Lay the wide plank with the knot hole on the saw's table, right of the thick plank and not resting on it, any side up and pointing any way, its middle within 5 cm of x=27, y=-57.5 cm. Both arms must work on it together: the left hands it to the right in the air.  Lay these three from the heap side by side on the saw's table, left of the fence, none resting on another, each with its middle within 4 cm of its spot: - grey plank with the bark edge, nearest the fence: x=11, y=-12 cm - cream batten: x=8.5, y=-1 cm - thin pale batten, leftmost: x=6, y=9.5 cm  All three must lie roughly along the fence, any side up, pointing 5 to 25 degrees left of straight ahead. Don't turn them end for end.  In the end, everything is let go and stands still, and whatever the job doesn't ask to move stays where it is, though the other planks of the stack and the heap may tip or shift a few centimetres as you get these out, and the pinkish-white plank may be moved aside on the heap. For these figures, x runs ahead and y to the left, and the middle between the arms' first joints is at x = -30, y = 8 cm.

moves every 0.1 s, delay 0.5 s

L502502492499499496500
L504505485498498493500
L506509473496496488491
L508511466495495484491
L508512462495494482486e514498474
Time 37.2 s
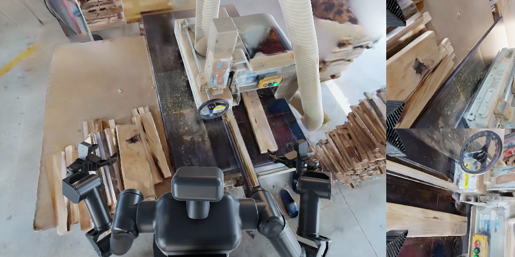C561 R612778379467556576592500540106e609754252 L396780373530558576593501462105e423771263

L508512462495493482490e513495472
L506513460494493483488
L507513461494494483492
L508513462494494483489
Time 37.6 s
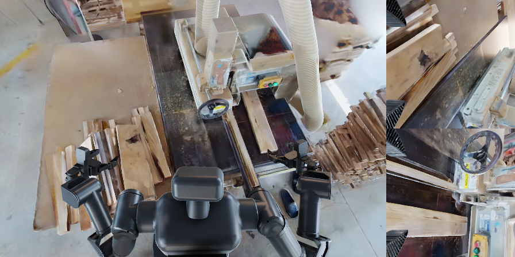C561 R612778379467556576592500540106e609754252 L399782366535556575593488465103e426771259

L508513462495494482492
L508513461495494482488e510488471
L506513461494493482492e507485469
L505514459493494483488
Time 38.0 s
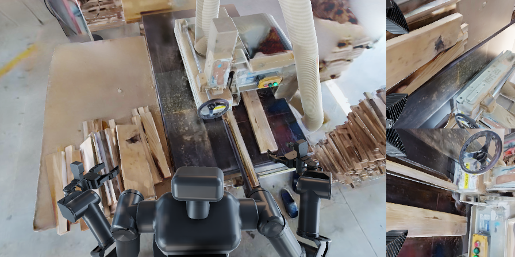C561 R612778379467556576592500540106e609754252 L404787349544550575588459476087e433770249

L507514460494494483492
L508514461494494482489
L507515459493494482492
L507514459493494482489
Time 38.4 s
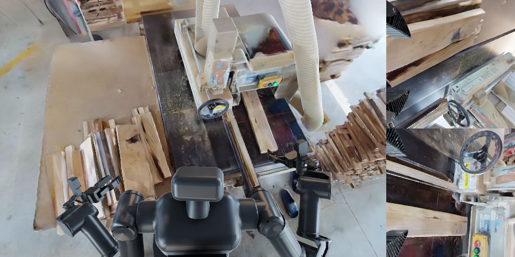C561 R612778379467556576592500540106e609754252 L408791337549542576578439483076e439767242

L507515459493494483492
L508517460493494483487
L509519461493494482491
L509532475495495485492
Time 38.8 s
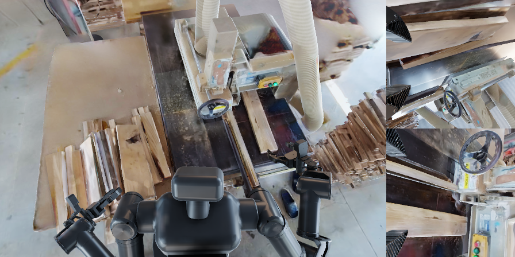C561 R612778379467556576592500540106e609754252 L412795322553534577560421493065e441760231

L509546489496496489495e491502503
L508541503498498494500e487505507
L505532506
L502516506
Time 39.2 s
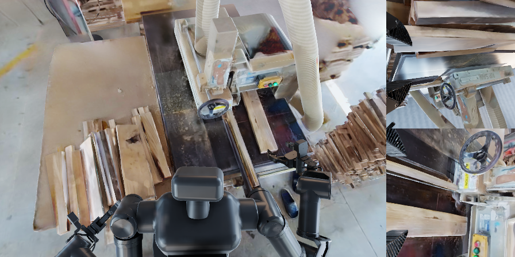C561 R612778379467556576592500540106e609754252 L416802305555525580536407505050e441752222

L501505503
hold
hold
hold
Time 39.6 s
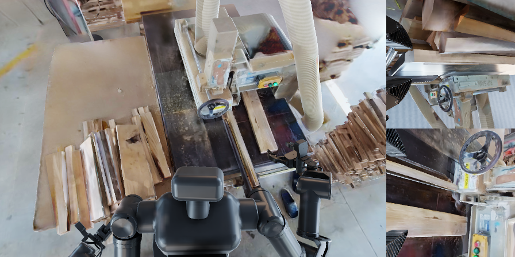C561 R612778379467556576592500540106e609754252 L418817303554523581527404509046e439752222

L504502507
L508504513
L516506523501501499500
L522508528e499506506
L520506526e496502503
L515505516
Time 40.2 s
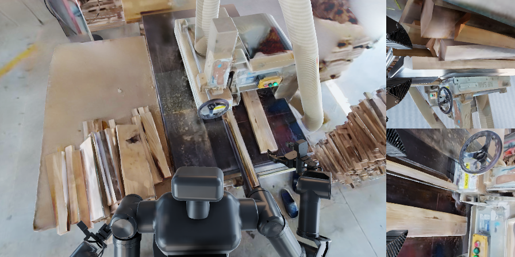C561 R612778379467556576592500540106e609754252 L419819305554523581527404510046e438754224

L508503508501501500460
L504500505501500500460
L501500501500500500463e492493495
L501499500500500500474e491493495
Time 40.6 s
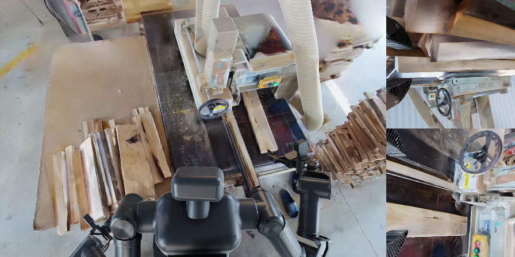C561 R612778379467556576592500540106e609754252 L424821314554522581526404509046e439756226

L503497487500500500474
L506495476500500499474
L512496458e503472474
L515497447e503465471
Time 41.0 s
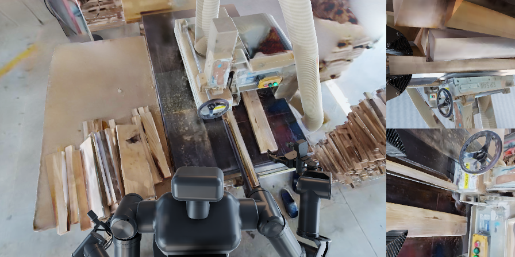C561 R612778379467556576592500540106e609754252 L427823317554522581526404508026e438756226

L518499439
L517499440
L514502453
L510504464e496480490
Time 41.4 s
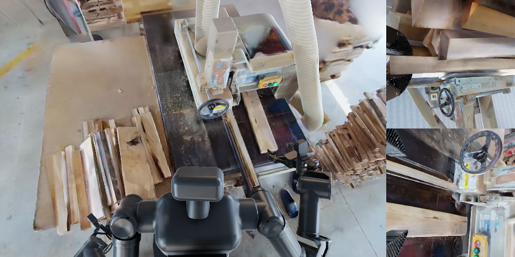C561 R612778379467556576592500540106e609754252 L428822311554522581527404508026e438751222

L506502482500499500520e487484494
L503500489499500499520
L502500496500501499518
L501500499500500500508
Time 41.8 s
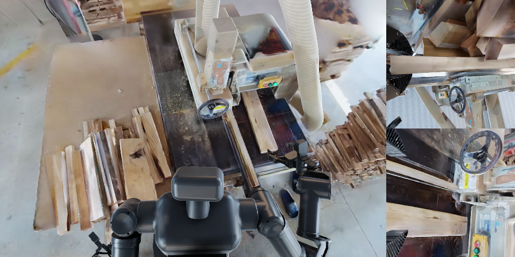C561 R612778379467556576592500540106e609754252 L435822290555522581527404508026e441740213

hold
hold
hold
hold
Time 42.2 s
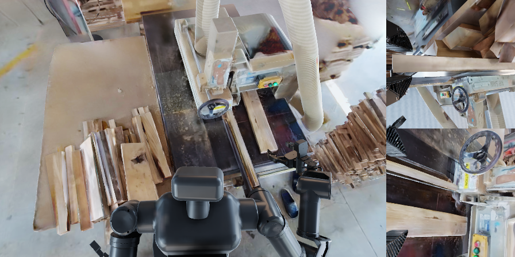C561 R612778379467556576592500540106e609754252 L437822283555522581526404508041e439735211

hold
hold
L498500512
L496501524
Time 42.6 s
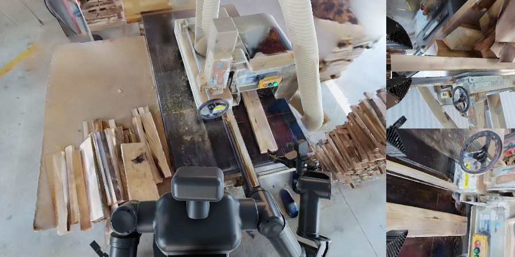C561 R612778379467556576592500540106e609754252 L437822283555522581526404508045e439735211

L493500543
L491500555502500500500e473514515
L490499562503500500500e469516519
L493501558
L495500548
L495498538502500500500
R493502499498499503500 L497499520502500500460
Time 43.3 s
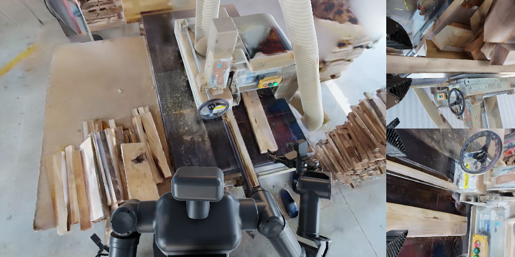C561 R612778379467556576592500540106e609754252 L435823294553522582526404509045e436739213

R486504498496498506500 L499499508501500500460e488498504
R475507497492496510500 L500500501500500500463e487494501
R467509496490495514500 L500497501501501499471
R465509496490495515493 L500497501501501499471
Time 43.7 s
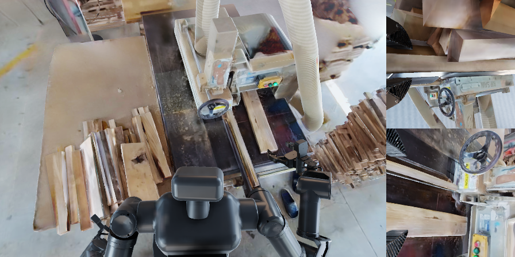C561 R612778379467556576592500540106e609754252 L431823315553521582526404508045e427745220

R465510496490496514493 L500497502501500499471
R465510496489495514491 L501489502502500498490
R465509496489495515494 L502481502503500497490e492490497
R466509496490495515494 L506468504504502494490e488486495
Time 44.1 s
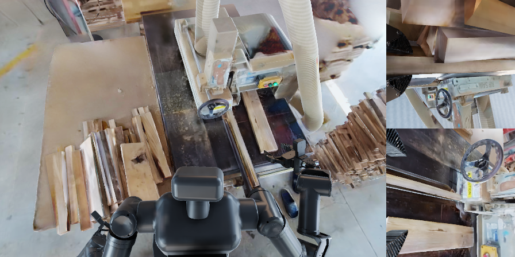C561 R603781376456559568589517543106e610754256 L430824317553521582526404508029e424745221

R465509496490495515500 L511459507505504493490
R465510496489495515494 L521461514505509493490
R465510496489495515495 L528466522506512493490
R465510496490495515494e503501516 L534474525504514494490
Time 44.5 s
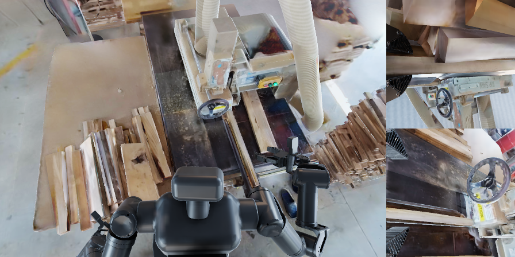C561 R589786373440558555580541544097e611756263 L431822317553520582525403508029e423744221

R464510496490495515500e503500515 L536477526504514494490
R467512495489496514495 L535479526504514494490
R465511495488495514500 L535478527504514494490
R464510496489495515494e499502518 L536478526503514494490
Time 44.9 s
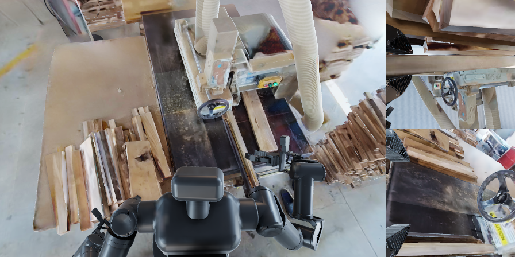C561 R577789371427553543568561541092e611758270 L436814318561516577519402505030e419740221

R464509496489495516495e501500517 L536477526503514493490
R467513494488495514494 L536477526503514493490
R466512495489495514500 L535478526503514493490
R464510495489495515495 L535478525503514493490e498523542
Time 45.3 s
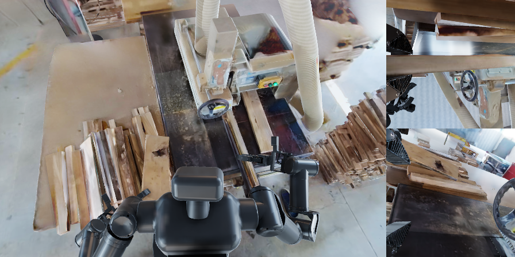C561 R562793368415543530551579534087e610760276 L449810326576513564515401503030e412745229

R464510495489495515500e496502520 L535477525503514493490e502523544
R464510495489495515494e496500522 L535477527503513493490
R466514494488495514495 L535478526502513493490
R472510495490496512495 L528479521502511493490
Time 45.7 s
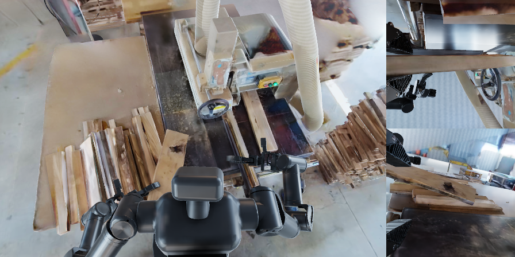C561 R548797365406528518532592522081e609761283 L463807333588509547510401501030e406752242

R477507497493497509500 L522479518502508493490
R489503500497499504500e499498509 L511482513502504495490
R495501500e503497504 L505485508502501496490
R502502500 L502486505502500496490
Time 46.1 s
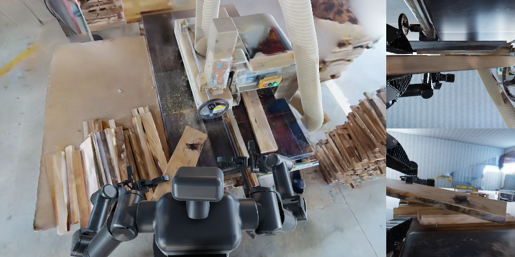C561 R534800363401509509510599508075e605763291 L476805341596506529506400500030e406760258

L502486505502499495490
L502486505502499495490
L502485505502499495490
L502485504502500496490
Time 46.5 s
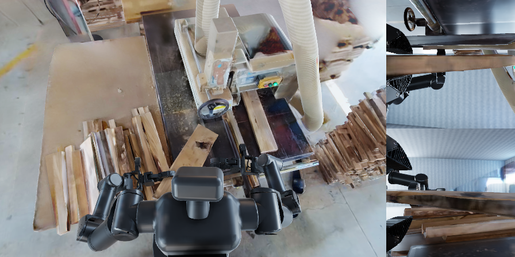C561 R527802361400500505500600500072e602764296 L482803345598503519503400500030e406763269

L502485504502500496490
L502485505502500496490
L502485505502500496490
L502485505502499496490
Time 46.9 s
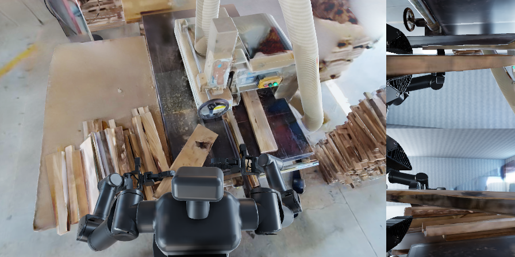C561 R527803361400500505500600500072e602763296 L482803345598503519503400500030e406763269

L502485505502499496490
L502485505502499495490
L503483505502500495490
L503483505502500495490
L503484505502500495490
L502485506502499495490
L502485506502499495490
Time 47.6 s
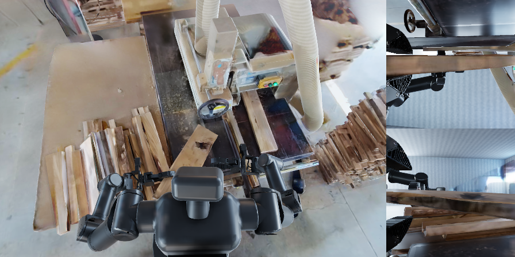C561 R527803361400500505500600500072e603763296 L482803345598504519504400500030e406763269

L502485505502499495490
L502485505502500495490
L502485505502500495490
L502485505502499496490
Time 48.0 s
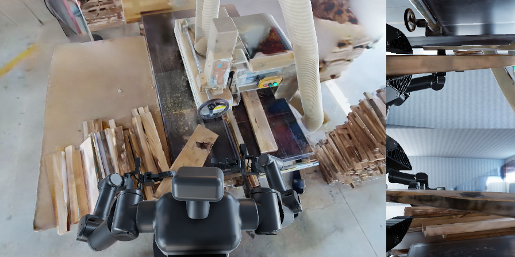C561 R527803361400500505500600500072e603763296 L482803345598503519504400500030e406763270

L501484505502499496490
R489504499500500502500 L502484505502499495490
R479507499500500505500 L503483505502500495490
R460508498499500506490 L503483505502500495490
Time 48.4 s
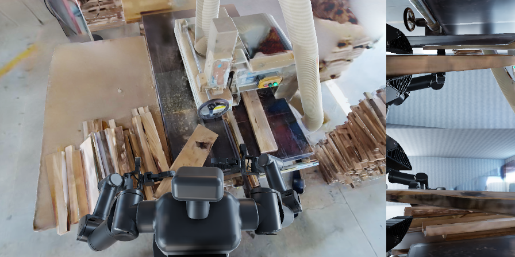C561 R527803361400500505500600500072e602763296 L482803345598503519503400500030e406763270

R448507500499500506490 L502484505502500495490
R453501501500500505482 L502484505502499495490
R465499501500500502487 L502484505502499495490e494496503
R483497502500500500460 L502485505502499496490e493495503
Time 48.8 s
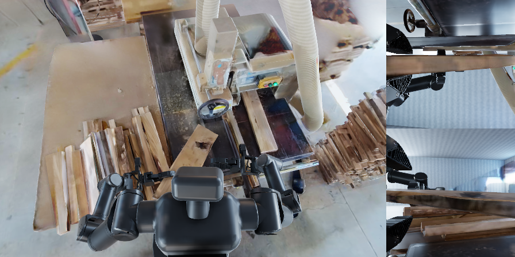C561 R524804361400497505497600500072e599765297 L482803345598504519504400500030e406763269

R493497501500500501460e502499501 L502485504501500496490
R500499500500500500460e506497501 L502486503501500496490
R500499500500500500469 L502484504502500495490
R499498501500500500469 L502484504502500495490
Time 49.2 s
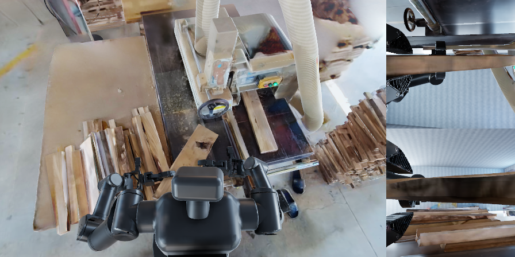C561 R508806361400492505492600499058e592769297 L482803345598503519503400500030e406763270

R499498500500500500469 L502484504502500495490
R500495500 L500490502501500498540
R500492501 L499495500500500500540
R500490501 L498499500500500500540
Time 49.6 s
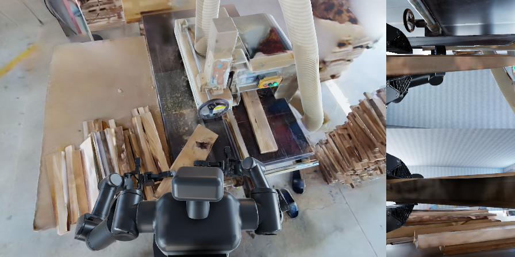C561 R505806361400492505492600499032e591769297 L482803345598504519504400500030e405762270

R499482502501500503490 L495505500500500501526
R510478504501505504490 L485502499500500501513
R522477505501509504490 L476497498500500500506
R543480505499514502490e524493463 L459494496500499502500
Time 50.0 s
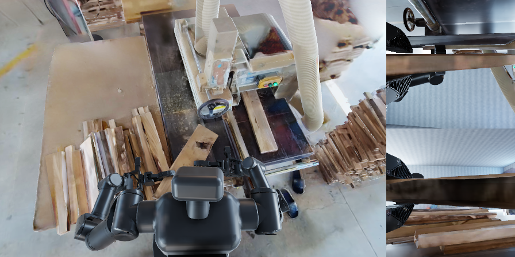C561 R505806360400494505494600498032e591769297 L482802345598503519503400499043e404762270

R555480504498518500490e527489453 L448493494499499504500
R561480503499520499490 L444496500499497510500
R561481501499520499490 L446500505499496515500
R560479501499520500490 L452503509499495517491
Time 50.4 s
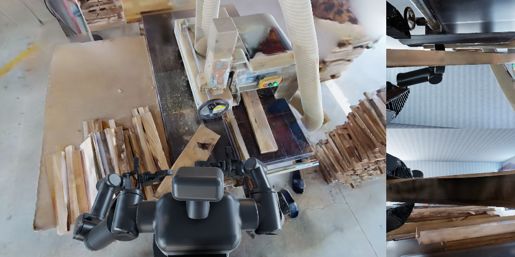C561 R508806360400497509497600498032e593769293 L479801345598502519502400499077e402760269

R561478502499520500490 L457504511499494518491
R561479503499520500490 L461504511499494518488
R561480504499520499490 L460504511499495519493e485476495
R561481507499520499490 L460504511499495519491e485475497
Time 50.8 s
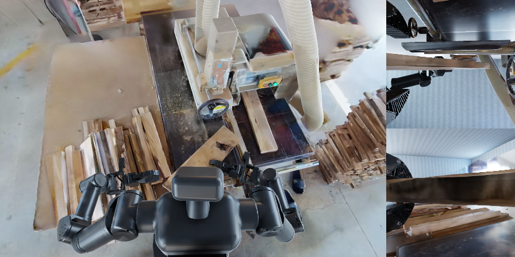C561 R530803362405503532501600494032e602765276 L460799343597511522511401501078e393751267

R561481508499520500490 L460504511499495519494
R561482511499520501490 L461504511499495518491
R561483513499520501490 L461503512500495518494
R560484516500520501490 L461503512500495518491
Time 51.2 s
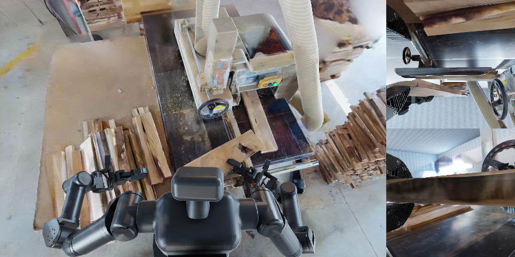C561 R554800363418510557504599488032e605760259 L443802347589536529536407506068e388743264

R560485518500520501490 L461503512499495518494
R560486520500519501490 L461503512499494518491e493485500
R560486522500519501490 L461503512499494518494
R559487525500520502490 L461504510499495518491
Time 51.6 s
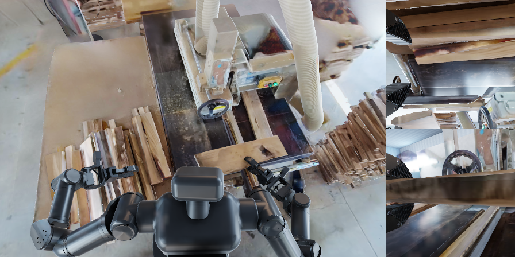C561 R579799367437517576503598481032e605756249 L427804351574559534558420512059e384735262

R558486528501520502490 L462502512499495518494
R557486529501519502490 L462502512499495518492
R557485530501519502490 L463502512500495518494
R555486531501520502490 L463503512500495518491
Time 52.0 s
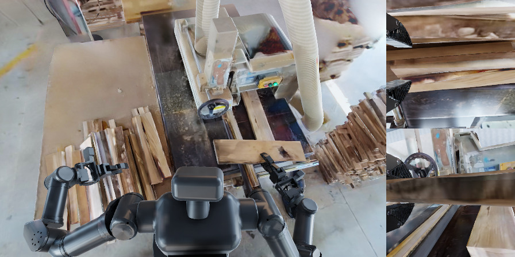C561 R603800374461523589499597475032e603756247 L411806355553576537576438519051e382731262

R552487532502520501490 L463503512499495518494
R546488532502519501490 L462503512499496518491
R542490533501519502490 L463503513499496518494
R538491534502519502490 L471502510499496514493
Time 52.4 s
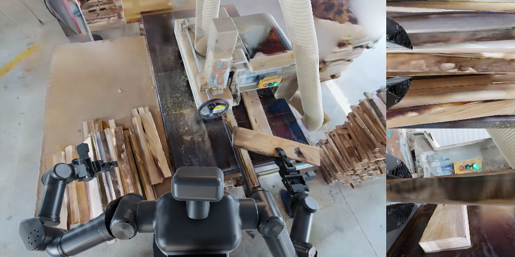C561 R626802383486529595491595470032e600760251 L394808358528588538587460528042e380728263

R535491535502519502490 L478501508499497511500
R529492536502519502490 L488500504500499506500
R525493537502519502490 L496499503
R520495538502519502490
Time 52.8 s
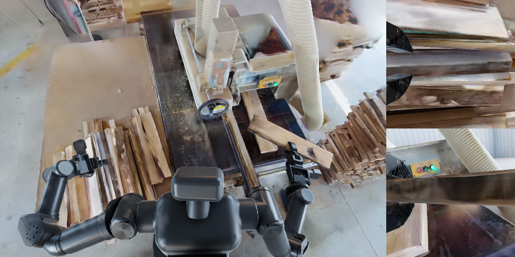C561 R646804393513534593480593469032e597766261 L378810362502593537592484535033e379726265

R517496539502519502490e492499556
R516496539502519502490e495493559
R516495539502518500490
R516498537502517500490
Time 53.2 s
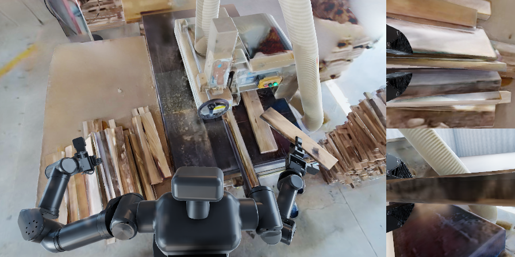C561 R660809404538539584469591472032e591771277 L371810364489593535592497538028e378724268

R514505534502516501490
R508511523502509500490
R503513514502503498490
R503510507502500498490
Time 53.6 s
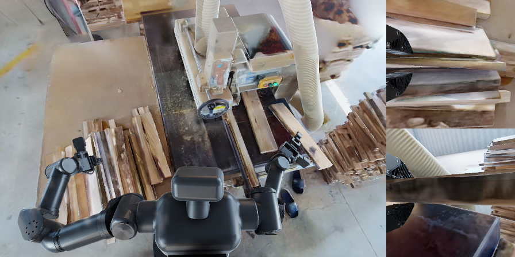C561 R667815415558544568457588479032e587770299 L371810364489593535592496538028e378724268

R506505504
R505494505502500501490
R501491504500500506490
R498487501499500512515
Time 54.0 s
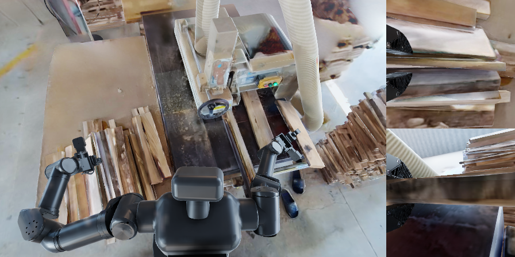C561 R669824423568546557452587486032e584762320 L371810364489593536592497538028e378724268

R495488499499500515515
R492494499499500515525
R493496499499501514517e510499496
R492499500499501513516e511497498
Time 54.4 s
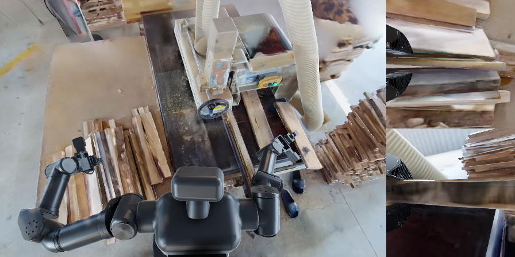C561 R669829423566550556448585486032e585760323 L371810364489593536592497538028e378724268

R493498501499499510509
R490501502499500511510
R490502501499500512507
R488479493500500507505
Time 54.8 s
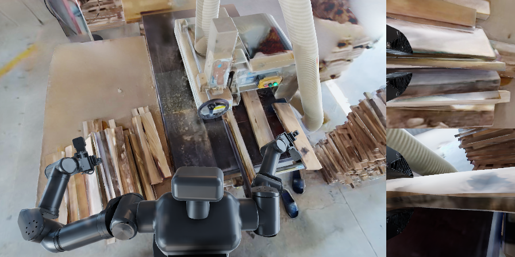C561 R664830421552567553429568483055e586761320 L371810364489593536592497538028e378724268

R484461482
R478455477
R477454476
R482462482
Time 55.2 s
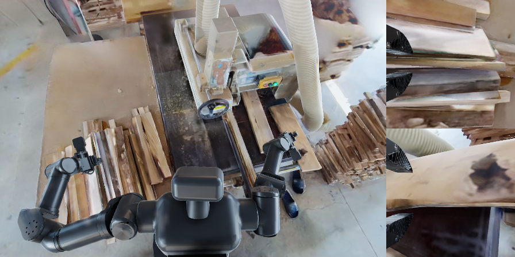C561 R660832420541576551420556480066e588761319 L371810364489593536592497538028e378724268

R485472487e507504482
R491488493e508501490
R498495498
hold
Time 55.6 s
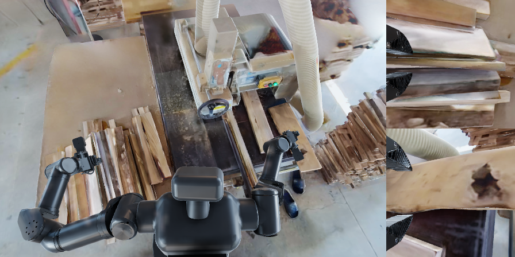C561 R653815411538578550418553480069e587766311 L371810364489593536592497538028e378724268

hold
hold
hold
L501507498
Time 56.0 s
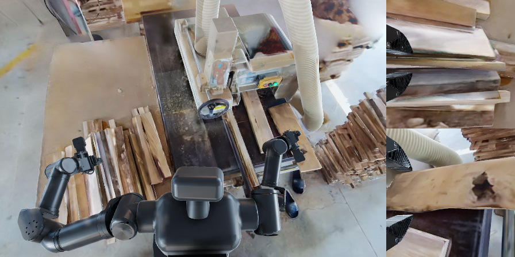C561 R650808408538577551418554480069e589768305 L371810364489593536592497538028e378724268

L502514497
L503523497
L502528498
L501522497
L501513498
L501505500
hold
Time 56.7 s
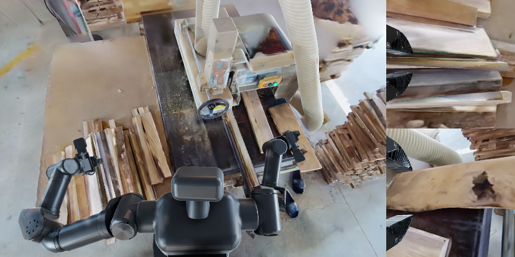C561 R650808408538577551418553480069e589768305 L371813364489593536593497538028e378724268

L500500500500500499472
L500500500500500499472
L499500500500500500480
L499500500500500500485
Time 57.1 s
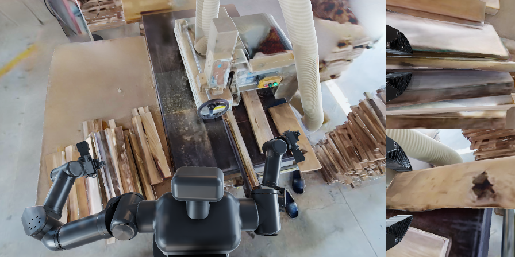C561 R650808408538577551418553480069e589768305 L372821364489593536592497538028e378725269

L500500499500500500485
L500500499500500500485
hold
hold
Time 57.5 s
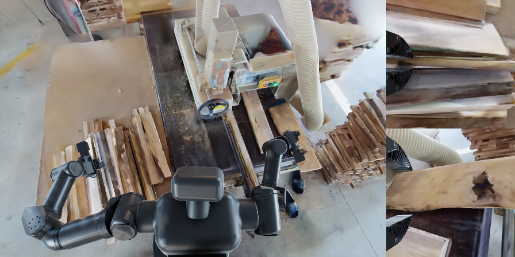C561 R650808408538577551418553480069e589768305 L372821364490593536592496538016e378725269

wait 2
L500488500
L501476501
L505458504
L511447504
L534458506503502497490
L553474507504503494490
L568492503503503492490
L569497504503503492490
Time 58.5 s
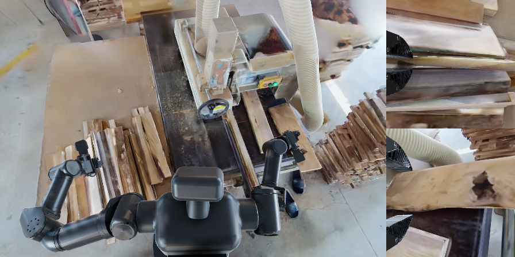C561 R650808408538577551418553480069e589768305 L372815363489593535592496538016e378725268

L573503502502504491490
L572505501502504491490
L571508499502505491490
L570510498503505490490
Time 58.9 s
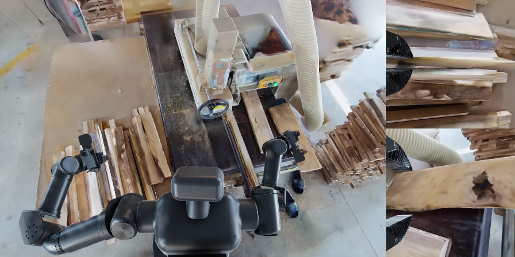C561 R650808408538577551418553480069e589768305 L387801366494592538593491536016e379725266

L570512497503505490490e509522508
L571513497503504489490
L572513498503504489490
L572512498503504489490
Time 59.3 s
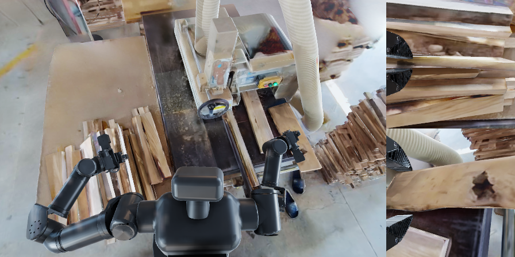C561 R650808408538577551418553480069e589768305 L414802368507591542592479532016e380728268

L572512497503505489490
L572512497503505488490
L571514498503504489490
L570515498503503489490
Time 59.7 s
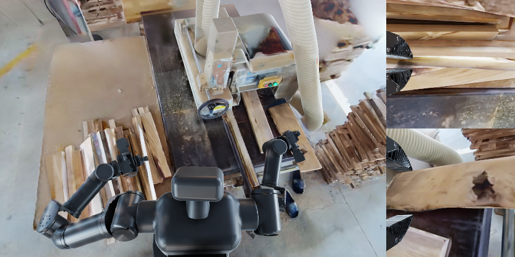C561 R650808408538577551418553480069e589768305 L441808368521587545590465526016e384737271

L564522499502503491490
L556529501501502494490
L543534503e539525505
L536534503e536521504
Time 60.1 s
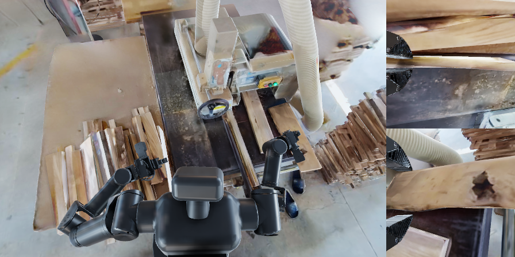C561 R650808408538577551418553480069e589768305 L471814369536580548585450517016e396754273

L519525502
L508514500
L501506501
L500505498
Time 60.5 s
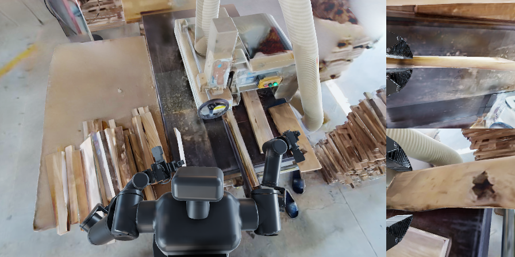C561 R650808408538577551418553480069e589768305 L493825370544575550581443513016e410766275

L499505497
L499505497
L499505497
L499505497
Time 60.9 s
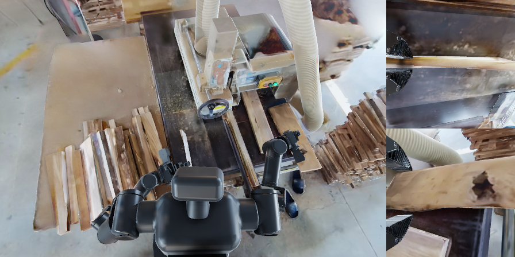C561 R650808408538577551418553480069e589768305 L498831371545574550580442513016e417770276

L499505497
L499505497
L499505497
L499505497
L499505497
L499505497
L499505497
L498506497499500501530
L497508497499500501530
L492509495499500501529
L488506494499501500513
L483499494499501500506
L480491495
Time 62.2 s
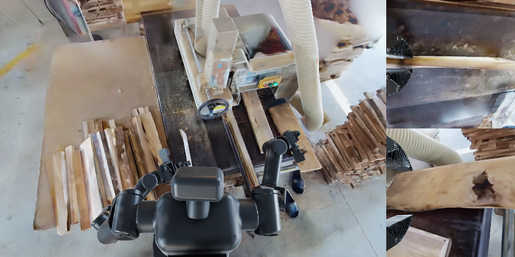C561 R650808408538577551418553480069e589768305 L498832372545574550580442513018e416769275

L478477494
L476467493
L466466493499500501500
L456471492497499502500e470475489
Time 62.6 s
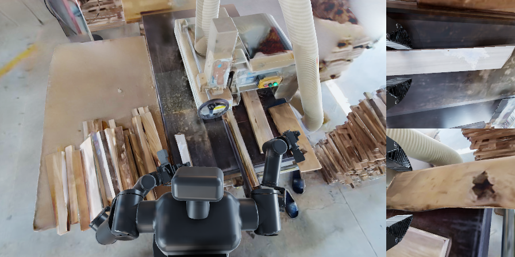C561 R650808408538577551418553480069e589768305 L494834370545575549581443514046e414768274

L444479493495499503506e467470490
L438484493494499503506
L432488494493498504508
L434488493493499504505
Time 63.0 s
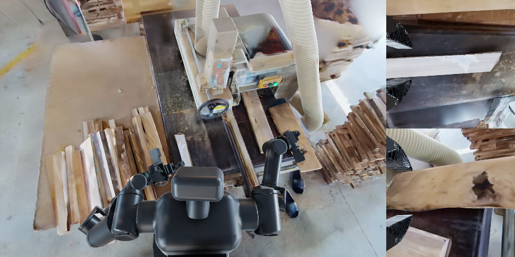C561 R650808408538577551418553480069e589768305 L485824367545575548581443514048e405762272

L434489493493499504506
L433489493493498504500
L432490492492498504506
L432489492492498503505
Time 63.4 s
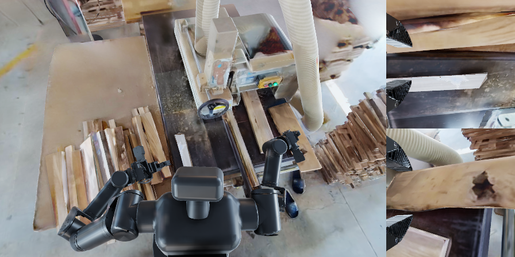C561 R650808408538577551418553480069e589768305 L463816363542580543582446520053e392749268

L432489494493498503506
L433488494493498504505
L434492495494498503506
L435497496495498502500
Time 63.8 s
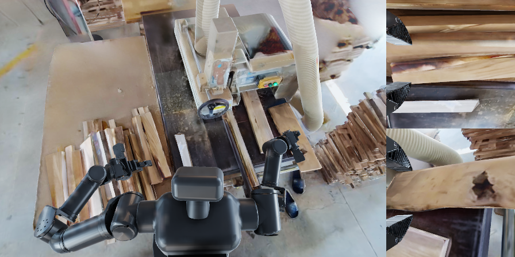C561 R650808408538577551418553480069e589768305 L434810358538586534584453527059e381731267

L438508498496498502500
L443515501
L458516500
L469514499
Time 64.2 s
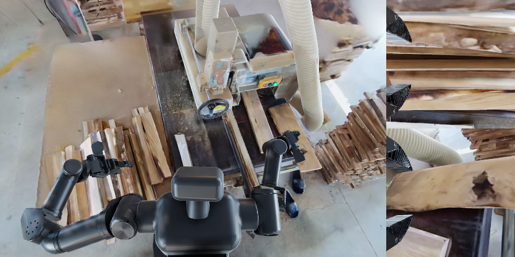C561 R650808408538577551418553480069e589768305 L408806355535590526585458532066e378723268

L485507500
L494503500
hold
hold
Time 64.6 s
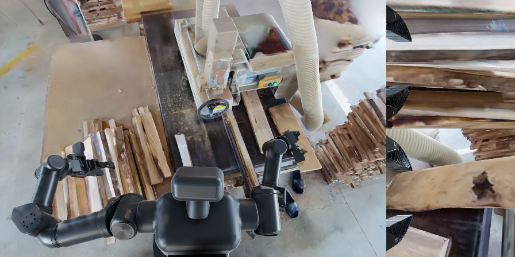C561 R650808408538577551418553480069e589768305 L388810353533592523585461534068e376719272

hold
hold
L504508502
L508517504
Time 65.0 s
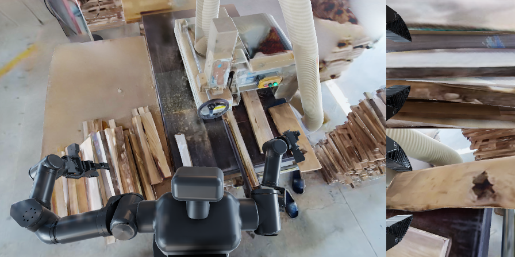C561 R650808408538577551418553480069e589768305 L383813353533592523585461535068e376717275

L512528504
L513533504
L507524499
L505513501
L505507504
L503504502
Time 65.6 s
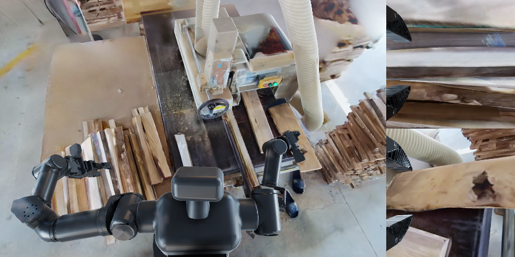C561 R650808408538577551418553480069e589768305 L384817355533591524585460535068e375716277

L502502500
L500500500500500500460
L500501499500500500460
L501501499500500500460
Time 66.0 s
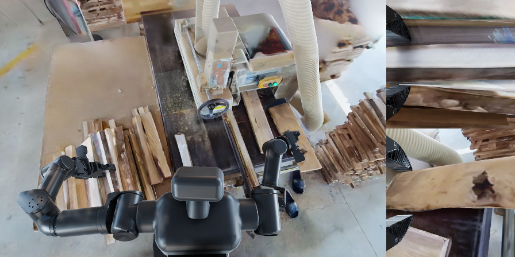C561 R650808408538577551418553480069e589768305 L387825356532592523585461535068e376718281

L500501499500500500460
L500501499500500500460
L500501499499501500460
hold
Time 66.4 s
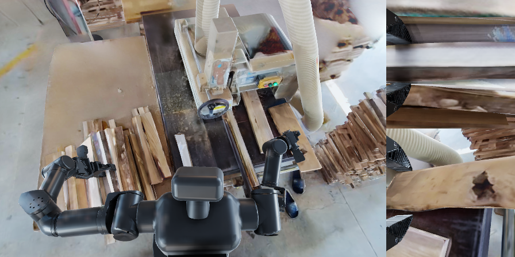C561 R650808408538577551418553480069e589768305 L388825356533592523585461535057e376719281

hold
L501502499
L501502499
hold
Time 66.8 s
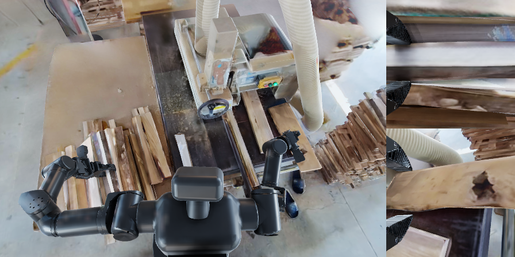C561 R650808408538577551418553480069e589768305 L388825356533592523585461535057e376719281

hold
hold
hold
hold
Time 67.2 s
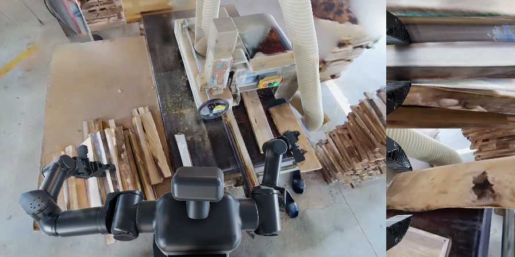C561 R650808408538577551418553480069e589768305 L388825357533592523585461535057e376719282

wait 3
L501489499
L502477499
L513461502
L524454504
L549464506503500497490e504525474
L561478513505501497490e503514486
L572493507503502496490
L572496504502502497490
L572498502502502497490
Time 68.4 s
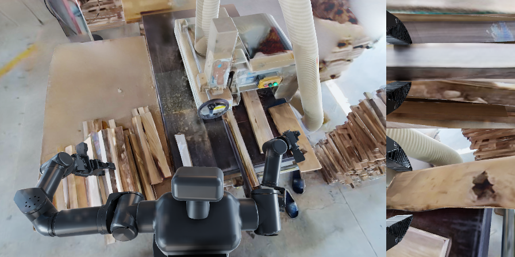C561 R650808408538577551418553480069e589768305 L391817355532593520586463535057e375714280

L572500500502502497490
L571501499501502497490
L572501499501502497490e514538510
L574501501502502497490
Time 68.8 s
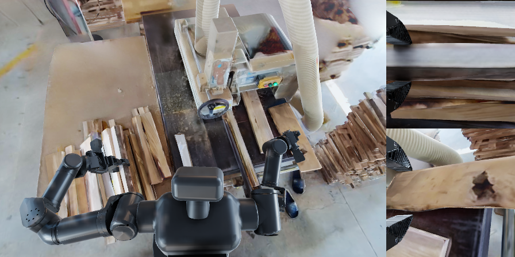C561 R650808408538577551418553480069e589768305 L414810359534591523585460534057e377721275

L574501501503502497490
L574501501502502496490
L573501500502502496490
L572501500502501496490
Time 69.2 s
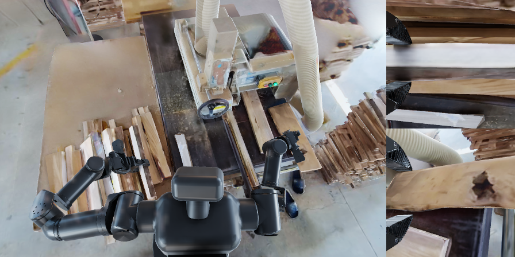C561 R650808408538577551418553480069e589768305 L444813359536590524585458532056e380730279

L572501498502501496490
L572502498501502497490
L571503498501502497490
L571503499501501497490e555529509
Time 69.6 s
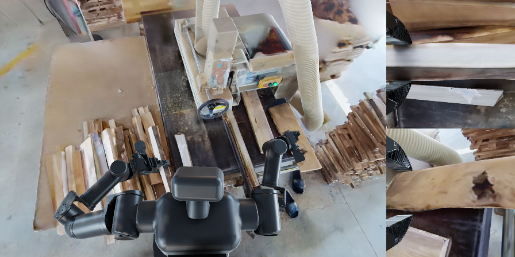C561 R650808408538577551418553480069e589768305 L471816360538589525585456530056e393750282

L569504498501501497490e556525507
L570504497501501497490
L569505498501501497490
L569507500501502497490
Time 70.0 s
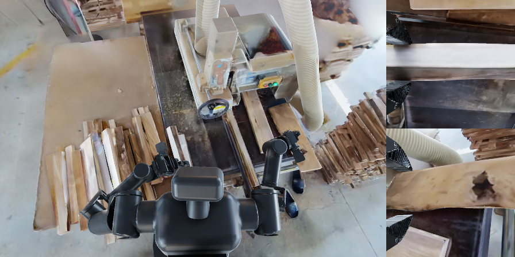C561 R650808408538577551418553480069e589768305 L496818360541588526584453528056e408764287

L567510504
L556519514
L548525521
L532531526e527488533
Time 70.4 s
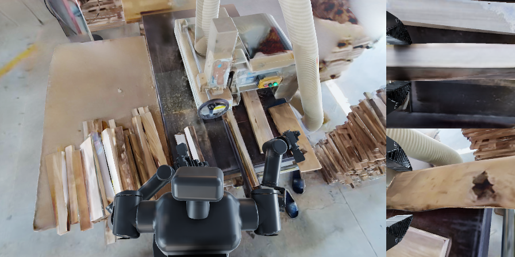C561 R650808408538577551418553480069e589768305 L523820361543586527583450526056e430773291

L526531525e521485535
L511523517
L503513507
L500506501
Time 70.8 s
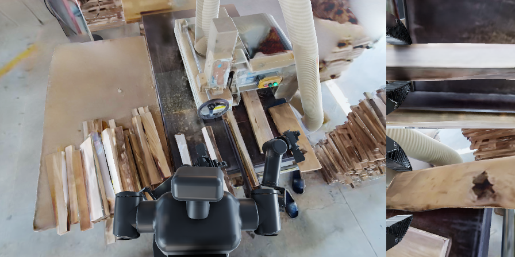C561 R650808408538577551418553480069e589768305 L548827364545585527582448524056e449774298

L500502501500500499460e497498505
L498503500500500500471e496498504
L495505500500500501480
L500500500500500500491
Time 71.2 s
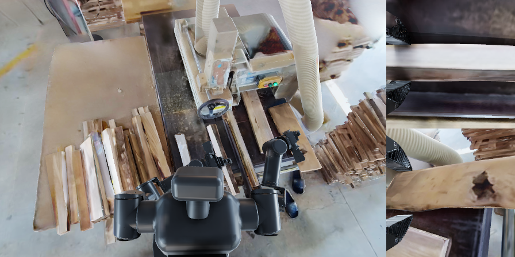C561 R650808408538577551418553480069e589768305 L556838372545585527582449524046e457770309

L500500500
hold
hold
hold
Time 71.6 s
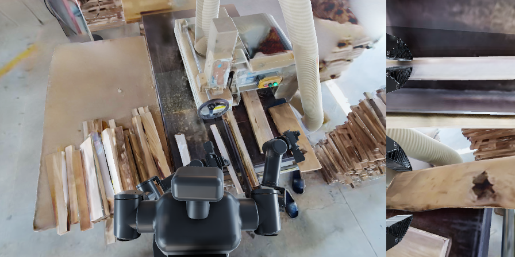C561 R650808408538577551418553480069e589768305 L558836373547584528582447523005e457770310

hold
L493491497
L488481494
L477468491500500501500
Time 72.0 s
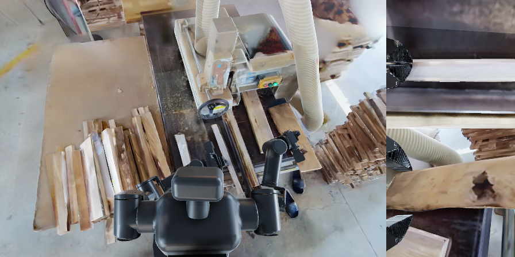C561 R650808408538577551418553480069e589768305 L558836372547584528582447523000e456770309

L469460489500500502500e465501499
L453468492499499505514e459498501
L442479495498500509507
L435487498497499511506
L434489499497499511500
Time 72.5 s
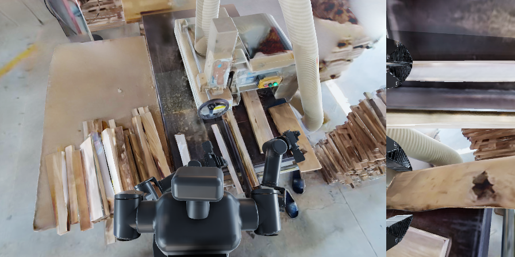C561 R650808408538577551418553480069e589768305 L553830369545585527582449523000e450770308

L434491499497499512500
L433491499497499512500
L434491499497499512506
L433491500497498512506
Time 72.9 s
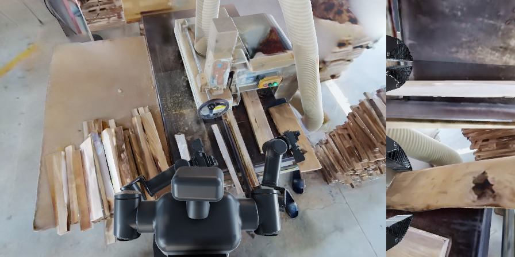C561 R650808408538577551418553480069e589768305 L534821366537590525587457526006e437770307

L434491499497499512508e449460519
L432491500498499513505
L431491501498500514506
L433491499497500513505e460452510
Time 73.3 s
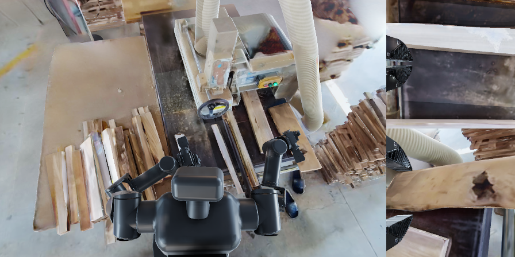C561 R650808408538577551418553480069e589768305 L507818363520596519592475529006e422765307

L431490500498499513506
L432490500498499513500
L433491498497499513506e473458496
L432491499497499513500
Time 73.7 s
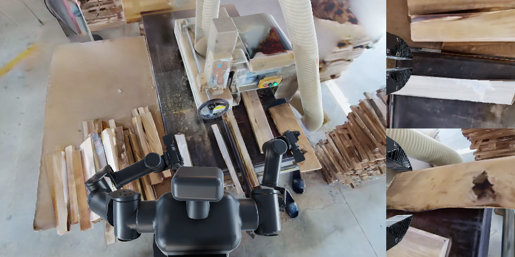C561 R650808408538577551418553480069e589768305 L480815360503599513595493532014e404752310

L431490499497499513506
L431491499497498513500
L431491499497498513506
L431491499497499513500
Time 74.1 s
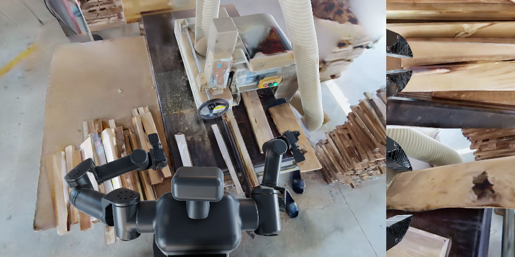C561 R650808408538577551418553480069e589768305 L453812358486599508594511533020e390735310

L431490499497499513506
L431490498496498513500
L432496499497498512505
L433502500498498510500
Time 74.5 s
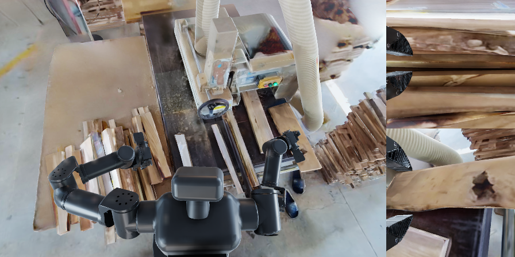C561 R650808408538577551418553480069e589768305 L426808355468595502590529533025e382721306

L440513499499498506500
L445521500499499503500
L457521498
L467517497
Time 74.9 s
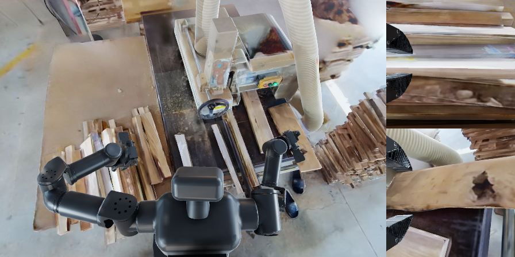C561 R650808408538577551418553480069e589768305 L399805353452588496583547531031e379712302

L484509498
L494503498
hold
hold
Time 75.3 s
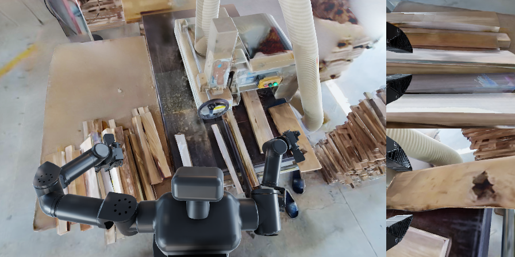C561 R650808408538577551418553480069e589768305 L377811353446584494579553531034e377711298

L497511498
L495522496
L495528493
L496529493
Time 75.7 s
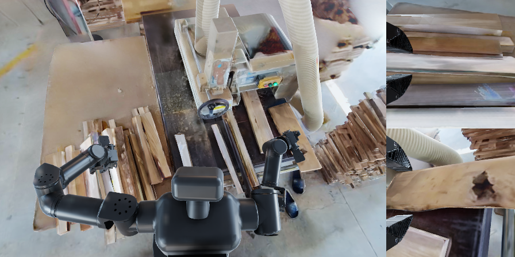C561 R650808408538577551418553480069e589768305 L371814352445584493579554531034e377712298

L491512493
L486495493
L482485495
L483484497
L484495497
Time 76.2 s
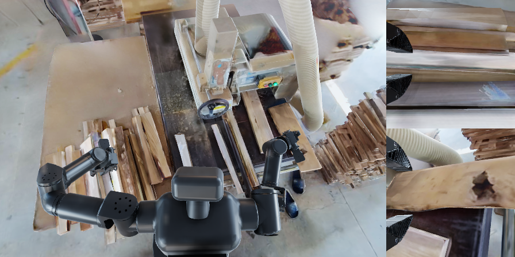C561 R650808408538577551418553480069e589768305 L369822351446584494579553531034e378713299

L486506498
L491507497
L496503497
L499500500500500500465
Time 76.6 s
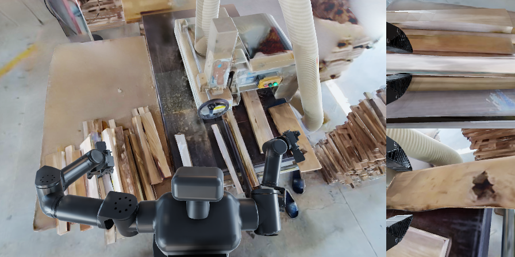C561 R650808408538577551418553480069e589768305 L365822347446584493579553530034e377713296

L500500500500500500465
L499500500500500500474
L499500500500500500490
L499500500500500500490
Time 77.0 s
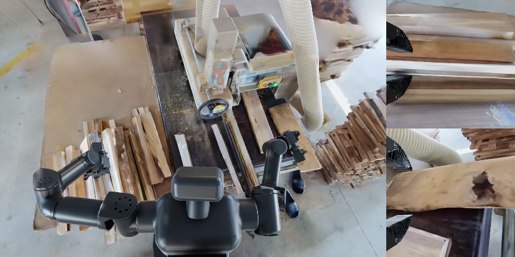C561 R650808408538577551418553480069e589768305 L361823346446584493579553531034e377712295

L499500501500500500490
hold
hold
hold
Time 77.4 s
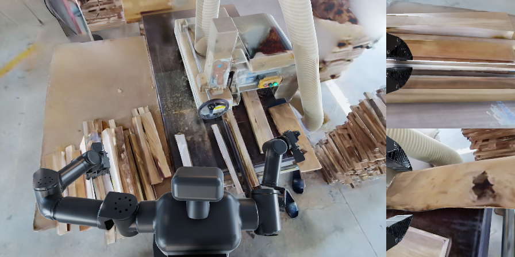C561 R650808408538577551418553480069e589768305 L361823346446584493579553531011e377712295

hold
L505491501
L511482501
L520467504
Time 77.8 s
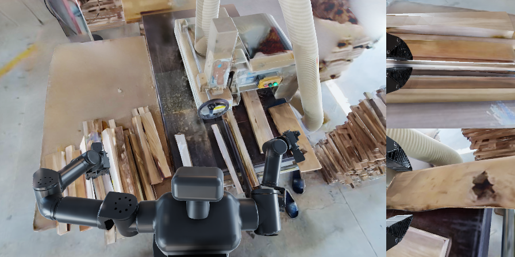C561 R650808408538577551418553480069e589768305 L361823346446584493579553530011e376712294

L526456506
L502457505
L475463503
L450478496501499504490
L444491494500500506490
L445508486498500509490
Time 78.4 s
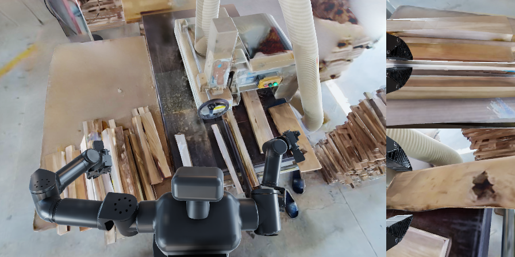C561 R650808408538577551418553480069e589768305 L366814346446584492579554530011e376710292

L447518483497500511490
L455531481496501510490
L459537483496501509490
L470540486497500507490
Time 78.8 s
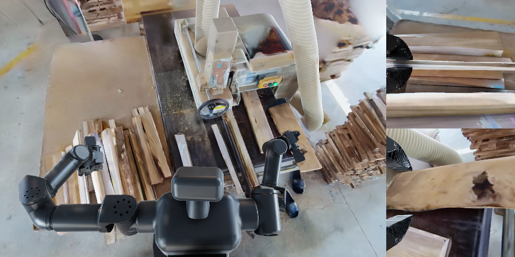C561 R650808408538577551418553480069e589768305 L356803345444583493578555529011e375707286

L476539489497500506490
L488527494498501503490
L500500500500500500490
L500500500
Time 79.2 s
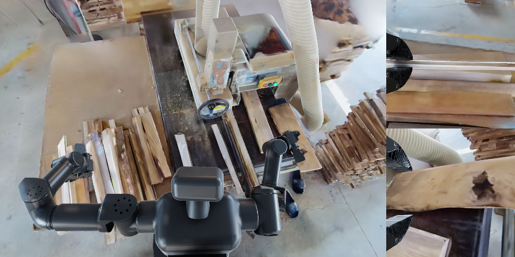C561 R650808408538577551418553480069e589768305 L335812338434574491570566527011e375709287

L503498501
L501500502
L501500502
L501500502
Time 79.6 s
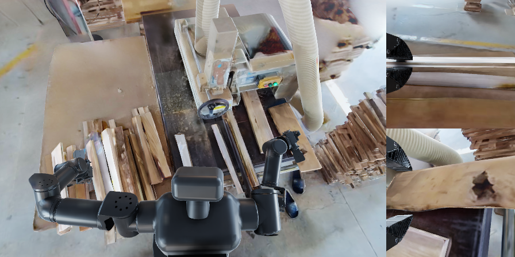C561 R650808408538577551418553480069e589768305 L328823335429570489566571525011e376713292

L500506501500500500519
L500512500500501500519
L510514501499501500516
L518511504499500501507
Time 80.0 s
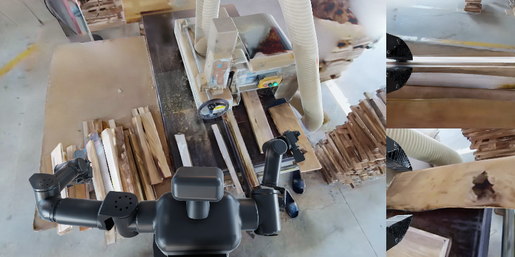C561 R650808408538577551418553480069e589768305 L328823335430570489567570525010e376713293

L525507509500500498505
L527504509501501495500
L523486509505501486517
L520469509507500478516
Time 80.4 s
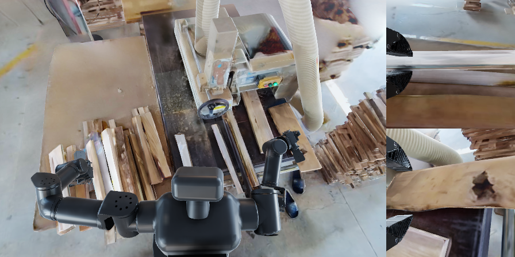C561 R650808408538577551418553480069e589768305 L329826336430571489567570525025e377714294

L514466509509499476521
L520477512510499475514
L520485509510499474517
L518488508510500474512
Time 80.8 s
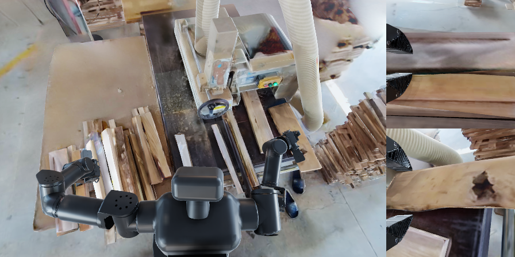C561 R650808408538577551418553480069e589768305 L339828339435575490571565525032e377715295

L516489506509500475516
L517489506508499475511
L516496500508498475511
L513503494509497476506
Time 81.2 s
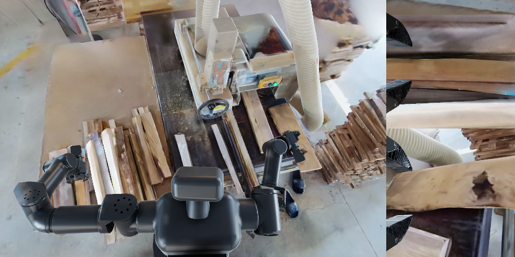C561 R650808408538577551418553480069e589768305 L347819342465594501589533532054e374707282

L511513483508497477500
L511518477507497477500
L508518477504497482500
L505515481502498487500
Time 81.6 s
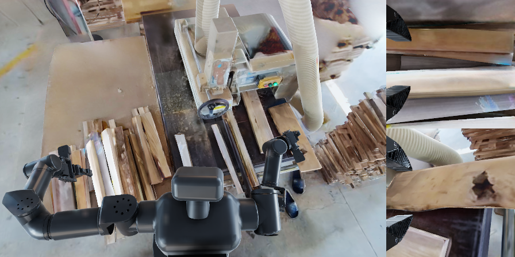C561 R650808408538577551418553480069e589768305 L356815345503599516594492534071e374704277

L504508491501499493500
L500505495
hold
hold
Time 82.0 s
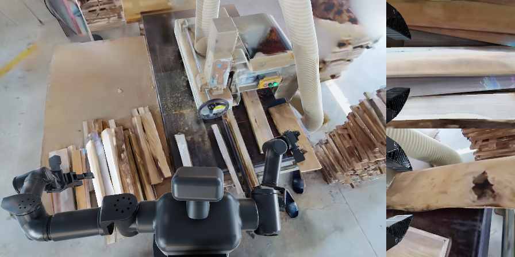C561 R650808408538577551418553480069e589768305 L362819341534589530584457533075e374705275

hold
hold
L505510503500500501500
L509520506500500502500
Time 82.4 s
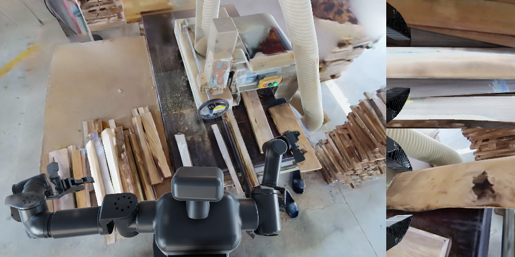C561 R650808408538577551418553480069e589768305 L363822338541585532579449534075e374707277

L516533509
L519540511499501501500
L514529505
L506514500
L499505499
L500502500
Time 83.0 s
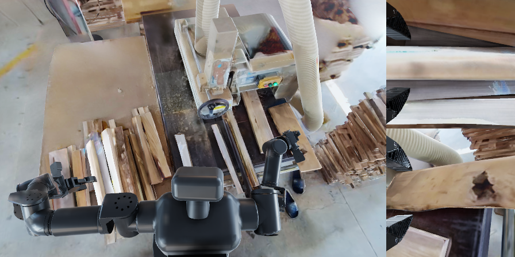C561 R650808408538577551418553480069e589768305 L365827340540586533580450534075e374708280

L500500500500500500460
L499500500500500500460
L499500500500500500460
L500500500500500500460
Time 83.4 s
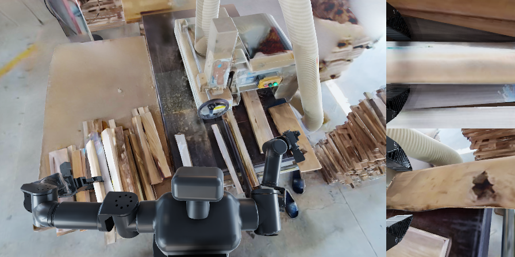C561 R650808408538577551418553480069e589768305 L370836343539586532580451533075e375713286

L500500500500500500460
L500500500500500500460
hold
hold
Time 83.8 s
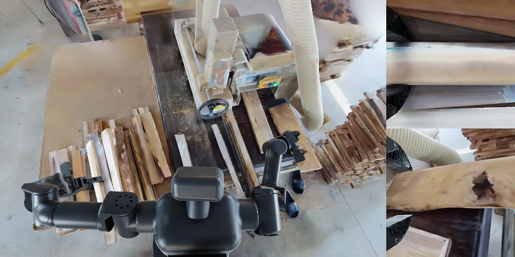C561 R650808408538577551418553480069e589768305 L370836343539586532580451533067e375713287

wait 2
L506490502
L513481504
L513460505
L509444506
L518443508502500501490
L532449509502501502490
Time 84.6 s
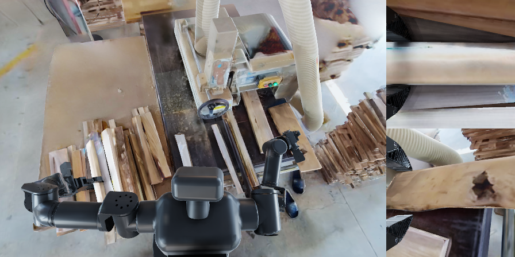C561 R650808408538577551418553480069e589768305 L370836342539587531581452534067e375711284

L555468510502502502490
L564485510501502504490
L573495506500503504490
L572497506500503504490
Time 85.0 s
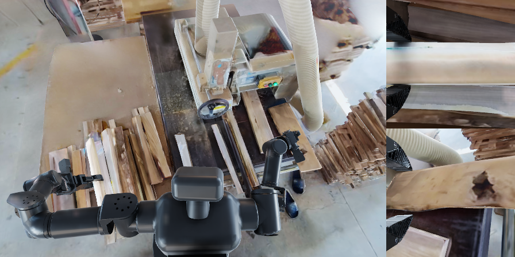C561 R650808408538577551418553480069e589768305 L374822341538588530581453535067e374706276

L570500504499502504490e499499514
L572503505499502504490e499504524
L573504505499503503490
L573505505499503503490
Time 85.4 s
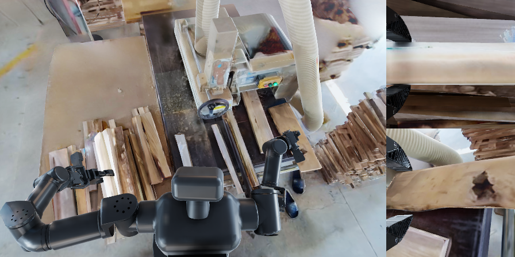C561 R650808408538577551418553480069e589768305 L394812345533590529584459534067e375702267

L572506505499503503490
L572506504499503503490
L572506504499503504490
L572505505499503504490
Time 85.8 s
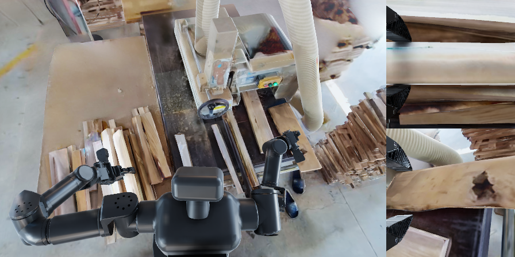C561 R650808408538577551418553480069e589768305 L420814349526593527588466534067e374703274

L572505505499503503490e533546551
L571506505499502503490e541549546
L571506506499501503490
L571505508499502503490
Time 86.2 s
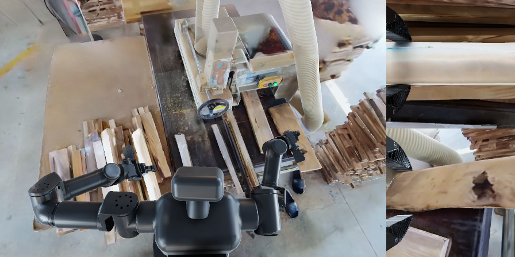C561 R650808408538577551418553480069e589768305 L447817353520595524591473532067e377714291

L570505509500502504490
L569505509500502504490
L569507509500502504490e570525526
L567509510499501504490e572520521
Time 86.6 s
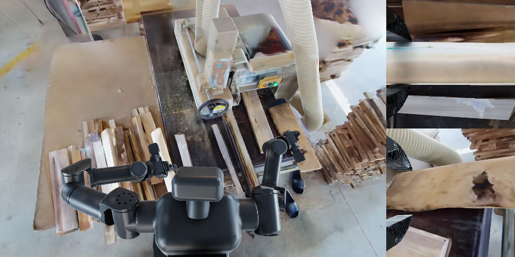C561 R650808408538577551418553480069e589768305 L478821355513597521593481531067e393732315

L560517513500501503490
L553524515
L537533515
L528536513
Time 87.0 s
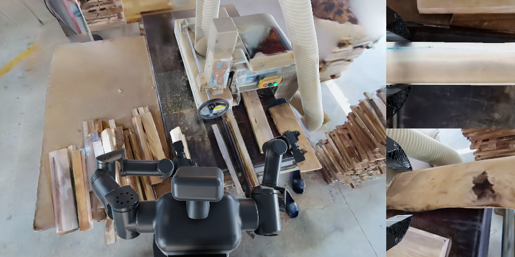C561 R650808408538577551418553480069e589768305 L505824359507598519595488528067e418744330

L512526508
L504515503
L501506502
hold
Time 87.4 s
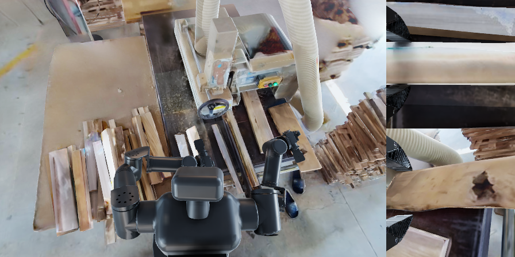C561 R650808408538577551418553480069e589768305 L524831364505598518596490527067e439749335

hold
hold
L501498501500500500517
L500497500500500500517
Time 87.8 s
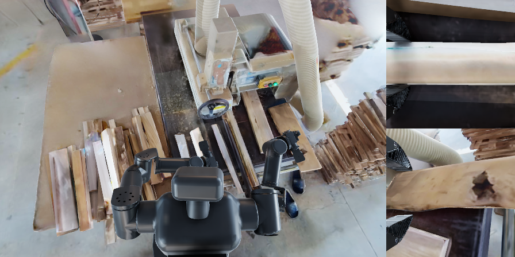C561 R650808408538577551418553480069e589768305 L529841367504598518596491528067e448752334

L500487498500500500516
L499477497500500500508
L494462496
L490452494
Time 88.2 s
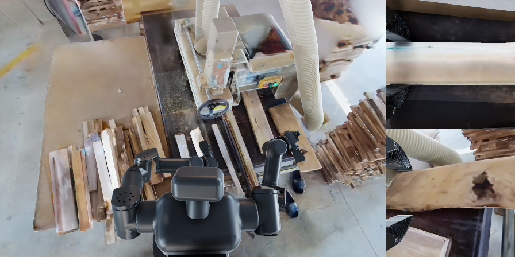C561 R650808408538577551418553480069e589768305 L529841367504598518596491528067e448751334

L479452494
L470457495
L459463496e457476508
L459464496e456472507
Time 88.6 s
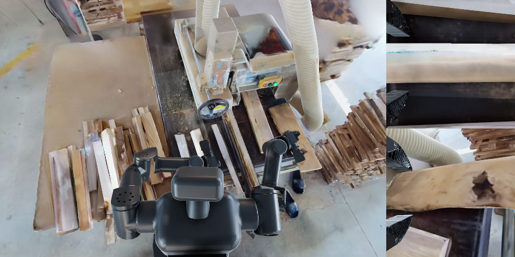C561 R650808408538577551418553480069e589768305 L529835365504598518596491527083e445750335

L464472498
L473479498
L486489498e487486503
L495495501e496489504
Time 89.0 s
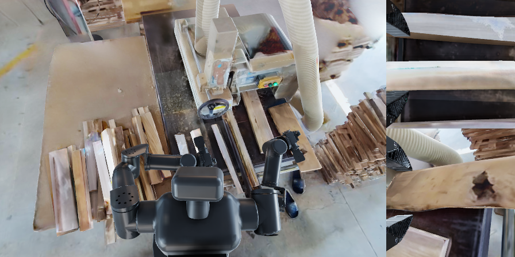C561 R650808408538577551418553480069e589768305 L520818362504598518596491528083e434745337

L498499501
hold
hold
hold
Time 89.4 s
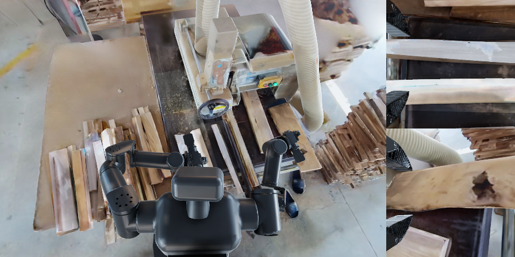C561 R650808408538577551418553480069e589768305 L508808360505598518596490528083e421738338

hold
hold
hold
hold
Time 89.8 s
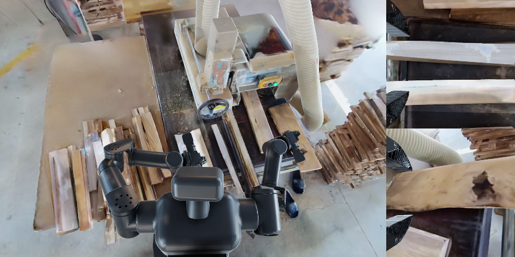C561 R650808408538577551418553480069e589768305 L507807360505598518596490527083e420736338

hold
hold
hold
hold
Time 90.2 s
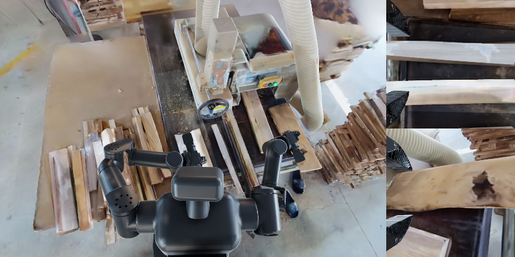C561 R650808408538577551418553480069e589768305 L507807360505598518596490527083e420735338

hold
hold
hold
hold
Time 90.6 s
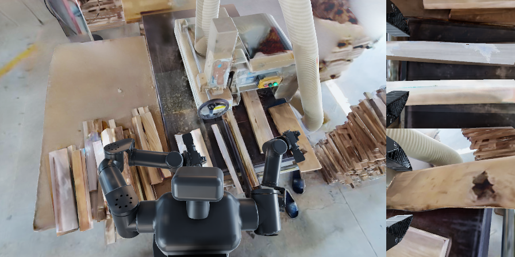C561 R650808408538577551418553480069e589768305 L507807360504598518596491527083e420735338

done
